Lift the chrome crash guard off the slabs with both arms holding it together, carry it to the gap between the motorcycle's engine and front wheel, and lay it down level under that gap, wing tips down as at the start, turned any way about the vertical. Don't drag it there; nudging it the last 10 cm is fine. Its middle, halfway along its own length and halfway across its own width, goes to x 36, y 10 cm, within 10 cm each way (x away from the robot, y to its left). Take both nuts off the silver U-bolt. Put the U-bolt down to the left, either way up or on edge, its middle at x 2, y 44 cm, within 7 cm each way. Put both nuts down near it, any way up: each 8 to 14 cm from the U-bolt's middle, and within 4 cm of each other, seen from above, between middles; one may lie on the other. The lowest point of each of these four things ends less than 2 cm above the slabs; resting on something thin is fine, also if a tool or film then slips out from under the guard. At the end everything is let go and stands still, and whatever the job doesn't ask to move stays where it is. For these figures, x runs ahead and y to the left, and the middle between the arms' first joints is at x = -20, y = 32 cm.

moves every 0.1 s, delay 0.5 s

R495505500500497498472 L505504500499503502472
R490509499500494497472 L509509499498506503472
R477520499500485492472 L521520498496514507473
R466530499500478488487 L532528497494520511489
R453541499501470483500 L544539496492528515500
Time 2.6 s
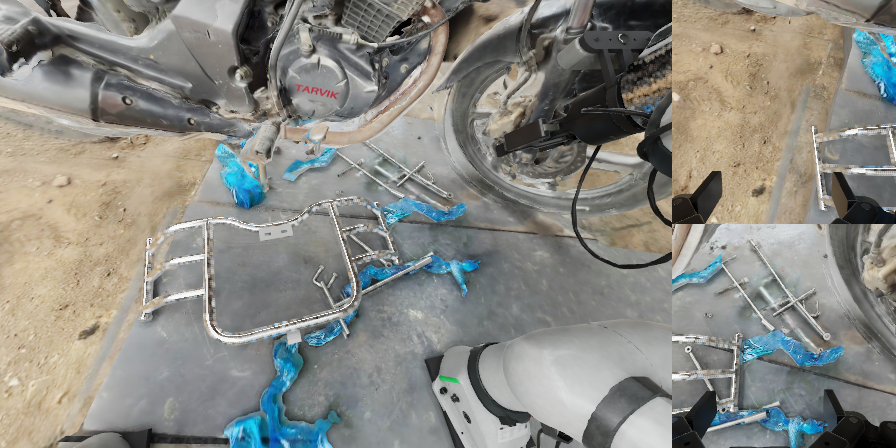C556 R591574347491588546597498523090e606532198 L376576301491588546598499521090e423531158

R447548499501465480500 L551545495492532518500
R444552499501462478500 L555548493492536520500
R443553499500461477500 L555548493493537520500
R443553500500461477500 L554548492493538521500
R443553501500460477500 L553548493493538521500
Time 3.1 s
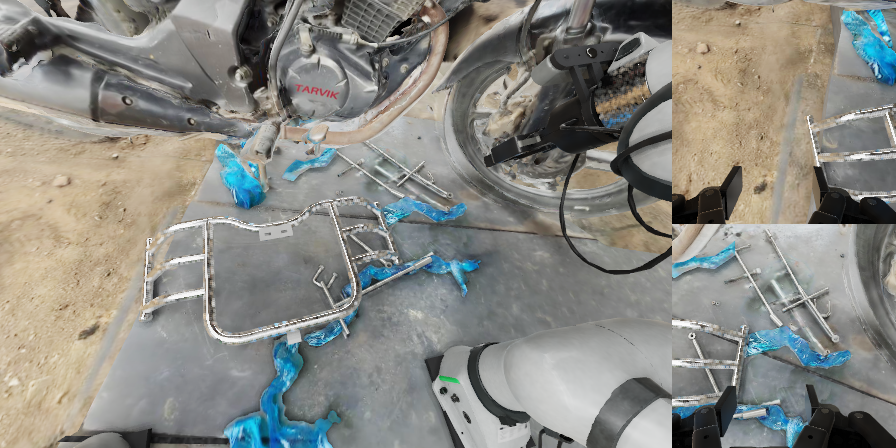C556 R587579347490589544594495533062e607531198 L380581301492590544599503512062e422531158

R443553501500460477500 L553549494492538521500
R443554501499460477500 L553550496491538521500
R442554501499460478500 L553551497490538520500
R441554502499460478500 L554552499489538520500
R443548503499463480500 L550550500489535519500
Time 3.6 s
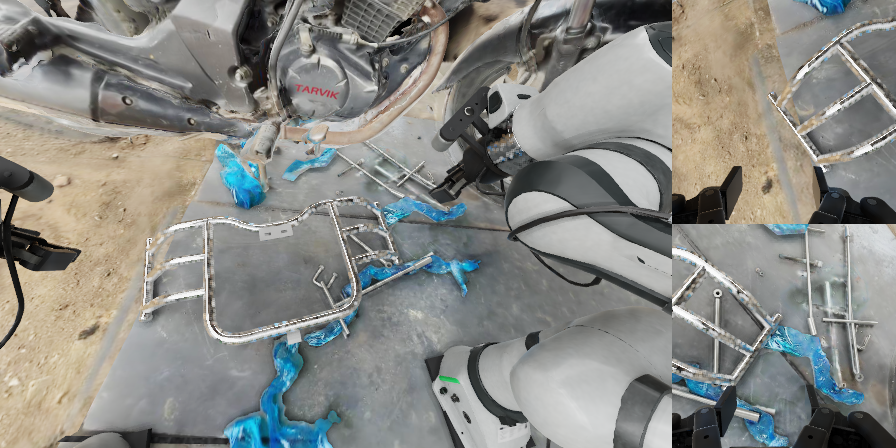C556 R564600345494591540561472574062e614522210 L403602299490593534590524462062e410530157

R445544504499466481500 L546549499490532517500
R456533505499474485500 L535537500491525513500e511463561
R467524507499480489500 L527525502493519510500e510473550
R481512509500488494500 L518511505496512506500
R491503510501493497500 L511503506499507504500
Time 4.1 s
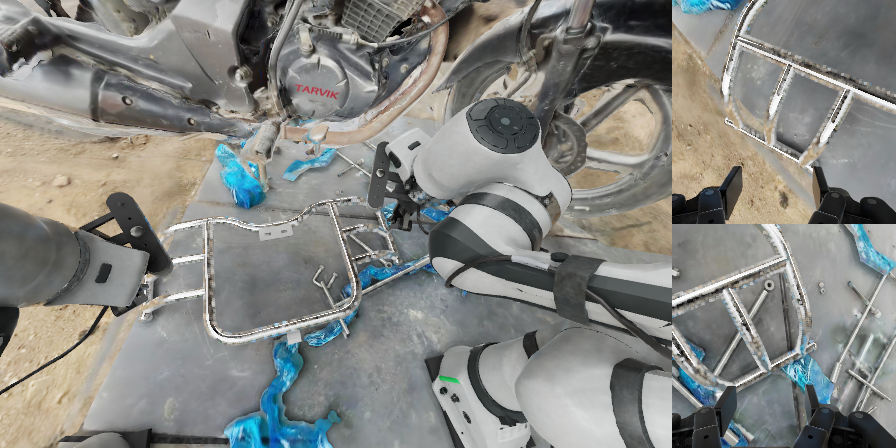C556 R544621343500592538509462592062e606509231 L423620296482593531555536424062e402522166

R497497509502496498500 L506498505500504502500
R499495507502497498500 L503496505501503502500
R499494506502497499500 L502496504501502501500
R500496505 L502496504501502502500
R501497503 L502497503
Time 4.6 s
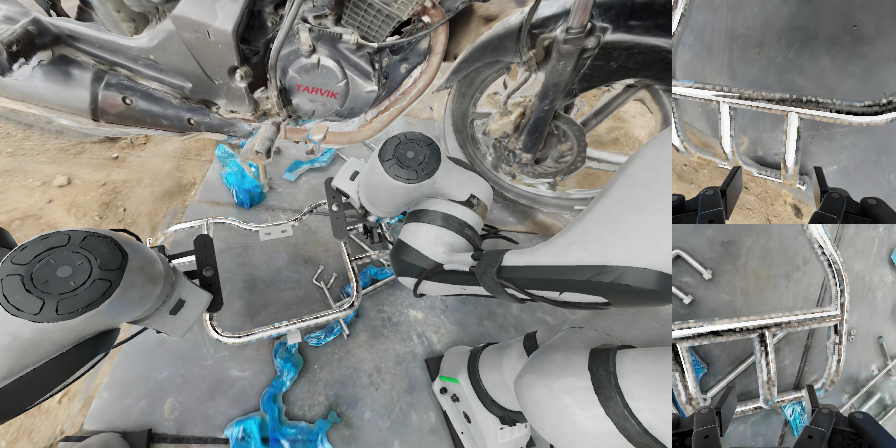C556 R530633342504593536478466591062e594504249 L434633294477593527528533410062e405511183

R501498501 L501498502
hold
hold
hold
hold
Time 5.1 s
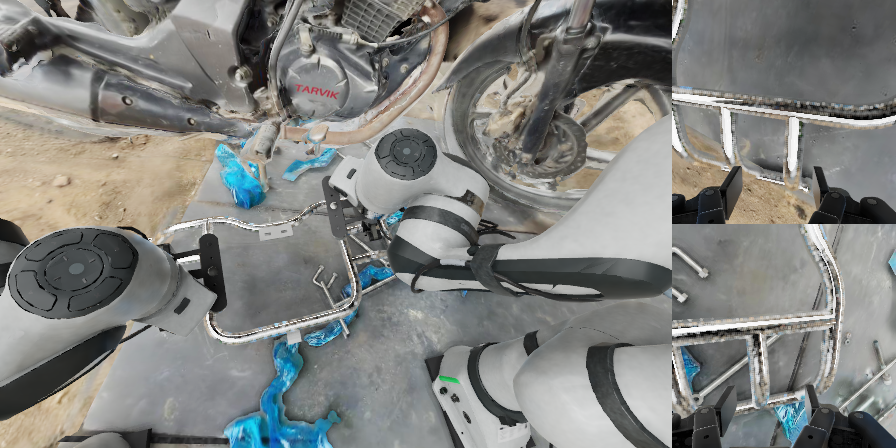C556 R529632344504593537475465590062e593504251 L435632295476593528526534410062e406510185

hold
hold
hold
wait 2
R501505499500501500493 L500506499501500499493
R500511498500501500493 L499511499501500499493
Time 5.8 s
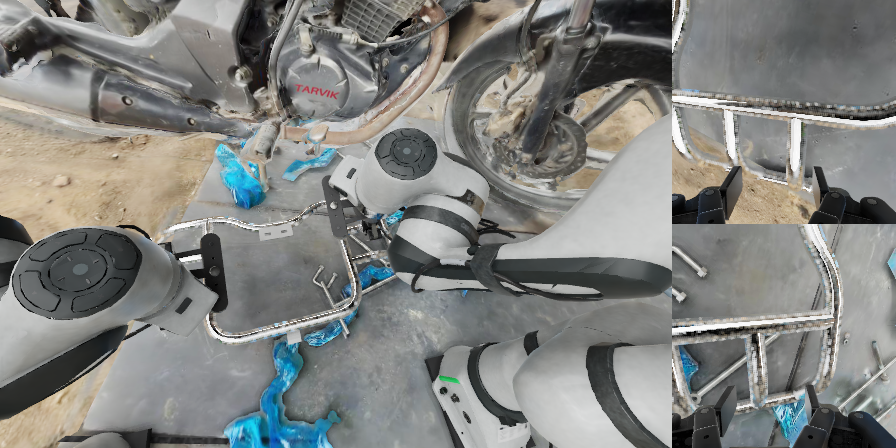C556 R529632344504593537474465590062e593504251 L435632296476593528525534409062e406510185

R499526497500501500486 L498526498501500499486
R498541496500502500492 L496540497501500499493
R497541495498502501494 L495538497500499499494
R495544498496503502500 L493539500
R494543503496503502500 L492536505
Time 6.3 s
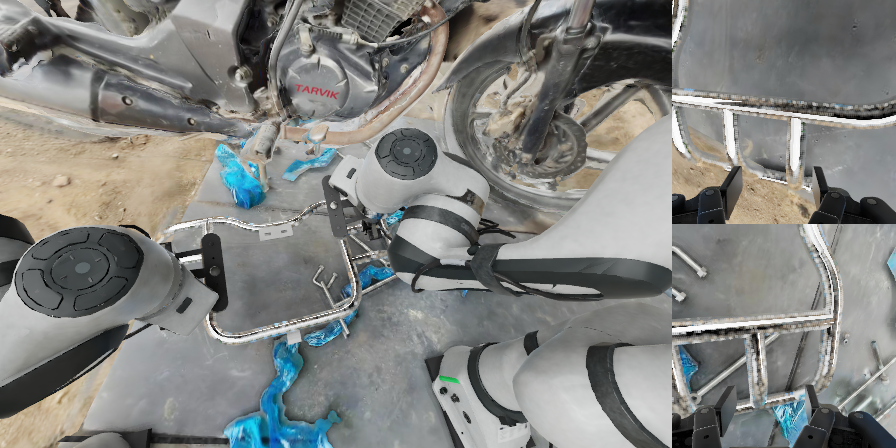C556 R529632344504593538474464590059e592504251 L435632296475593528525534409058e406510186

R493536506497503502494 L492529507500499498494
R491530506496503502494 L494524506500499498494
R490521504496502502494 L497514504500499498494
R489514502497502502500 L499506504e502498512
R490510500498502502500 L500501504
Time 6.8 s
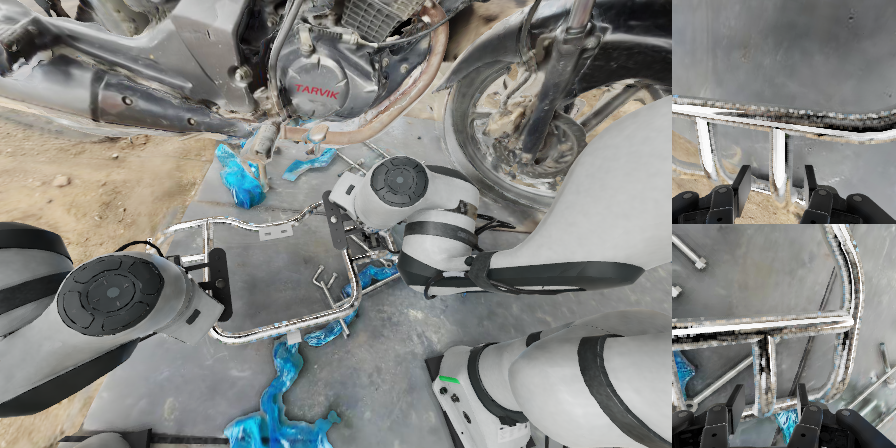C556 R531640344505591540472462588048e589504256 L434642295474592528523534409048e411507194

R492508499499503502500 L499499503502499498500
R493508499499503502491 L499500502501499498491
R493508499498503502491 L499501501501499497491
R494508499498502502485 L499501501501499498485
R496506500498501501493 L499501499501499498493
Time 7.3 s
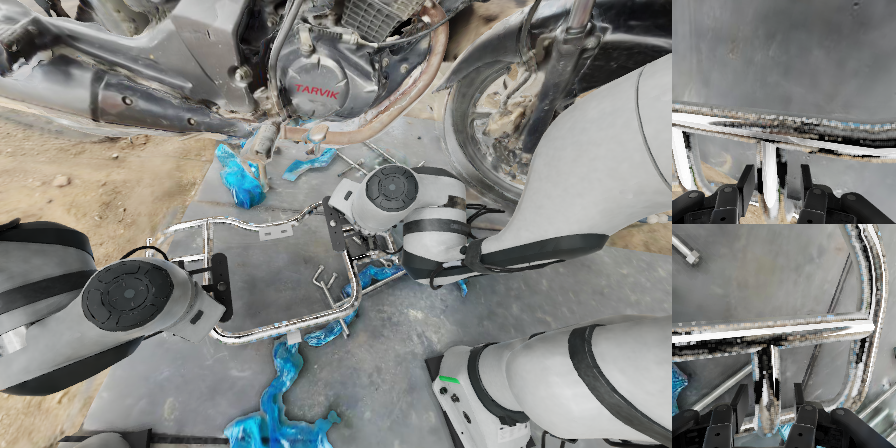C556 R531648346505592539472464589042e585505267 L433650296474593527523533409042e417505205

R497504500499501501490 L498502498500499499490
R499502501499500500495 L498502498
R500500500500500500492 L498501499500500500492
R500498500501500500495
R501498500501500500492 L499500499500500500492
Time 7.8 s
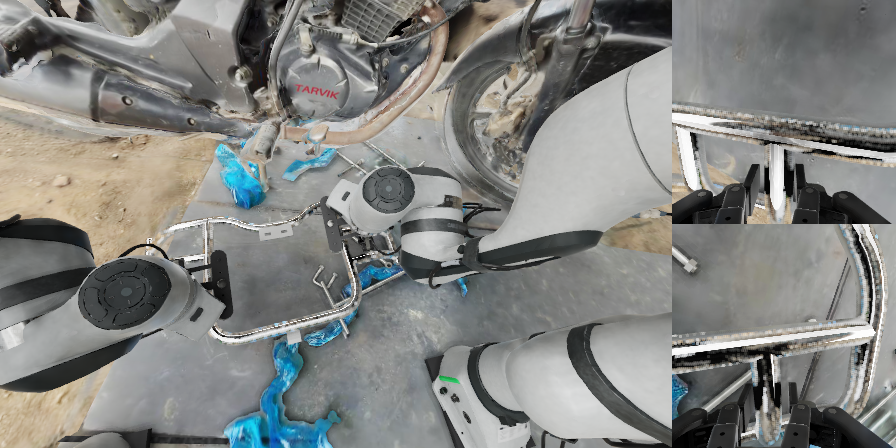C556 R529649346504592538475464590031e585505268 L433649297475593528524534409030e417505205

R501498500501500500492 L498501500500500500492
R501498500501500500477 L499500499500500500477e495499502
R501497500501500500477 L499500499500500500477e494499502
R501492500500500500477 L499495499500500500477
R501487500 L499489499
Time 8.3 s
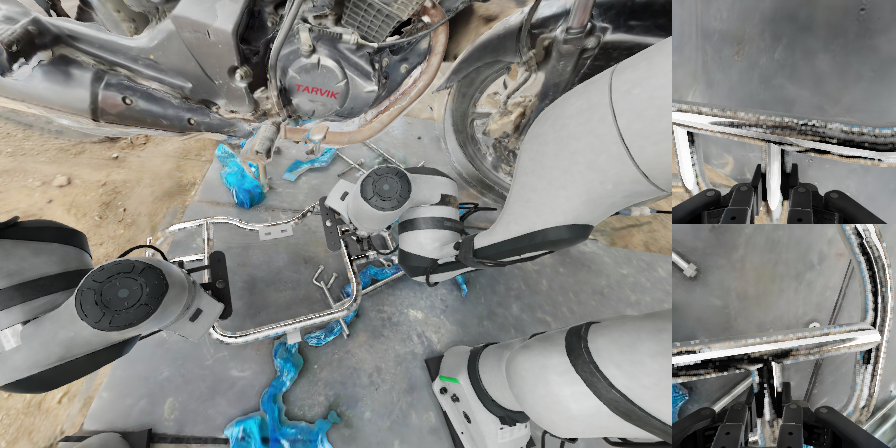C556 R529650346504593537475465590023e584505271 L433650297476593528525534409023e417505206

R501475500 L499477499
R501463500 L499465499
R502458501 L499460501
R503454503505500500490 L500458503
R504459505506500500490 L501463506504501501490
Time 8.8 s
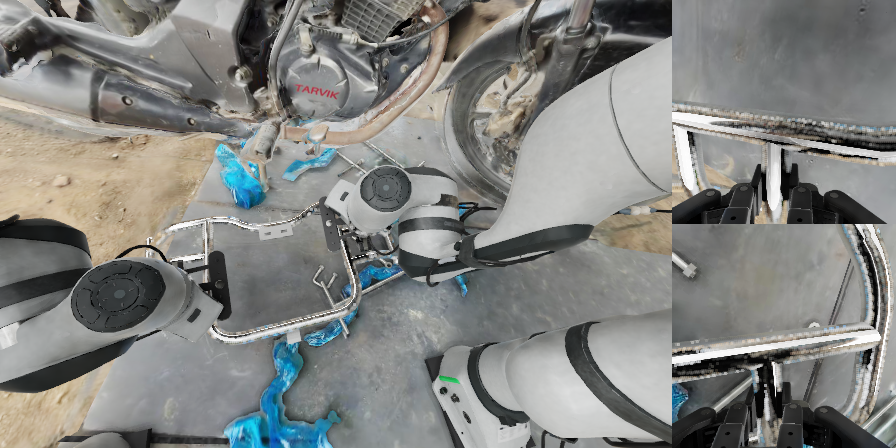C556 R529650346504593537475465590023e584505270 L433650297477593529525534409023e415505206

R505465505506500500490 L502469506504502501490
R505471504504500500490 L502474505503502500490
R505476504503500500490 L502478504
R504477504503499500490 L502479504
R504477505503499500490 L502478504
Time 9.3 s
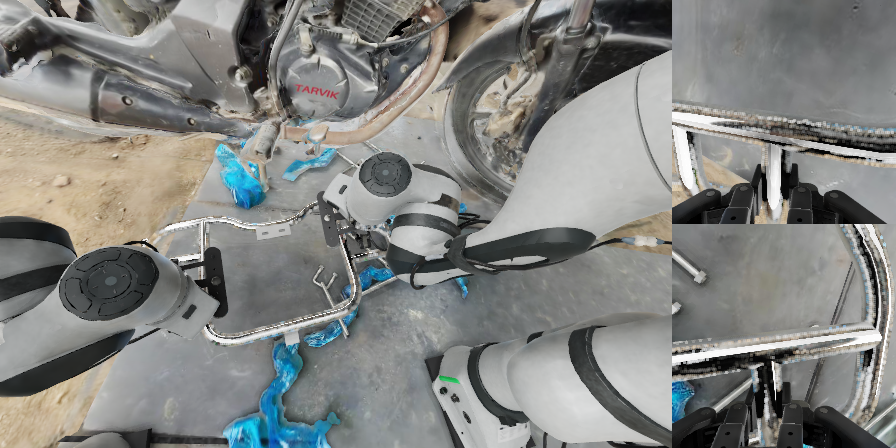C556 R528647345504594533475469592023e585505266 L432646295476594525526531409023e411505202

R504477506504499500490 L502479505503501500490
R503478507504499500490 L501481506503501500490
R503482507504500500490 L501485507503501500490
R503488505503500500490 L500490505
R502495503 L500496503
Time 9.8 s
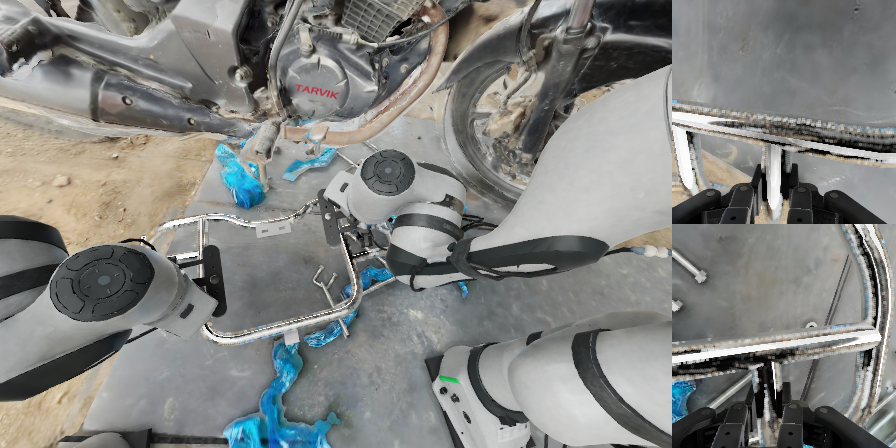C556 R528644344504594534476468591023e586504263 L432644296476594526526532409023e409506198

R501500501
R501504501 L499503500
R500504501 L499504499
R500504501 L499503500
R504504503 L503503501
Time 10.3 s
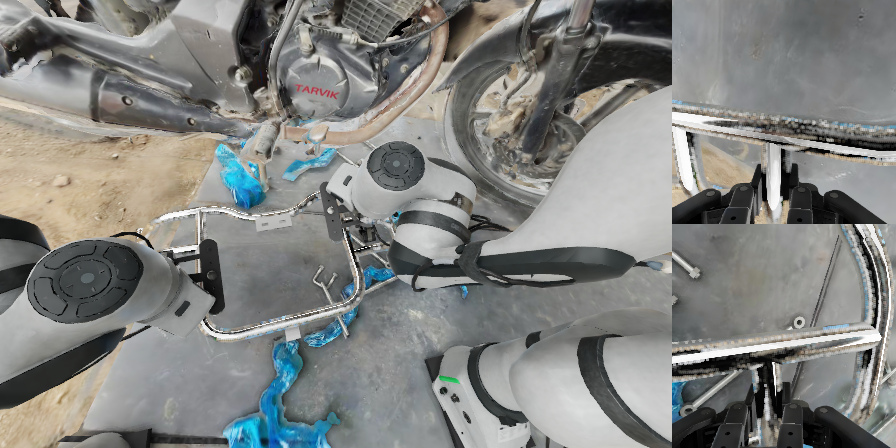C556 R529638346504592538476464590023e589504257 L432638297476593529525535409023e407508192

R508504505 L507503503
R520503512499499500490 L521502507
R532502519499498500490 L533501512499498501490
R548500528 L551500518499496501490
R560498533500497500490 L563501523499495501490
R569496537 L572503526498494501490
R573495538501497499490 L576505528497493501490
R572495540501497500490 L575507530497493501490
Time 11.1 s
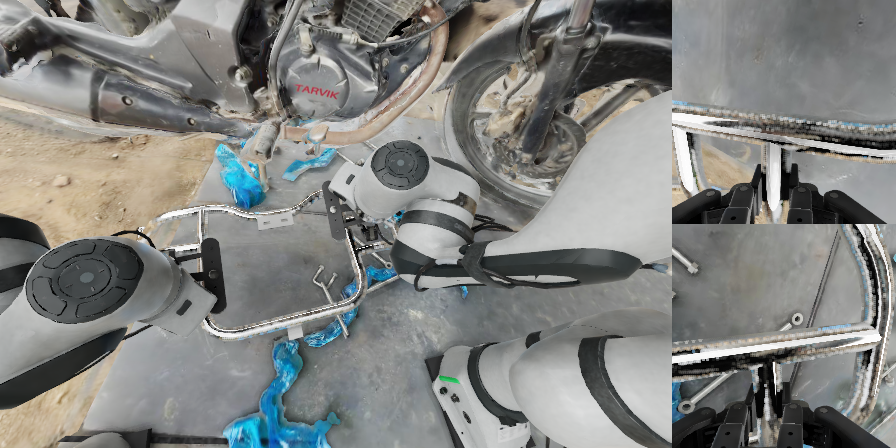C556 R530638346504592538475464590023e589504256 L434638297477593529524535409023e407508192

R569494543501497500490 L573508533498493501490
R563495549502497501490 L567509539499492501490
R558496555502497501490 L563510543499492502490
R548499565502496501490 L556512549499491502490
R541503574501495501490 L552514553499490502490
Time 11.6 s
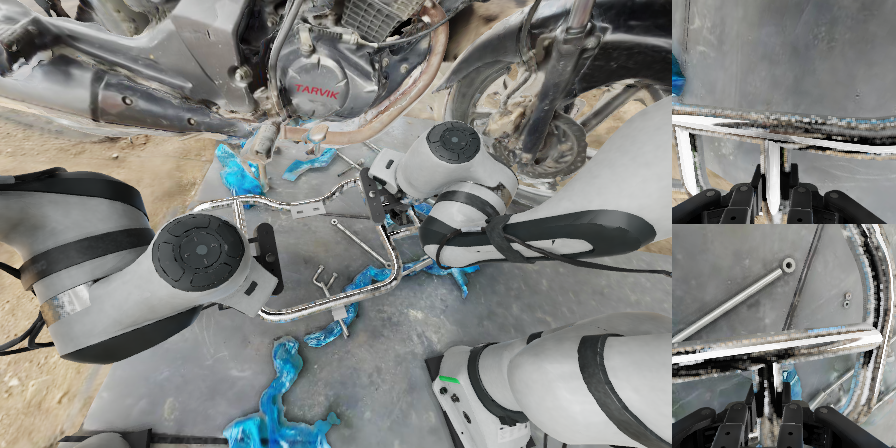C556 R551637358502593537470466589023e593504258 L458634304476593530526535410023e415505208

R528508579501494501490 L542517555500490501490
R518513582501494501490 L535519554500489501490
R509515579501495500490 L527519549501490501490
R504516575502496499490 L523518546501490501490
R502515569502497499490 L520517541502491501490
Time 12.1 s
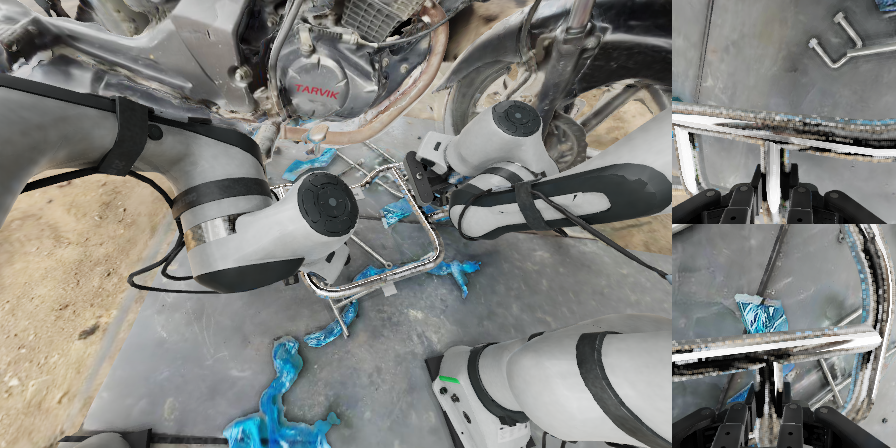C556 R575634373501593537466465587023e598504262 L483633316475593527530534411023e423507232

R503514563502498499490 L519516537502492501490
R503515556502498499490 L518517533503493501490
R504517551 L518519530503493501490
R504520545501499500490 L516522526503494501490
R503524541 L515525524503495501490
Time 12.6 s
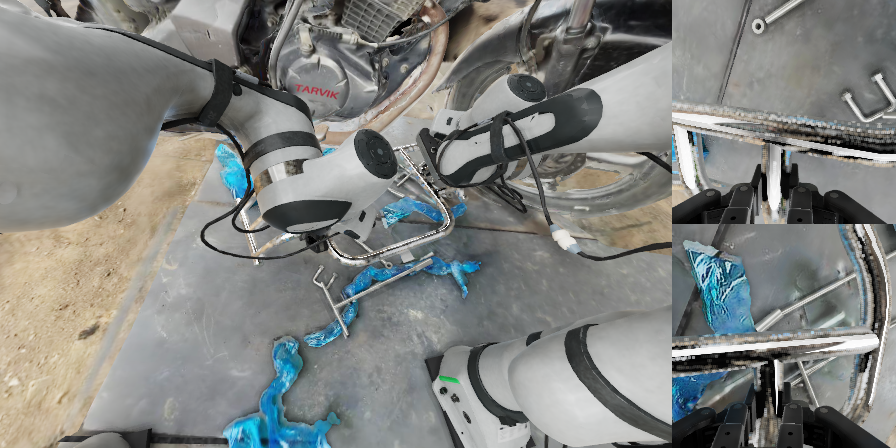C556 R583635393496593536460466585023e595506278 L494634332473594523537532413023e429514251

R502527533 L511528518503495501490
R501530526 L509530514503496501490
R499530520 L506530509503497502490
R499528517 L505529507503497502490
R499526515 L504527505503497502490
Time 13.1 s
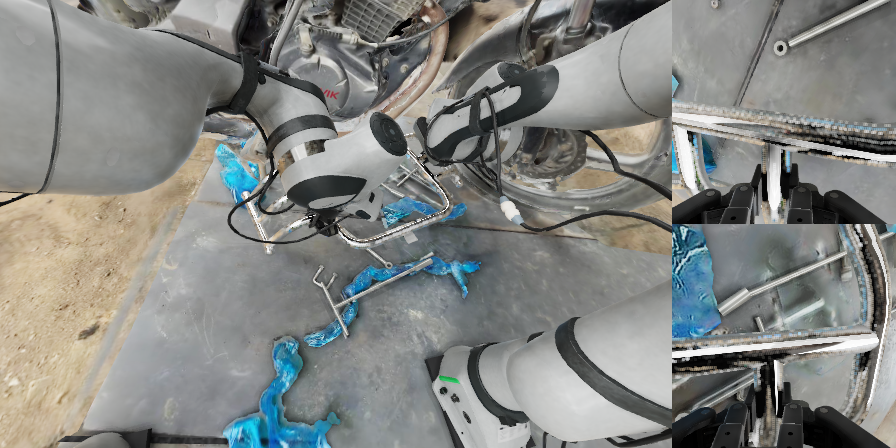C556 R584636408496593537456465582023e592510290 L498636342472594521542532415023e433520261

R499525515 L505526505504497501490
R499524515 L505526505504498501490
R499524514502502501490 L505526505504498501490
R500524514502502501490 L505526505504498501490
R500524514 L505526505504498500490
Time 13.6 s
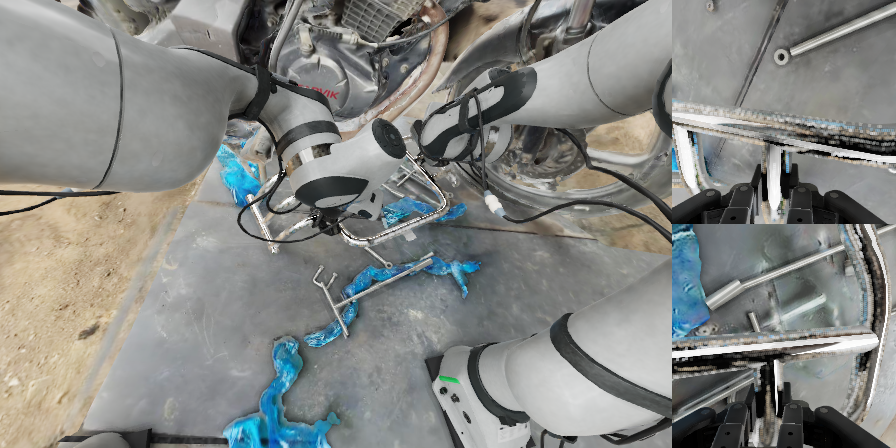C556 R585643413496593536454466582023e591514297 L500642346471594520543531415023e435525266

R500521514 L505523505504498500490
R500518513 L505521504504498500490
R500517513 L505520504503498500490
R500516512 L505520503503498500490
R501516512 L505520503503498500490
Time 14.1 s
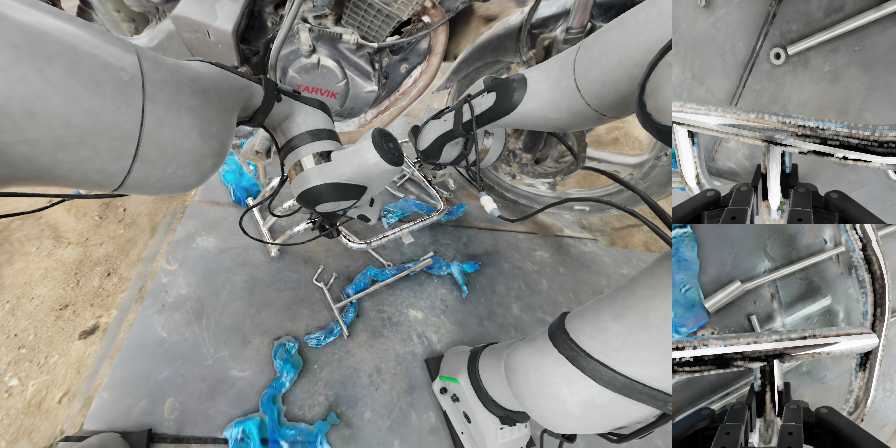C556 R585647413495593536454466582023e591515300 L500646346470593520543531415023e436527267

R501516512 L505520503503498500490
R501515510501502501529 L505519502502498500529
R501513507500502500529 L505516500501498499529
R501508504500501500529 L503512499500498499529
R500506498499501500522 L501509499499499499520
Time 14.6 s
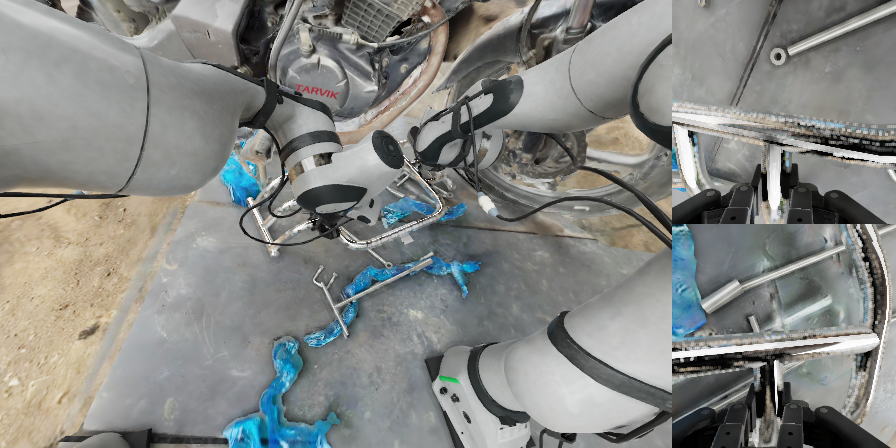C556 R584648413495593536454466582023e591516301 L500647346470593520543532416023e436527267

R498511491497501500510 L501508498499500499507
R497516485496500500500 L502506498
R497516485496500500500 L502505498
R496513487496500500500 L501503498
R496508490
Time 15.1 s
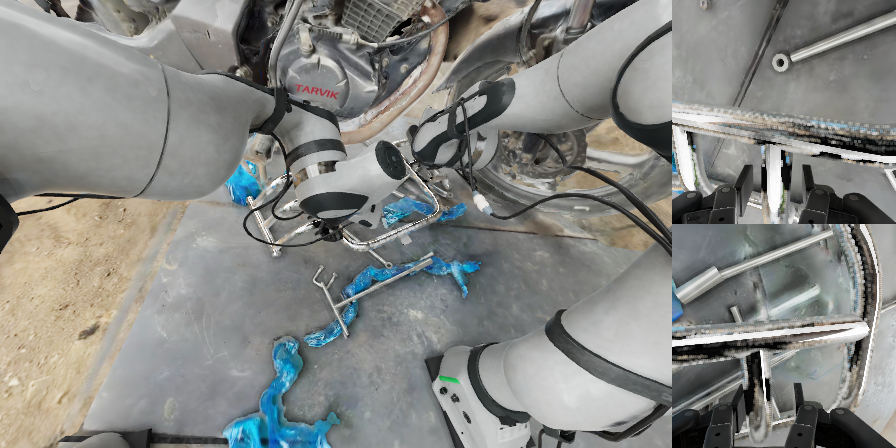C556 R585649419495592540455462581042e591518305 L501650347469592523544535418044e438529269

R496503494
R498499497
R500498499
R501492497 L502492498
R502485495 L504486496
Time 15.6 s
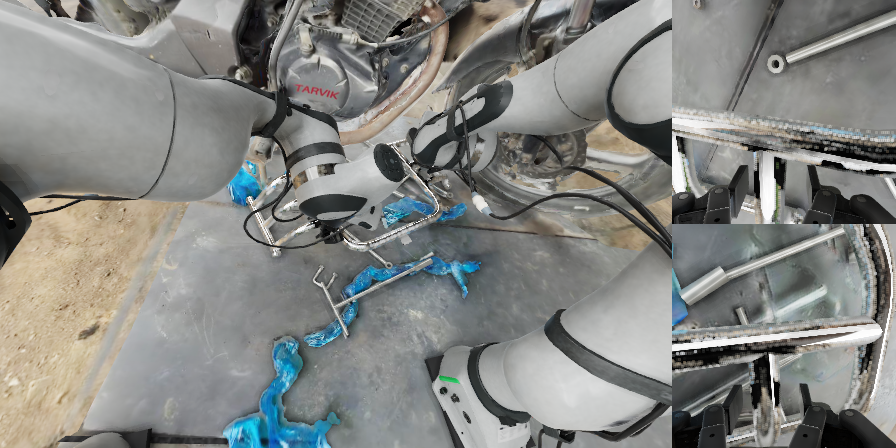C556 R585651418496592539455463582052e591519306 L501652347470593522544534417052e438530270

R503468487 L509467491
R505452479 L513450486
R512443461500500500538 L515447474497494497488
R519441446500500499538 L515451462495489493488
R525449436500499499537 L511468455493484490489
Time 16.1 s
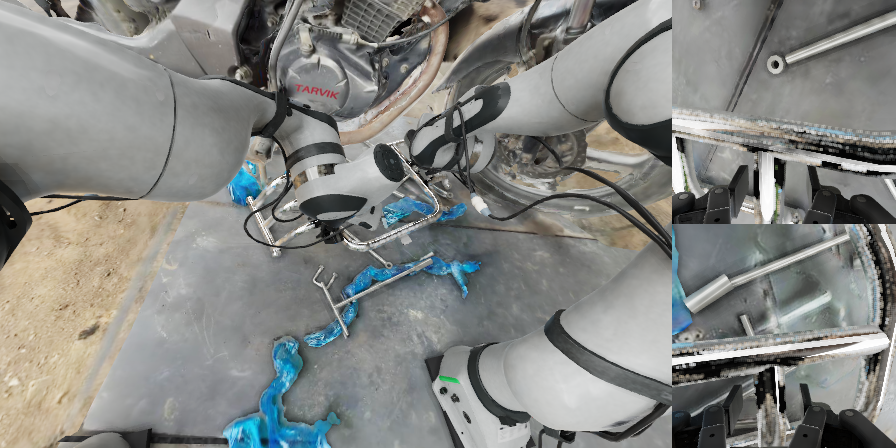C556 R584652416495593537455465582052e590519306 L501652347470593522544534417052e438530270

R528459432500499498526 L506484452492480488500
R523471443501498498514 L502496450491478487500
R519480456501498498500 L501501450491478485500
R513488473501498498500 L501505451492478484500
R509493486500497497500 L501507451492478484500
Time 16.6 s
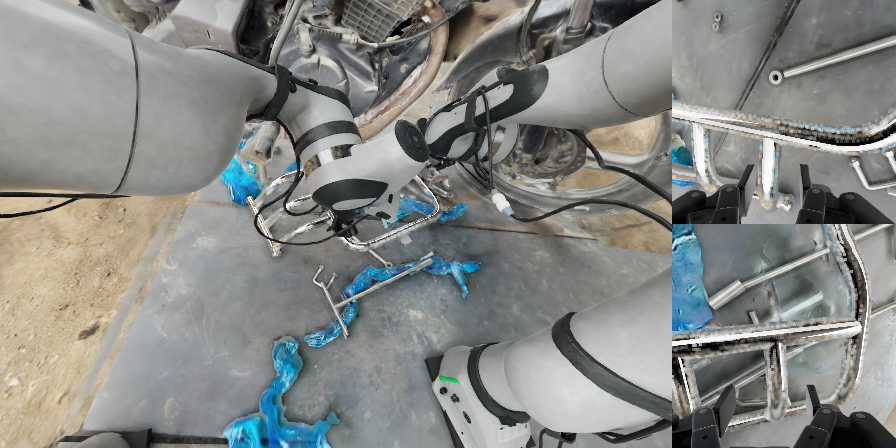C556 R587638409495593537457464583069e593511292 L509638343474594521551532420040e437526265

R508495495500497497500 L499522454493480486482
R507495499501497497500 L498536458494482488482
R507495500501497497500 L496550469496487492483
R507495500501497497500 L495559478496492496500
R507495500501498498500 L496551488497496498500
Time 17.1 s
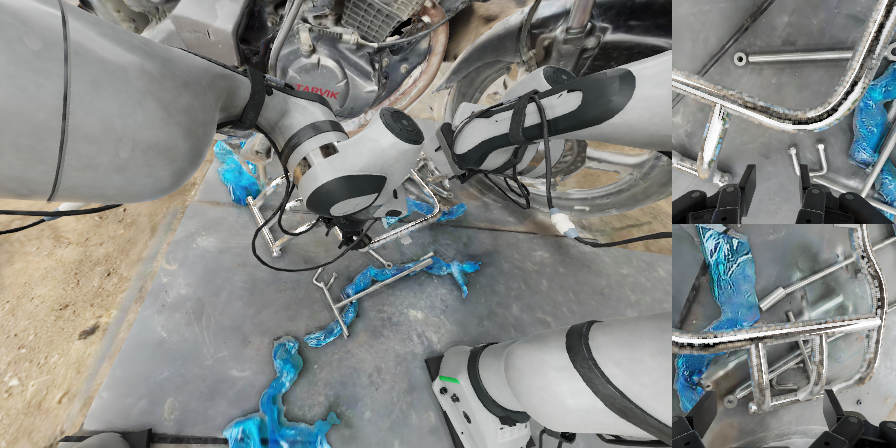C556 R592629393494593537459464584089e597505273 L514637330486599508572516433040e434521261

R505495500 L498541495
R503496499 L500524499
R501497499 L500510500
hold
R499501498 L500497502
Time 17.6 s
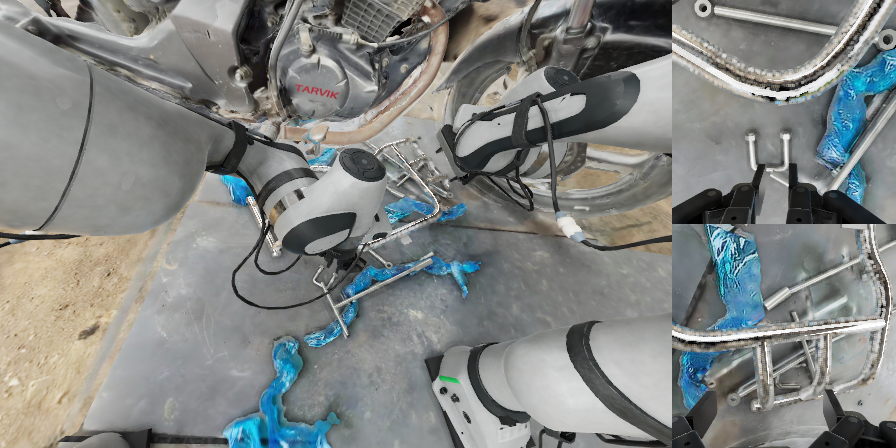C556 R593629392495593537457465583089e597505272 L515652317499600501585501448022e432520261

R499501498 L500497502
L499497502
L498498501
L498498501
L497498500
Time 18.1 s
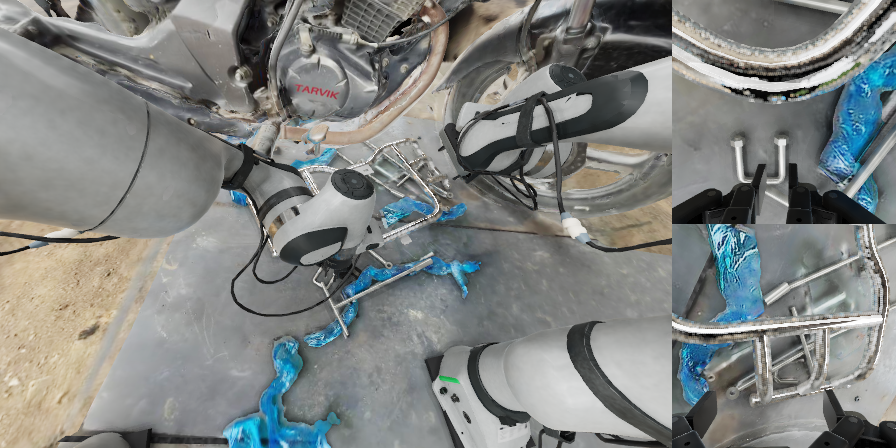C556 R594628392495592538456464582089e598504271 L515661316500600499586499449022e434524265

L498498500
L498499499
L498500498
L498500498
L498500498
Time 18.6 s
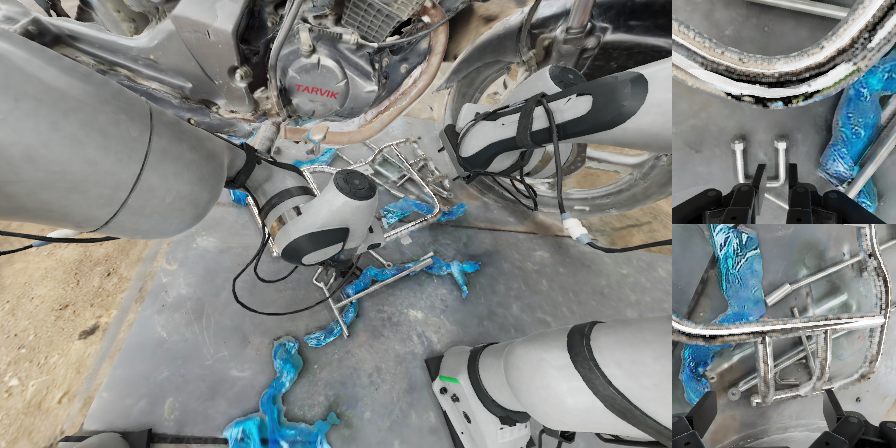C556 R594628391495593538456464582089e598504271 L515661316500600500586500449022e434524265

L498500498
L498500498
L498500498
L498500498
hold
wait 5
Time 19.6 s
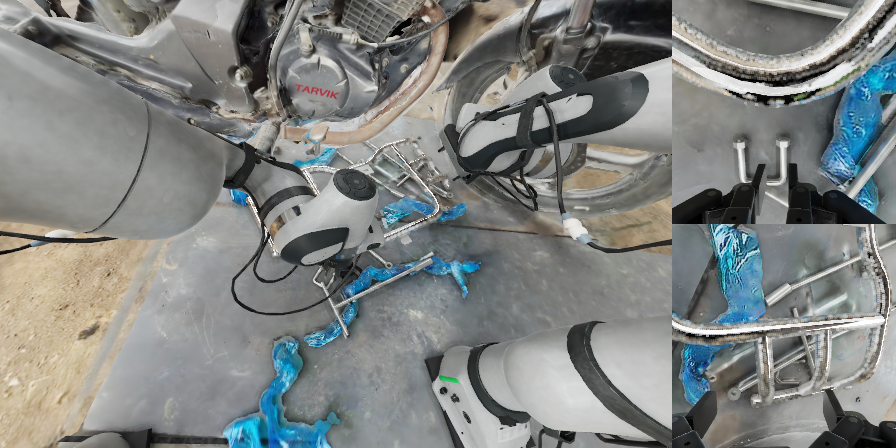C556 R594628391495593538456464582089e598504271 L515661316500600500586500449022e434524264

L501509499500498500500
L502515498
L502517499
L504520499500499499500
L507521501
L507521501
L508519502
L508517502
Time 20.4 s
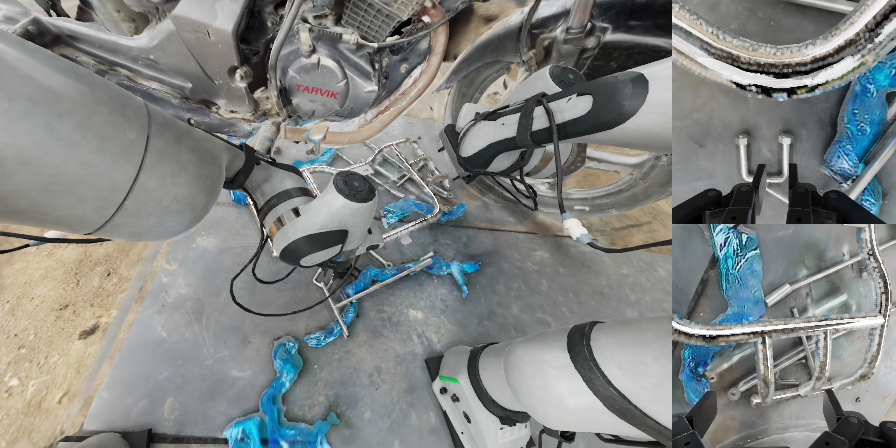C556 R594628391495593538456464582089e598504271 L513661316498600500587501450022e435524264

L508516502
L508514503
L508513503
L508512503
L508511503
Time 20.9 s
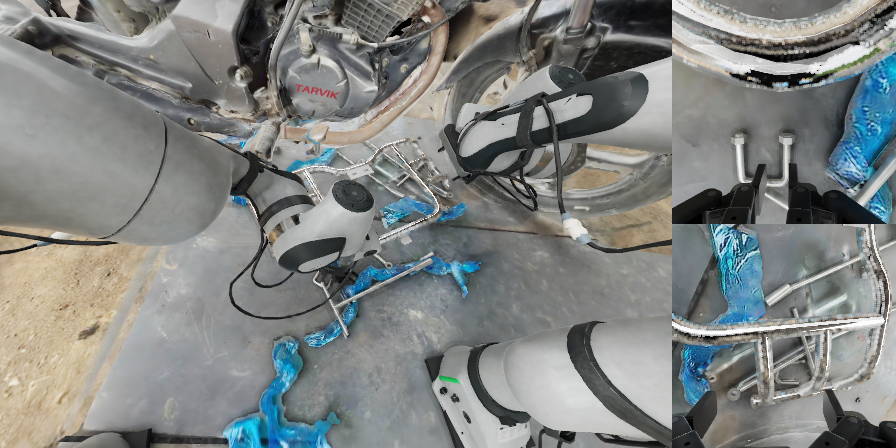C556 R594628391495593538456464582089e598504271 L513666315498600500587502451022e436525265

L508511503
L508512503
L508512503
L508512503
L508511503
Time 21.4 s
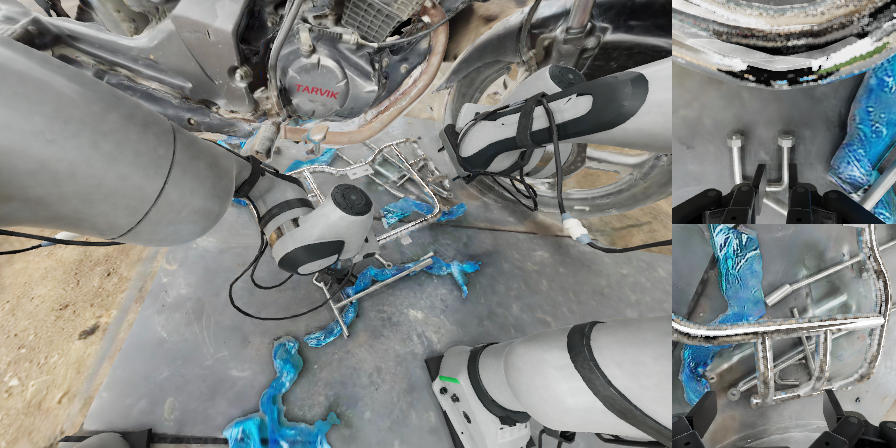C556 R594628391495593538456464582089e598504271 L513668314498600500587502451022e436526266

L508510503
L508509503
L508509503
L507508503
L506506502
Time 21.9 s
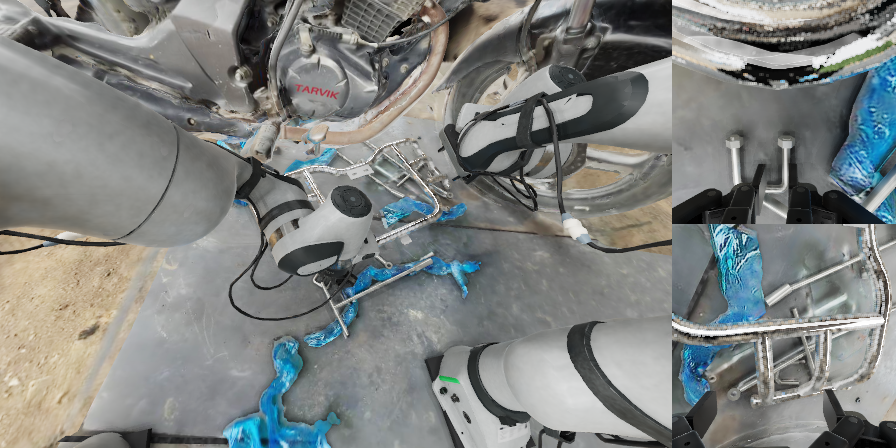C556 R594628391495593538456464582089e598504271 L513669314498600500587502451022e437526267

L505503503
L503502502
L502502501
L500502500
L500502500
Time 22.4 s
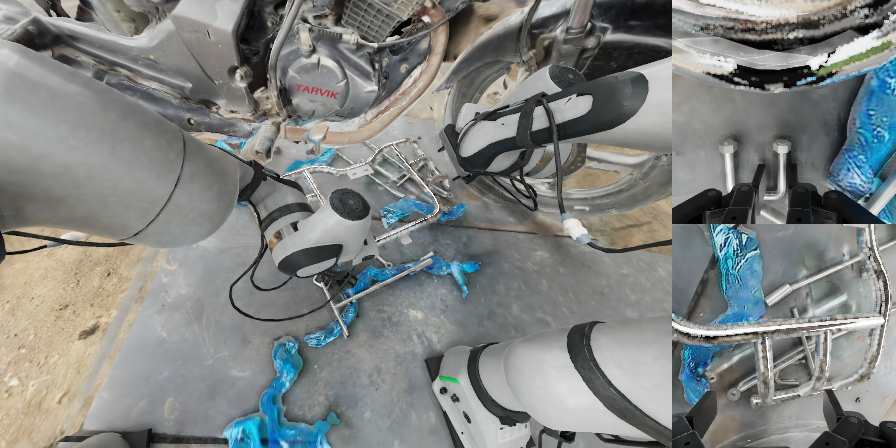C556 R594628391495593538456464582089e598504271 L514670314499600500587501451022e437527268

L499502499
L499502499
L499500499
L499499499
hold
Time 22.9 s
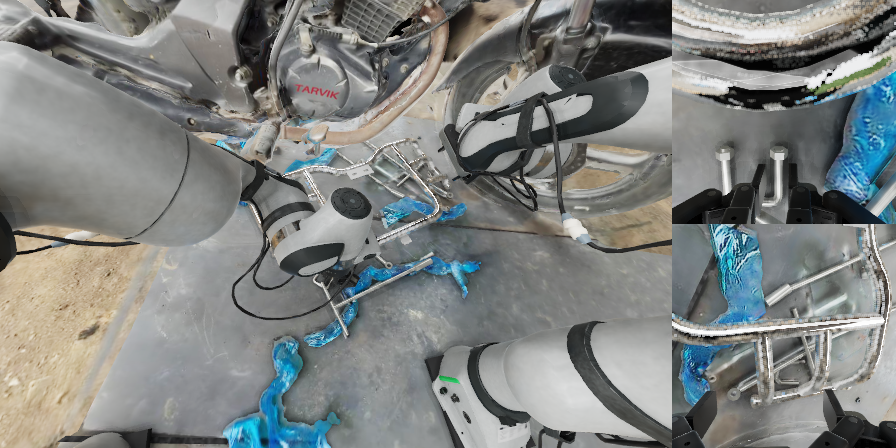C556 R594628391495593538456464582089e598504271 L515670315500600500587500451022e437528268

hold
L499499499499499500477
L499499499499499500477
L499499499499500500478
L498499499499500500493
L498499499499500500493
L498499499499500500493
L498499499
L498499499
L498499499
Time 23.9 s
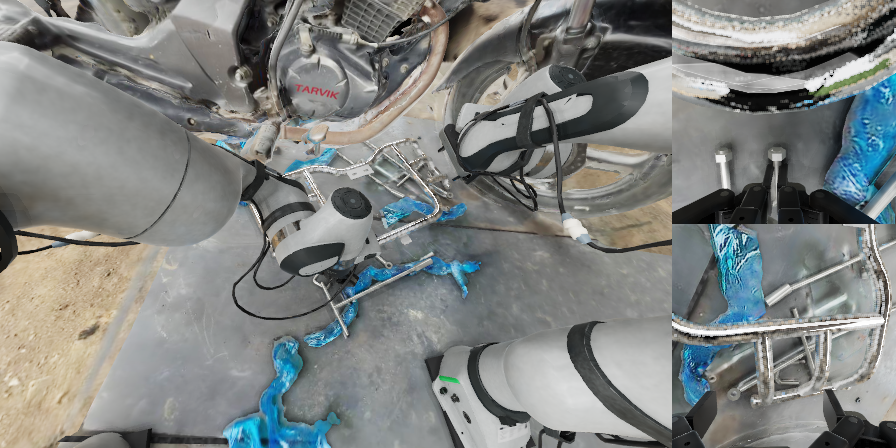C556 R594628391495593538456464582089e598504271 L515670315500600500587500451007e437528268

L499499498
L502496501501500499493
L505493503503500498493
L508480506507500496493
L510467509511500494493
L494457499511501494493
L474451485511503496493
L458460473508504498493
L448471468506504499493
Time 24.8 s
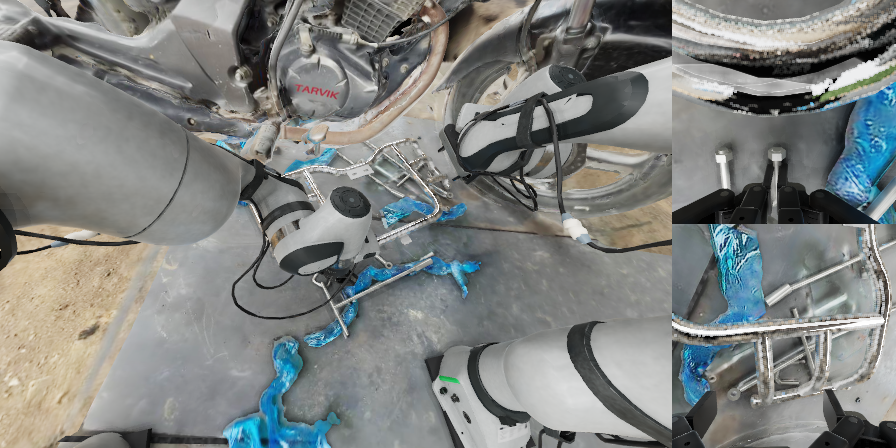C556 R594628391495593538456464582089e598504271 L515670316501600501587500451007e437528268

L446482466505504500493
L460488474503503499493
L463491475503504499493
L464491475502504498493
L460491472502505498493
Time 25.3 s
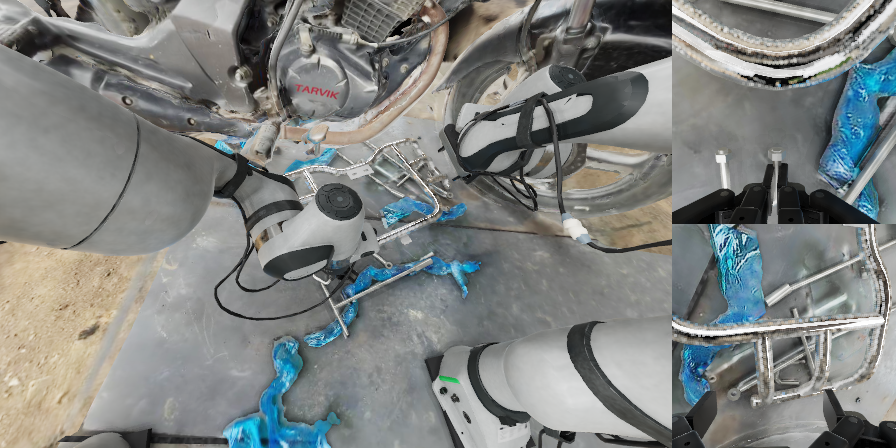C556 R594628391495593538456464582089e598504271 L513661315506599508587499450007e433521261

L467490479503504499493
L464489479504504499493
L463489477504504499493
L459489474504504499493
L465489481505503499493
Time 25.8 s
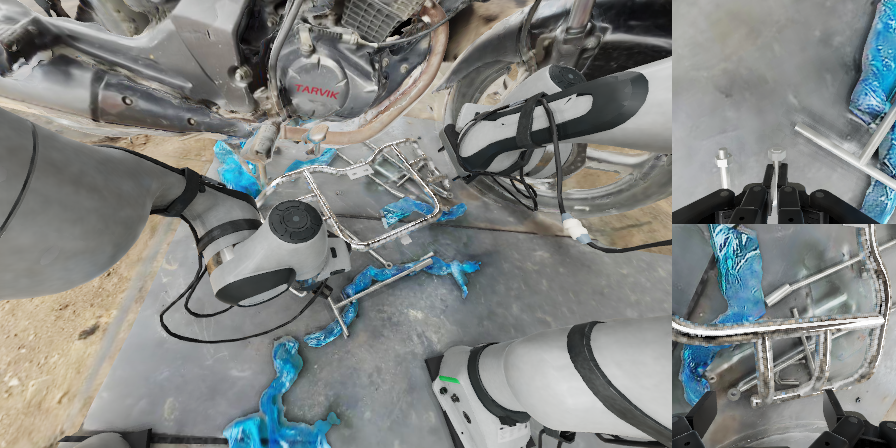C556 R594628391495593538456464582089e598504271 L498660305506599509585499447007e427513251

L463490481505503500493
L461490481505504500493
L459491479505504500493
L466491485506504500493
L472498489504503503493
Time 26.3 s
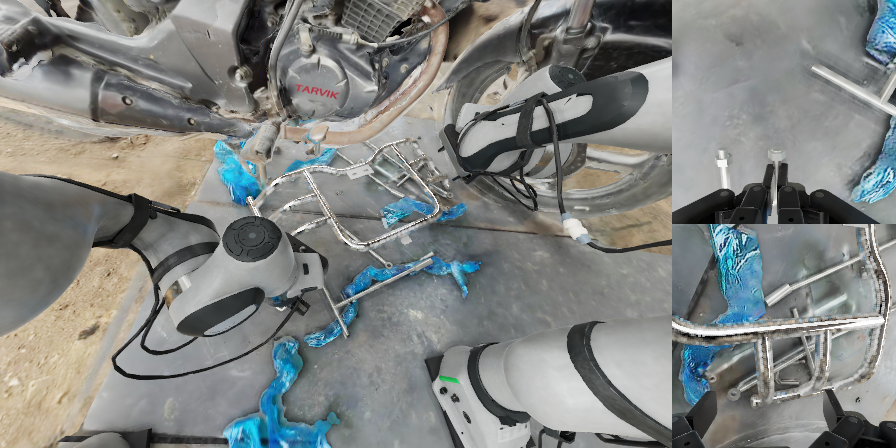C556 R594628391495593538456464582089e598504271 L487661296508599507582497443007e424509243

L480503493501503504493
L485508495499502504493
L487510497498502504493
L491508498499501503493
L495509500499500503493
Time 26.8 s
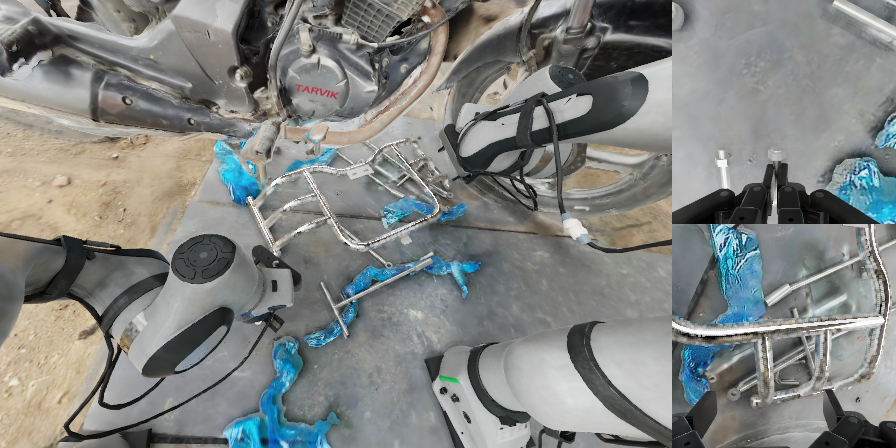C556 R594628391495593538456464582089e598504271 L475662289508600505581497441007e422506233

L498508502499500502493
L500508504498500502493
L500508505498500502493
L500507506
L501507506
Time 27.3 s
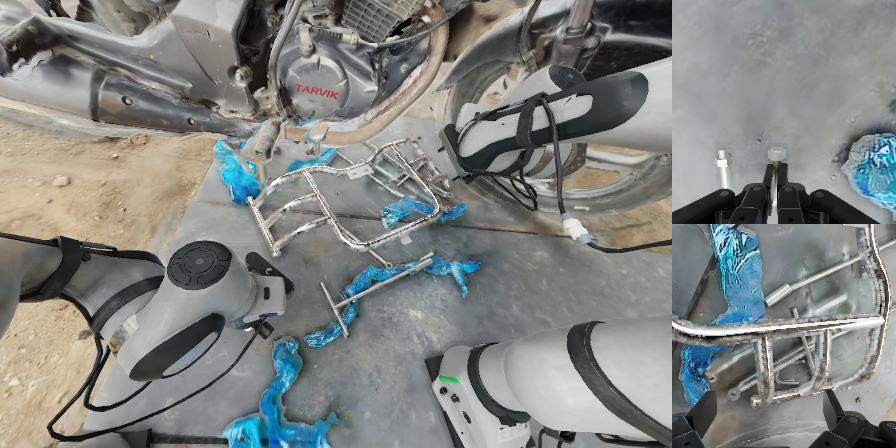C556 R594628391495593538456464582089e598504271 L470664286503600503579499439007e422506234

L501507505
L501505504
L502502504
L504500504
L504498505
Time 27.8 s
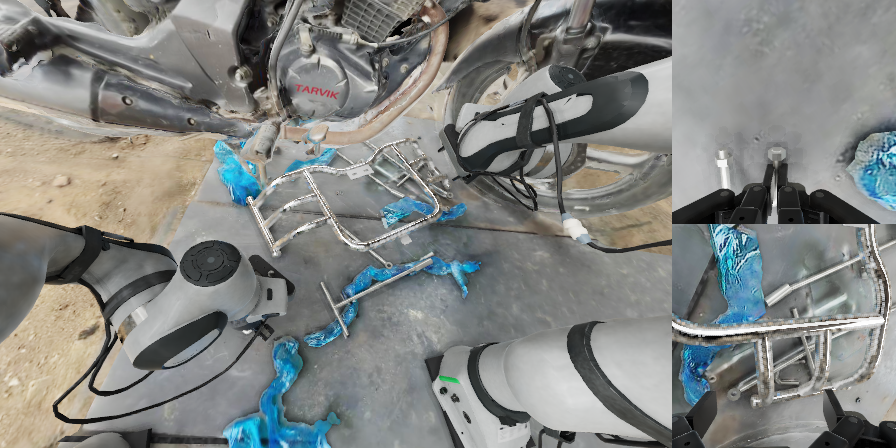C556 R594628391495593538456464582089e598504271 L469668285501600499579499438007e422508240

L504497505502500500526
L503497504502500500526
L503498503502500500526
L502499502502500500515
hold
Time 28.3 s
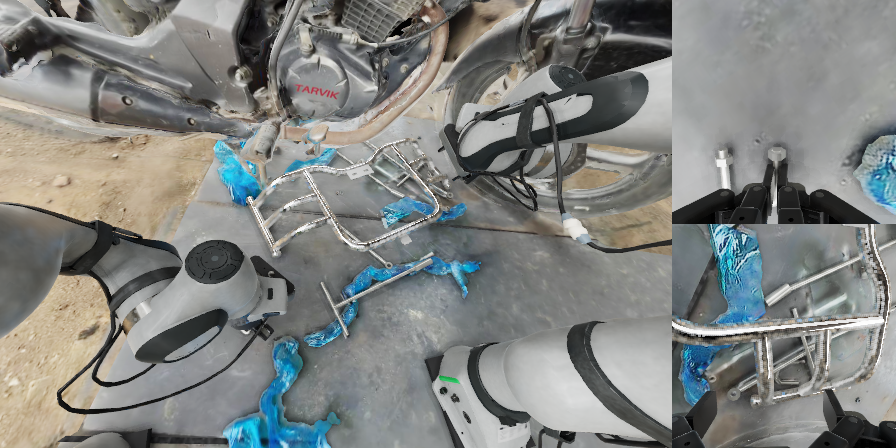C556 R594628391495592538456464582089e598504271 L468670285500600498579499439007e422509243

hold
hold
hold
hold
hold
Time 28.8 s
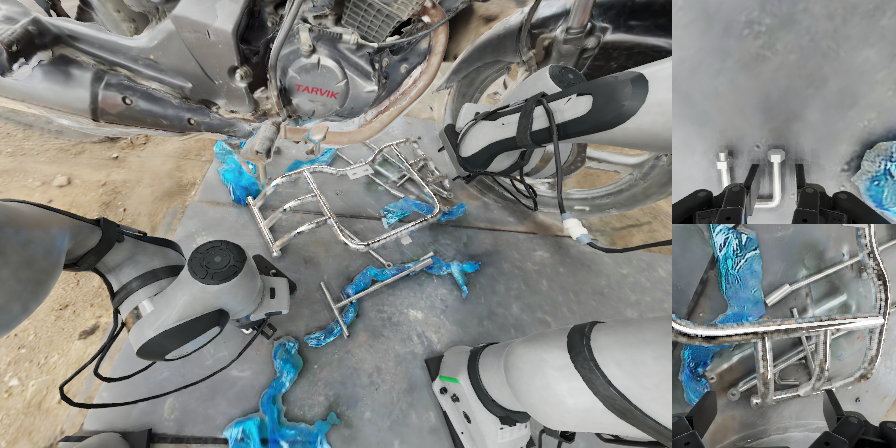C556 R594628391495592538456464582089e598504271 L469670286500600500579500439033e422509243

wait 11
L501499503
L504499507
L507499510
L509500513
L509500511
L508502507
L507503503
L506504502
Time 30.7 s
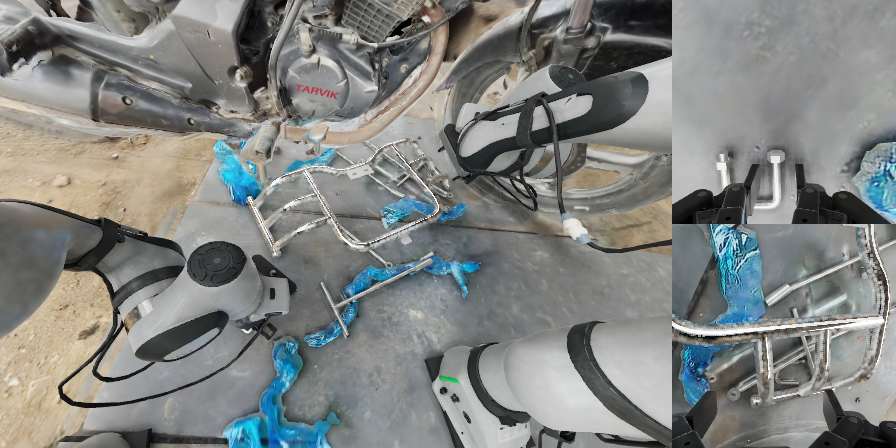C556 R594628391495592538456464582089e598504271 L469670287500600500579500439033e422509243

L506504501498499501467
L506504502498499501467
L505503501498500501468
L504503501498500500485
L502503500498500500487
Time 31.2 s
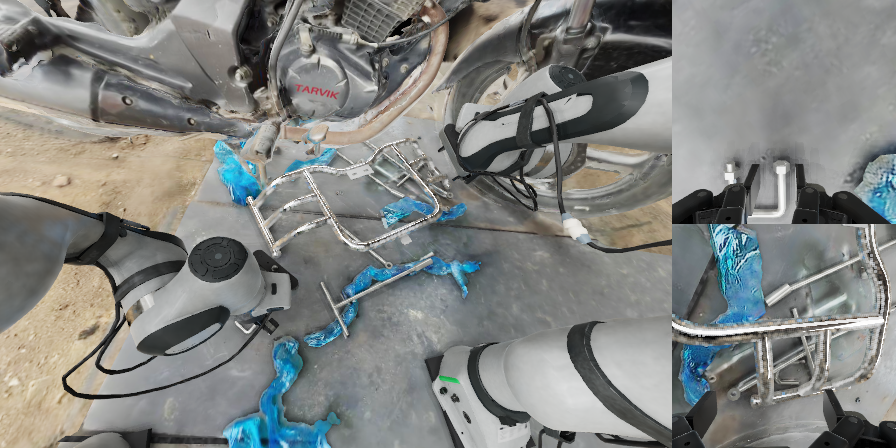C556 R594628391495592538456464582089e598504271 L470669289500600502579501439033e422509244

L500503498498500500487
L499503497499500500487
L499503497
L499503497
L499503497
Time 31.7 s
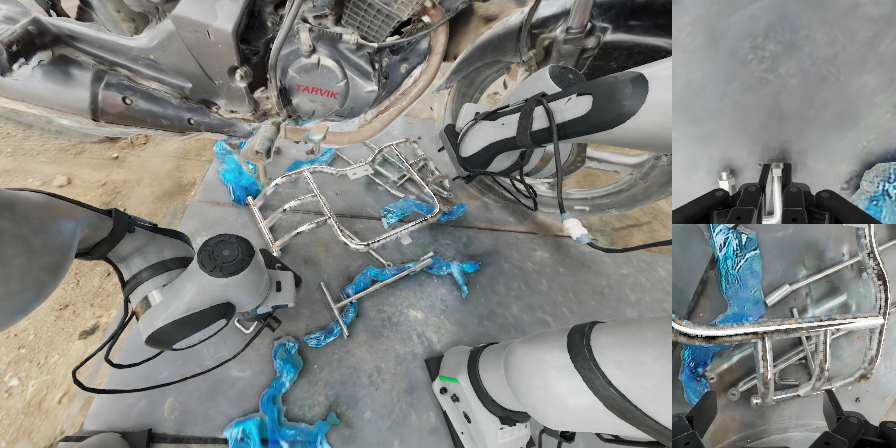C556 R594628391495592538456464582089e598504271 L472669290500600501579501439013e422510245

L499503497
L502502501
L506502505
L512495516
L518489525
L520489536
L520490542
L519494545
L513497534
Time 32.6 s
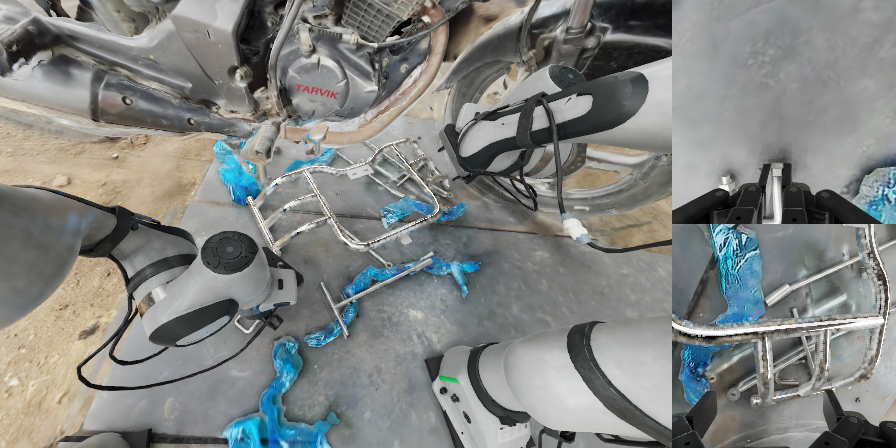C556 R594628391495592538456464582089e598504271 L472669291500600501580501439013e423510246

L511503529
L510507526499503499490
L508508519500503500490
L506508513500503500490
L504504507
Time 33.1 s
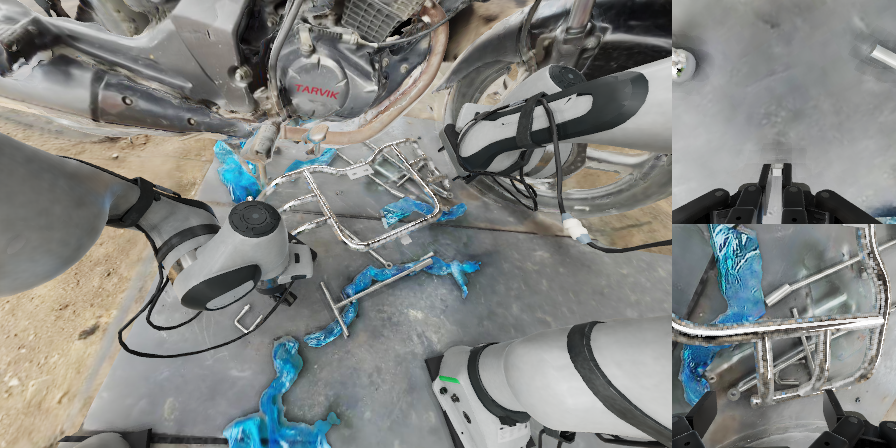C556 R594628391495592538456464582089e598504271 L479666304499600500581501441013e423513252

L502502501
L500502499
L500502499
L500502499500502499520
L500502499500502499520
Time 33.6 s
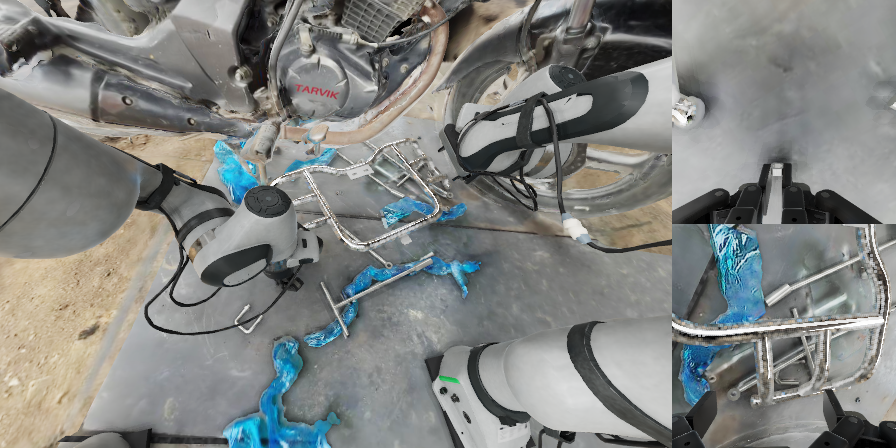C556 R594628391495592538456464582089e598504271 L482669312500600500581500441013e424517259

L500502499500502499520
L500502499500502499511
hold
L502496503
L501496503
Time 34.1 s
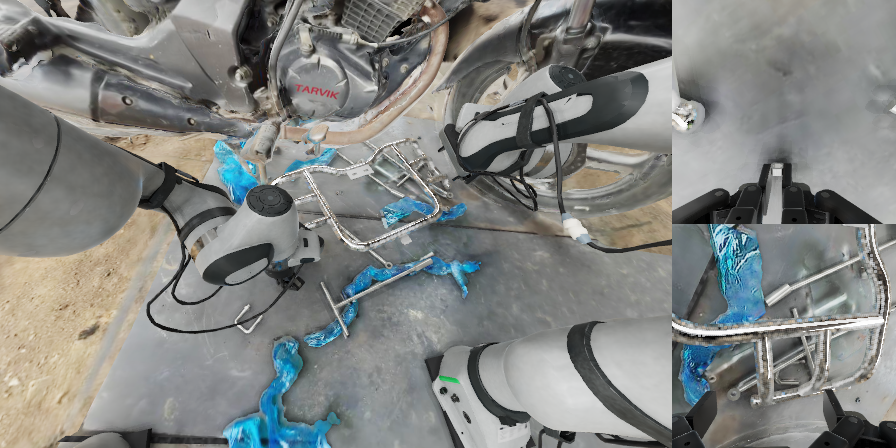C556 R594628391495592538456464582089e598504271 L482669312499600500580500441017e424517259

L500497502
L499497501
L499497501
L498497500
L498492500
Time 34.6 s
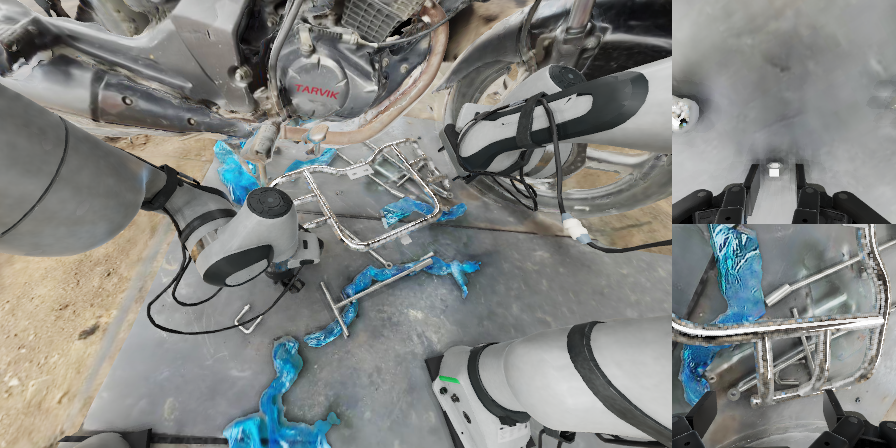C556 R594628391495592538456464582089e598504271 L482670312500600499580500440033e425518260

L498487500
L492477494
L485469486
L473473474
L463480464
L459488461
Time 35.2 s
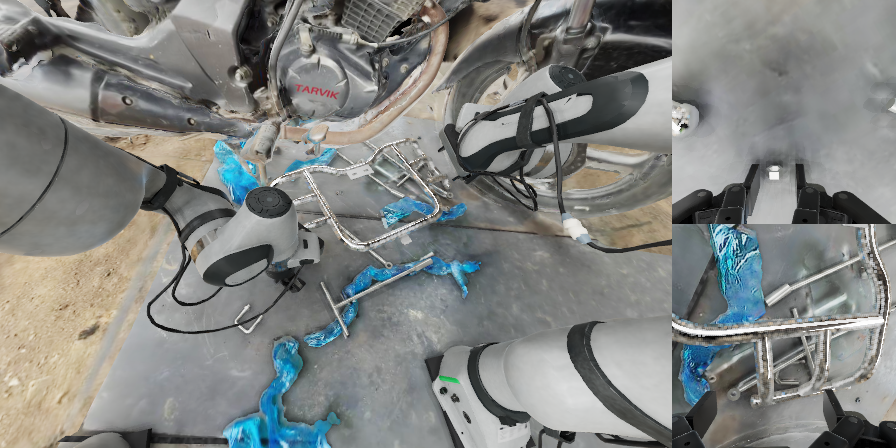C556 R594628391495592538456464582089e598504271 L483670313500600500579500439033e424517260

L468493467
L474494472
L479495476
L482496479
L484496481
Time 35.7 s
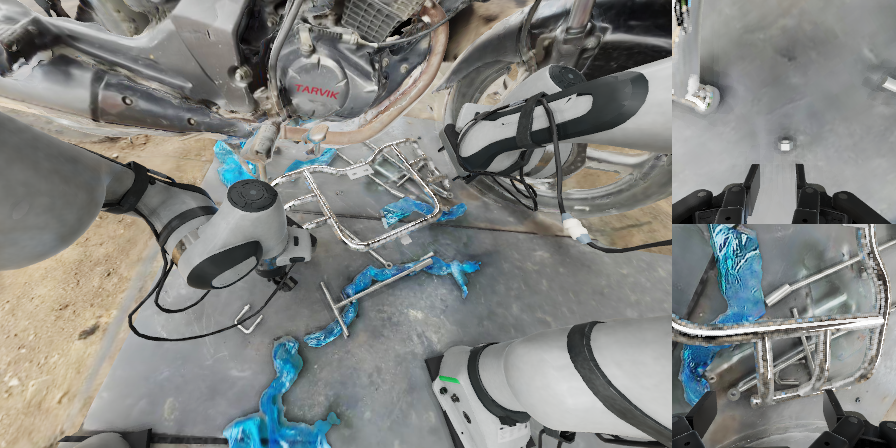C556 R594628391495592538456464582089e598504271 L477664309501600500578499438033e422513252

L486495484
L488495485
L491495489
L492495489
L492496489
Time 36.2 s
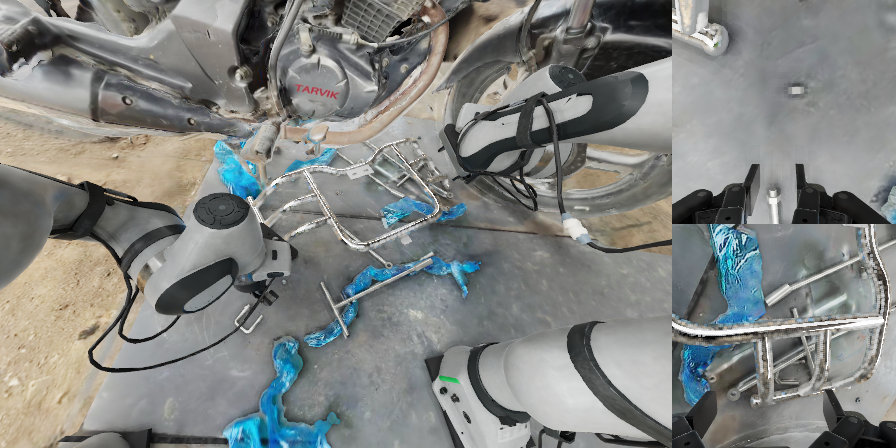C556 R594628391495592538456464582089e598504271 L469663302500600499578500438033e420509244

L491496488
L491496489
L493496491
L495496493
L497496494
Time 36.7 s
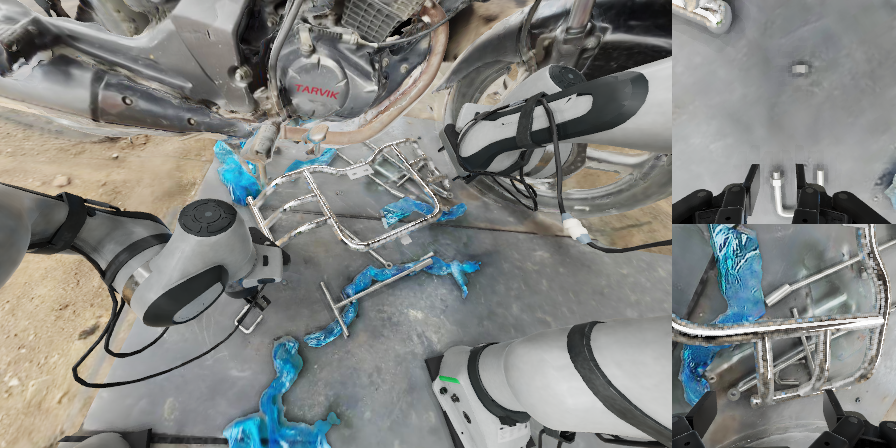C556 R594628391495592538456464582089e598504271 L465663299500600499578500438033e420508240

L497496494
L498496495
L497496496
L497497497
L498498499
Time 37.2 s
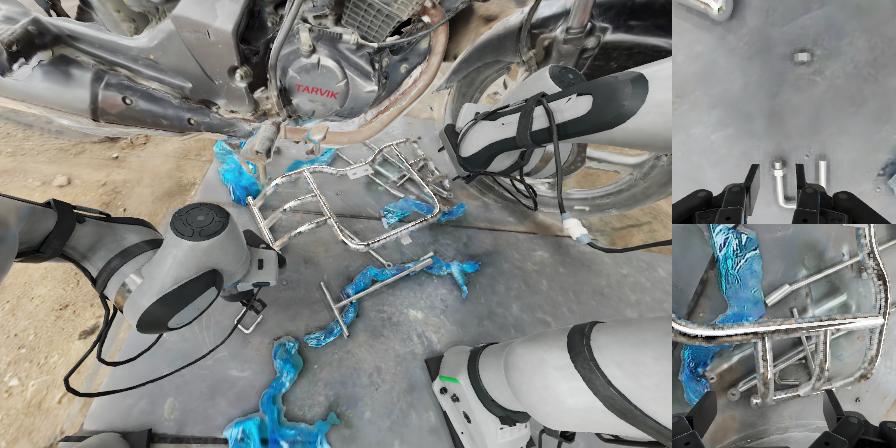C556 R594628391495592538456464582089e598504271 L463663297500600499578500438033e420507238

hold
hold
L502501500
L502501500
L502501500
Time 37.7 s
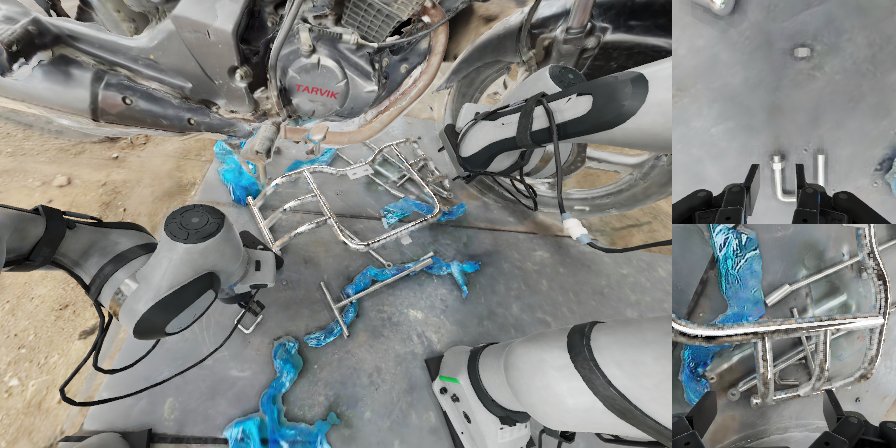C556 R594628391495592538456464582089e598504271 L463662296500600500579500439033e420506236

L502501500
L502501500
L502501500
L502501500
L502501500
L502501500
L502501500
L501501500
L501501501
L501501501
L501501501
hold
L501507500500499500500
L500513500500497500500
L500520501500497500500
L498525501500497501500
L498523502
L499519502
L501512502
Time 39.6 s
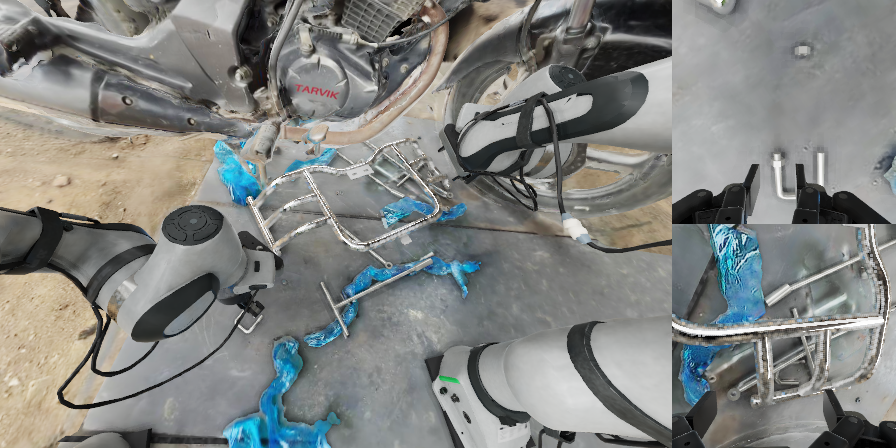C556 R594628391495592538456464582089e598504271 L462662296500600500579500439033e420506235

L501506502
L501501501
hold
L499499501502499502467
L499499501502499501467
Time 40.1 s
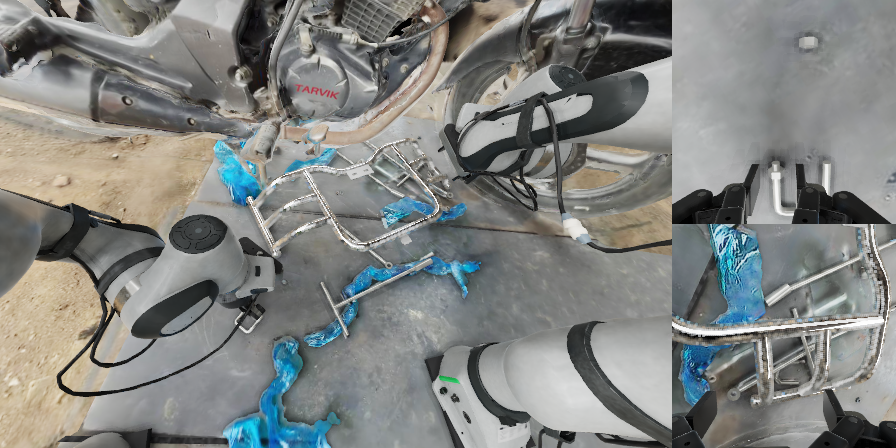C556 R594628391495592538456464582089e598504271 L462668295501600499580499441033e419509244

L499499501502499501468
L498499501501499501484
L498499500500500500487
L498499500500500500487
L498499500500500500487
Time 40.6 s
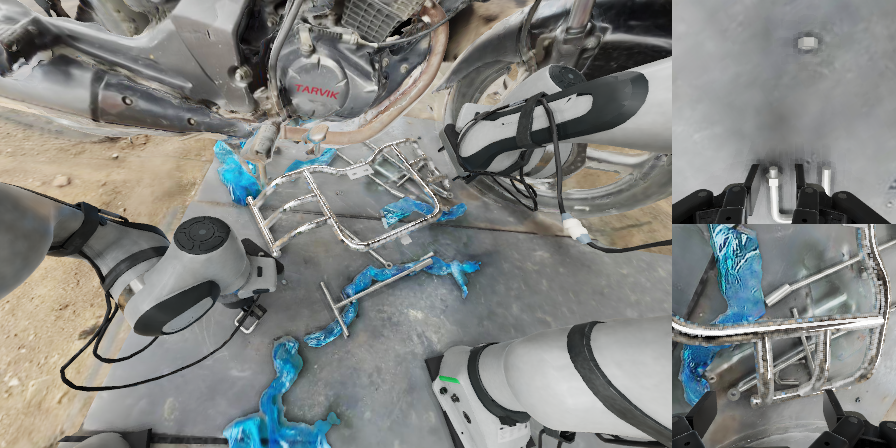C556 R594628391495592538456464582089e598504271 L463670296500600499581499441024e419510247

L498499500
L498499500
L498499500
L498499500
L502498504
L505498508
L511493516
L515490522
L526490525
L537492524
L543496520
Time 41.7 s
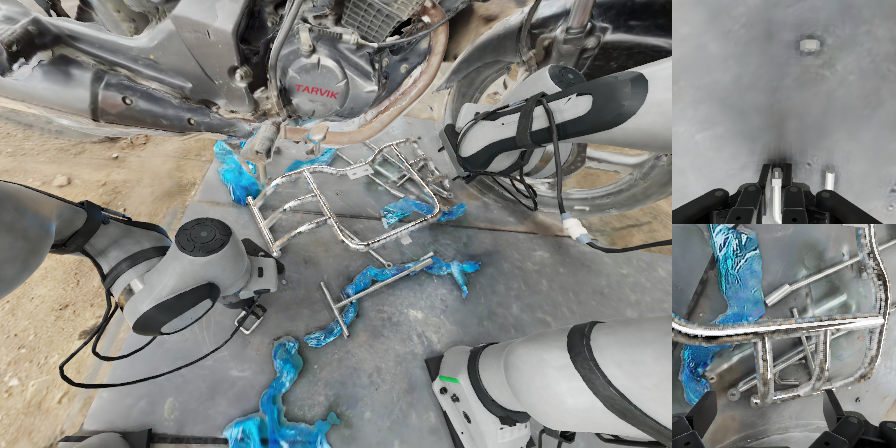C556 R594628391495593538456464582089e598504271 L463670296500600500581500442014e419510247

L544506514497500500490
L542514511496500500490
L529520506496500500490
L517523504497499501490
L508520502497499501490
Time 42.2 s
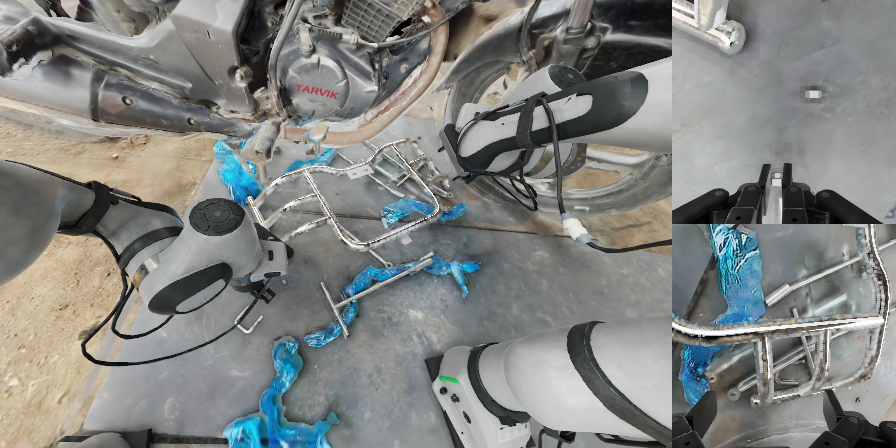C556 R594628391495593538456464582089e598504271 L468665305500600503581502441014e420510248

L505515501
L505509501
L505507501
L505506501499500501520
L504506500499500501520
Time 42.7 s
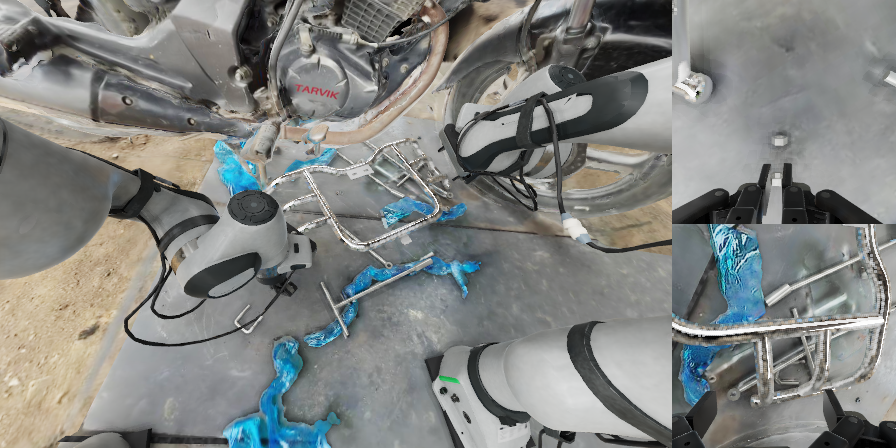C556 R594628391495593538456464582089e598504271 L479667308501600501581500441014e423513254

L503506500499500501520
L501504500499500500511
hold
hold
L498498500
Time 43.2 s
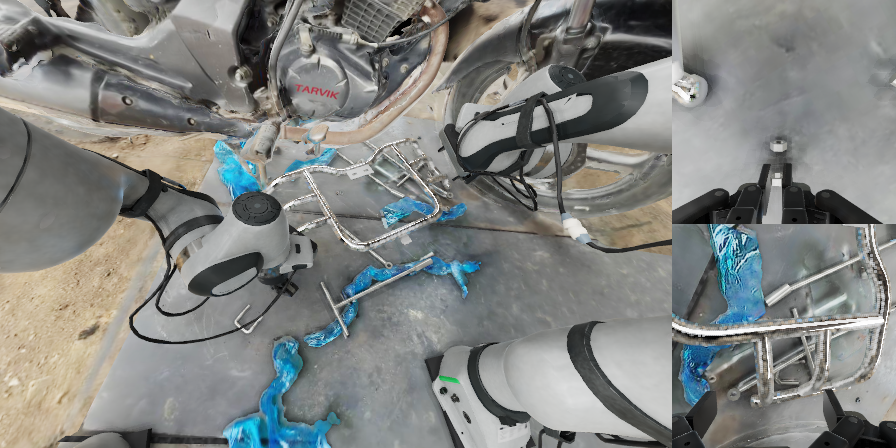C556 R594628391495593538456464582089e598504271 L479668309500600501581500441014e423515256

L499498500
L499498500
L499498500
L499498500
L499493500
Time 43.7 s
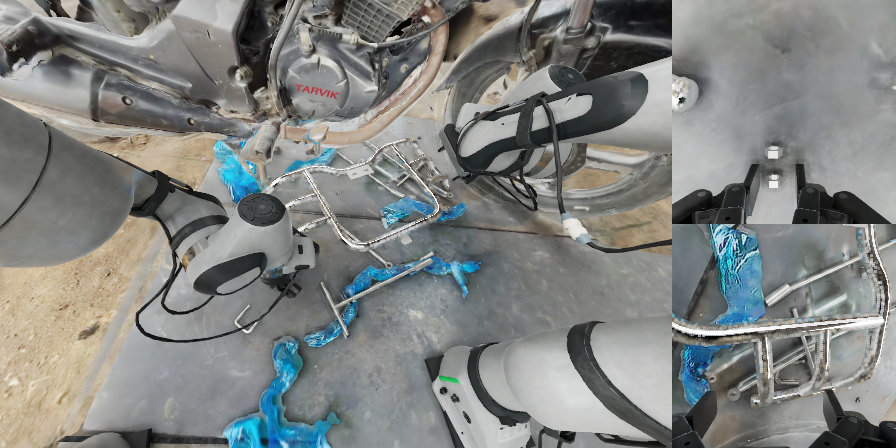C556 R594628391495593538456464582089e598504271 L480670309500600499581500442033e424516258

L499487500
L496473496500500500540
L494459492500500500540
L485449479500501500540
L475445467501501500540
L467449459502501501530
L462454457503501502517
L466465465503500502500
L474474474503500501500
L485485484
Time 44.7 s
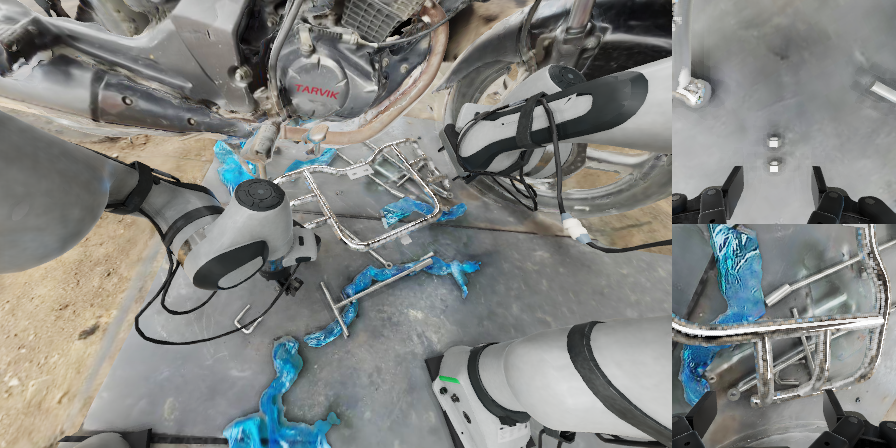C556 R594628391495593538456464582089e598504271 L481661308501600498582498442066e422512250

L493493489
L498498492
L500500493
L501500494
L501500494
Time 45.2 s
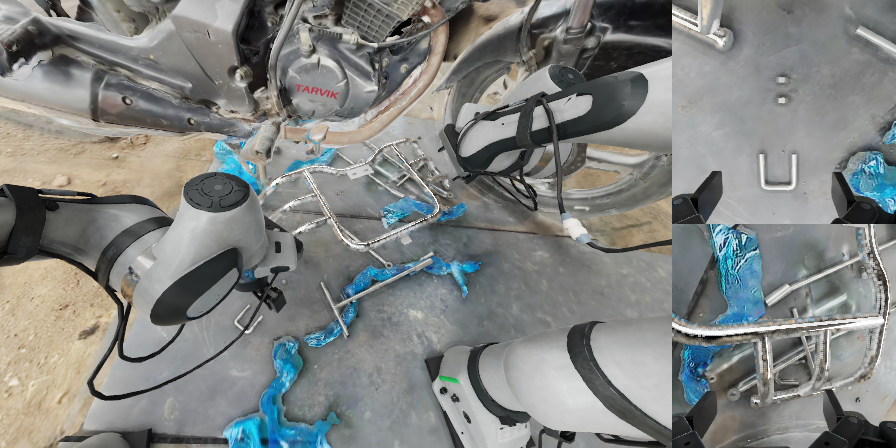C556 R594628391495593538456464582089e598504271 L472647297499600499581500442089e421505224

L501499496
L500498498
L500498500
L499498501
hold
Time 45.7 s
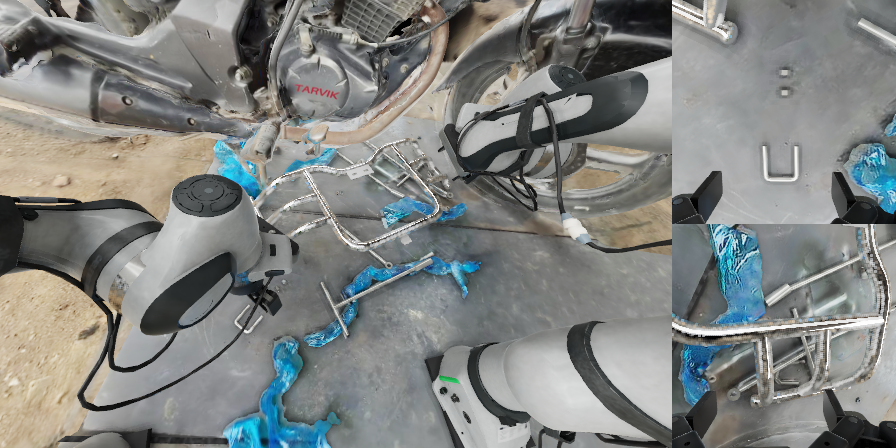C556 R594628391495593538456464582089e598504271 L470646296498600500581501442089e421504219

hold
hold
hold
hold
hold
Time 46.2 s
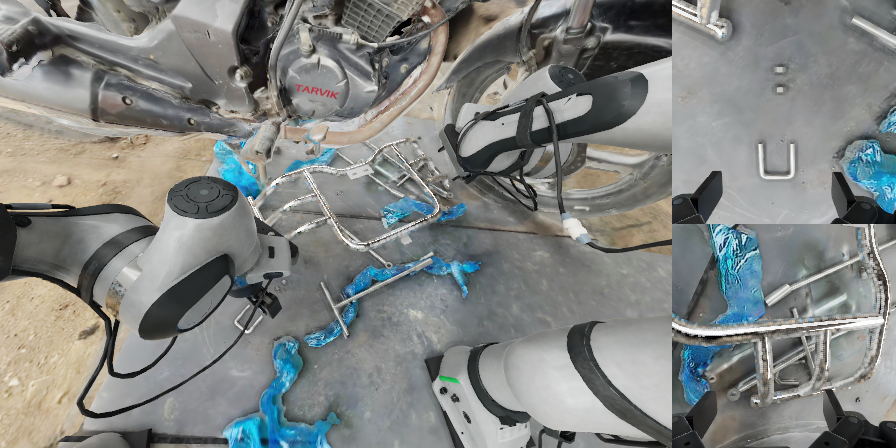C556 R594628391495593538456464582089e598504271 L470646294499600499581500442089e421504218

hold
hold
hold
hold
hold
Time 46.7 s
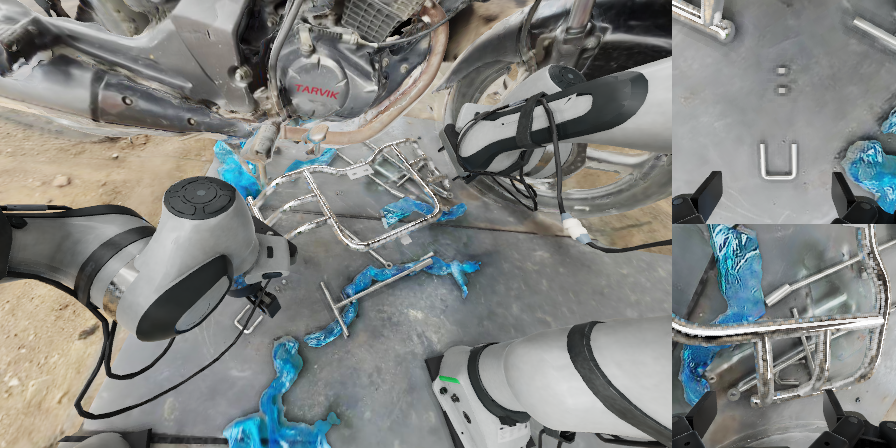C556 R594628391495593538456464582089e598504271 L470646295500600500581500442089e420504217

hold
hold
hold
hold
hold
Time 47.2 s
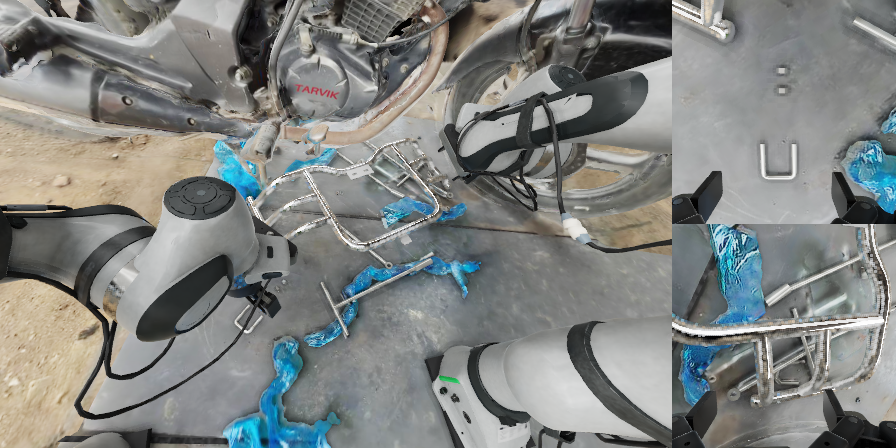C556 R594628391495593538456464582090e598504271 L470646295500600500581500442089e420504217

done
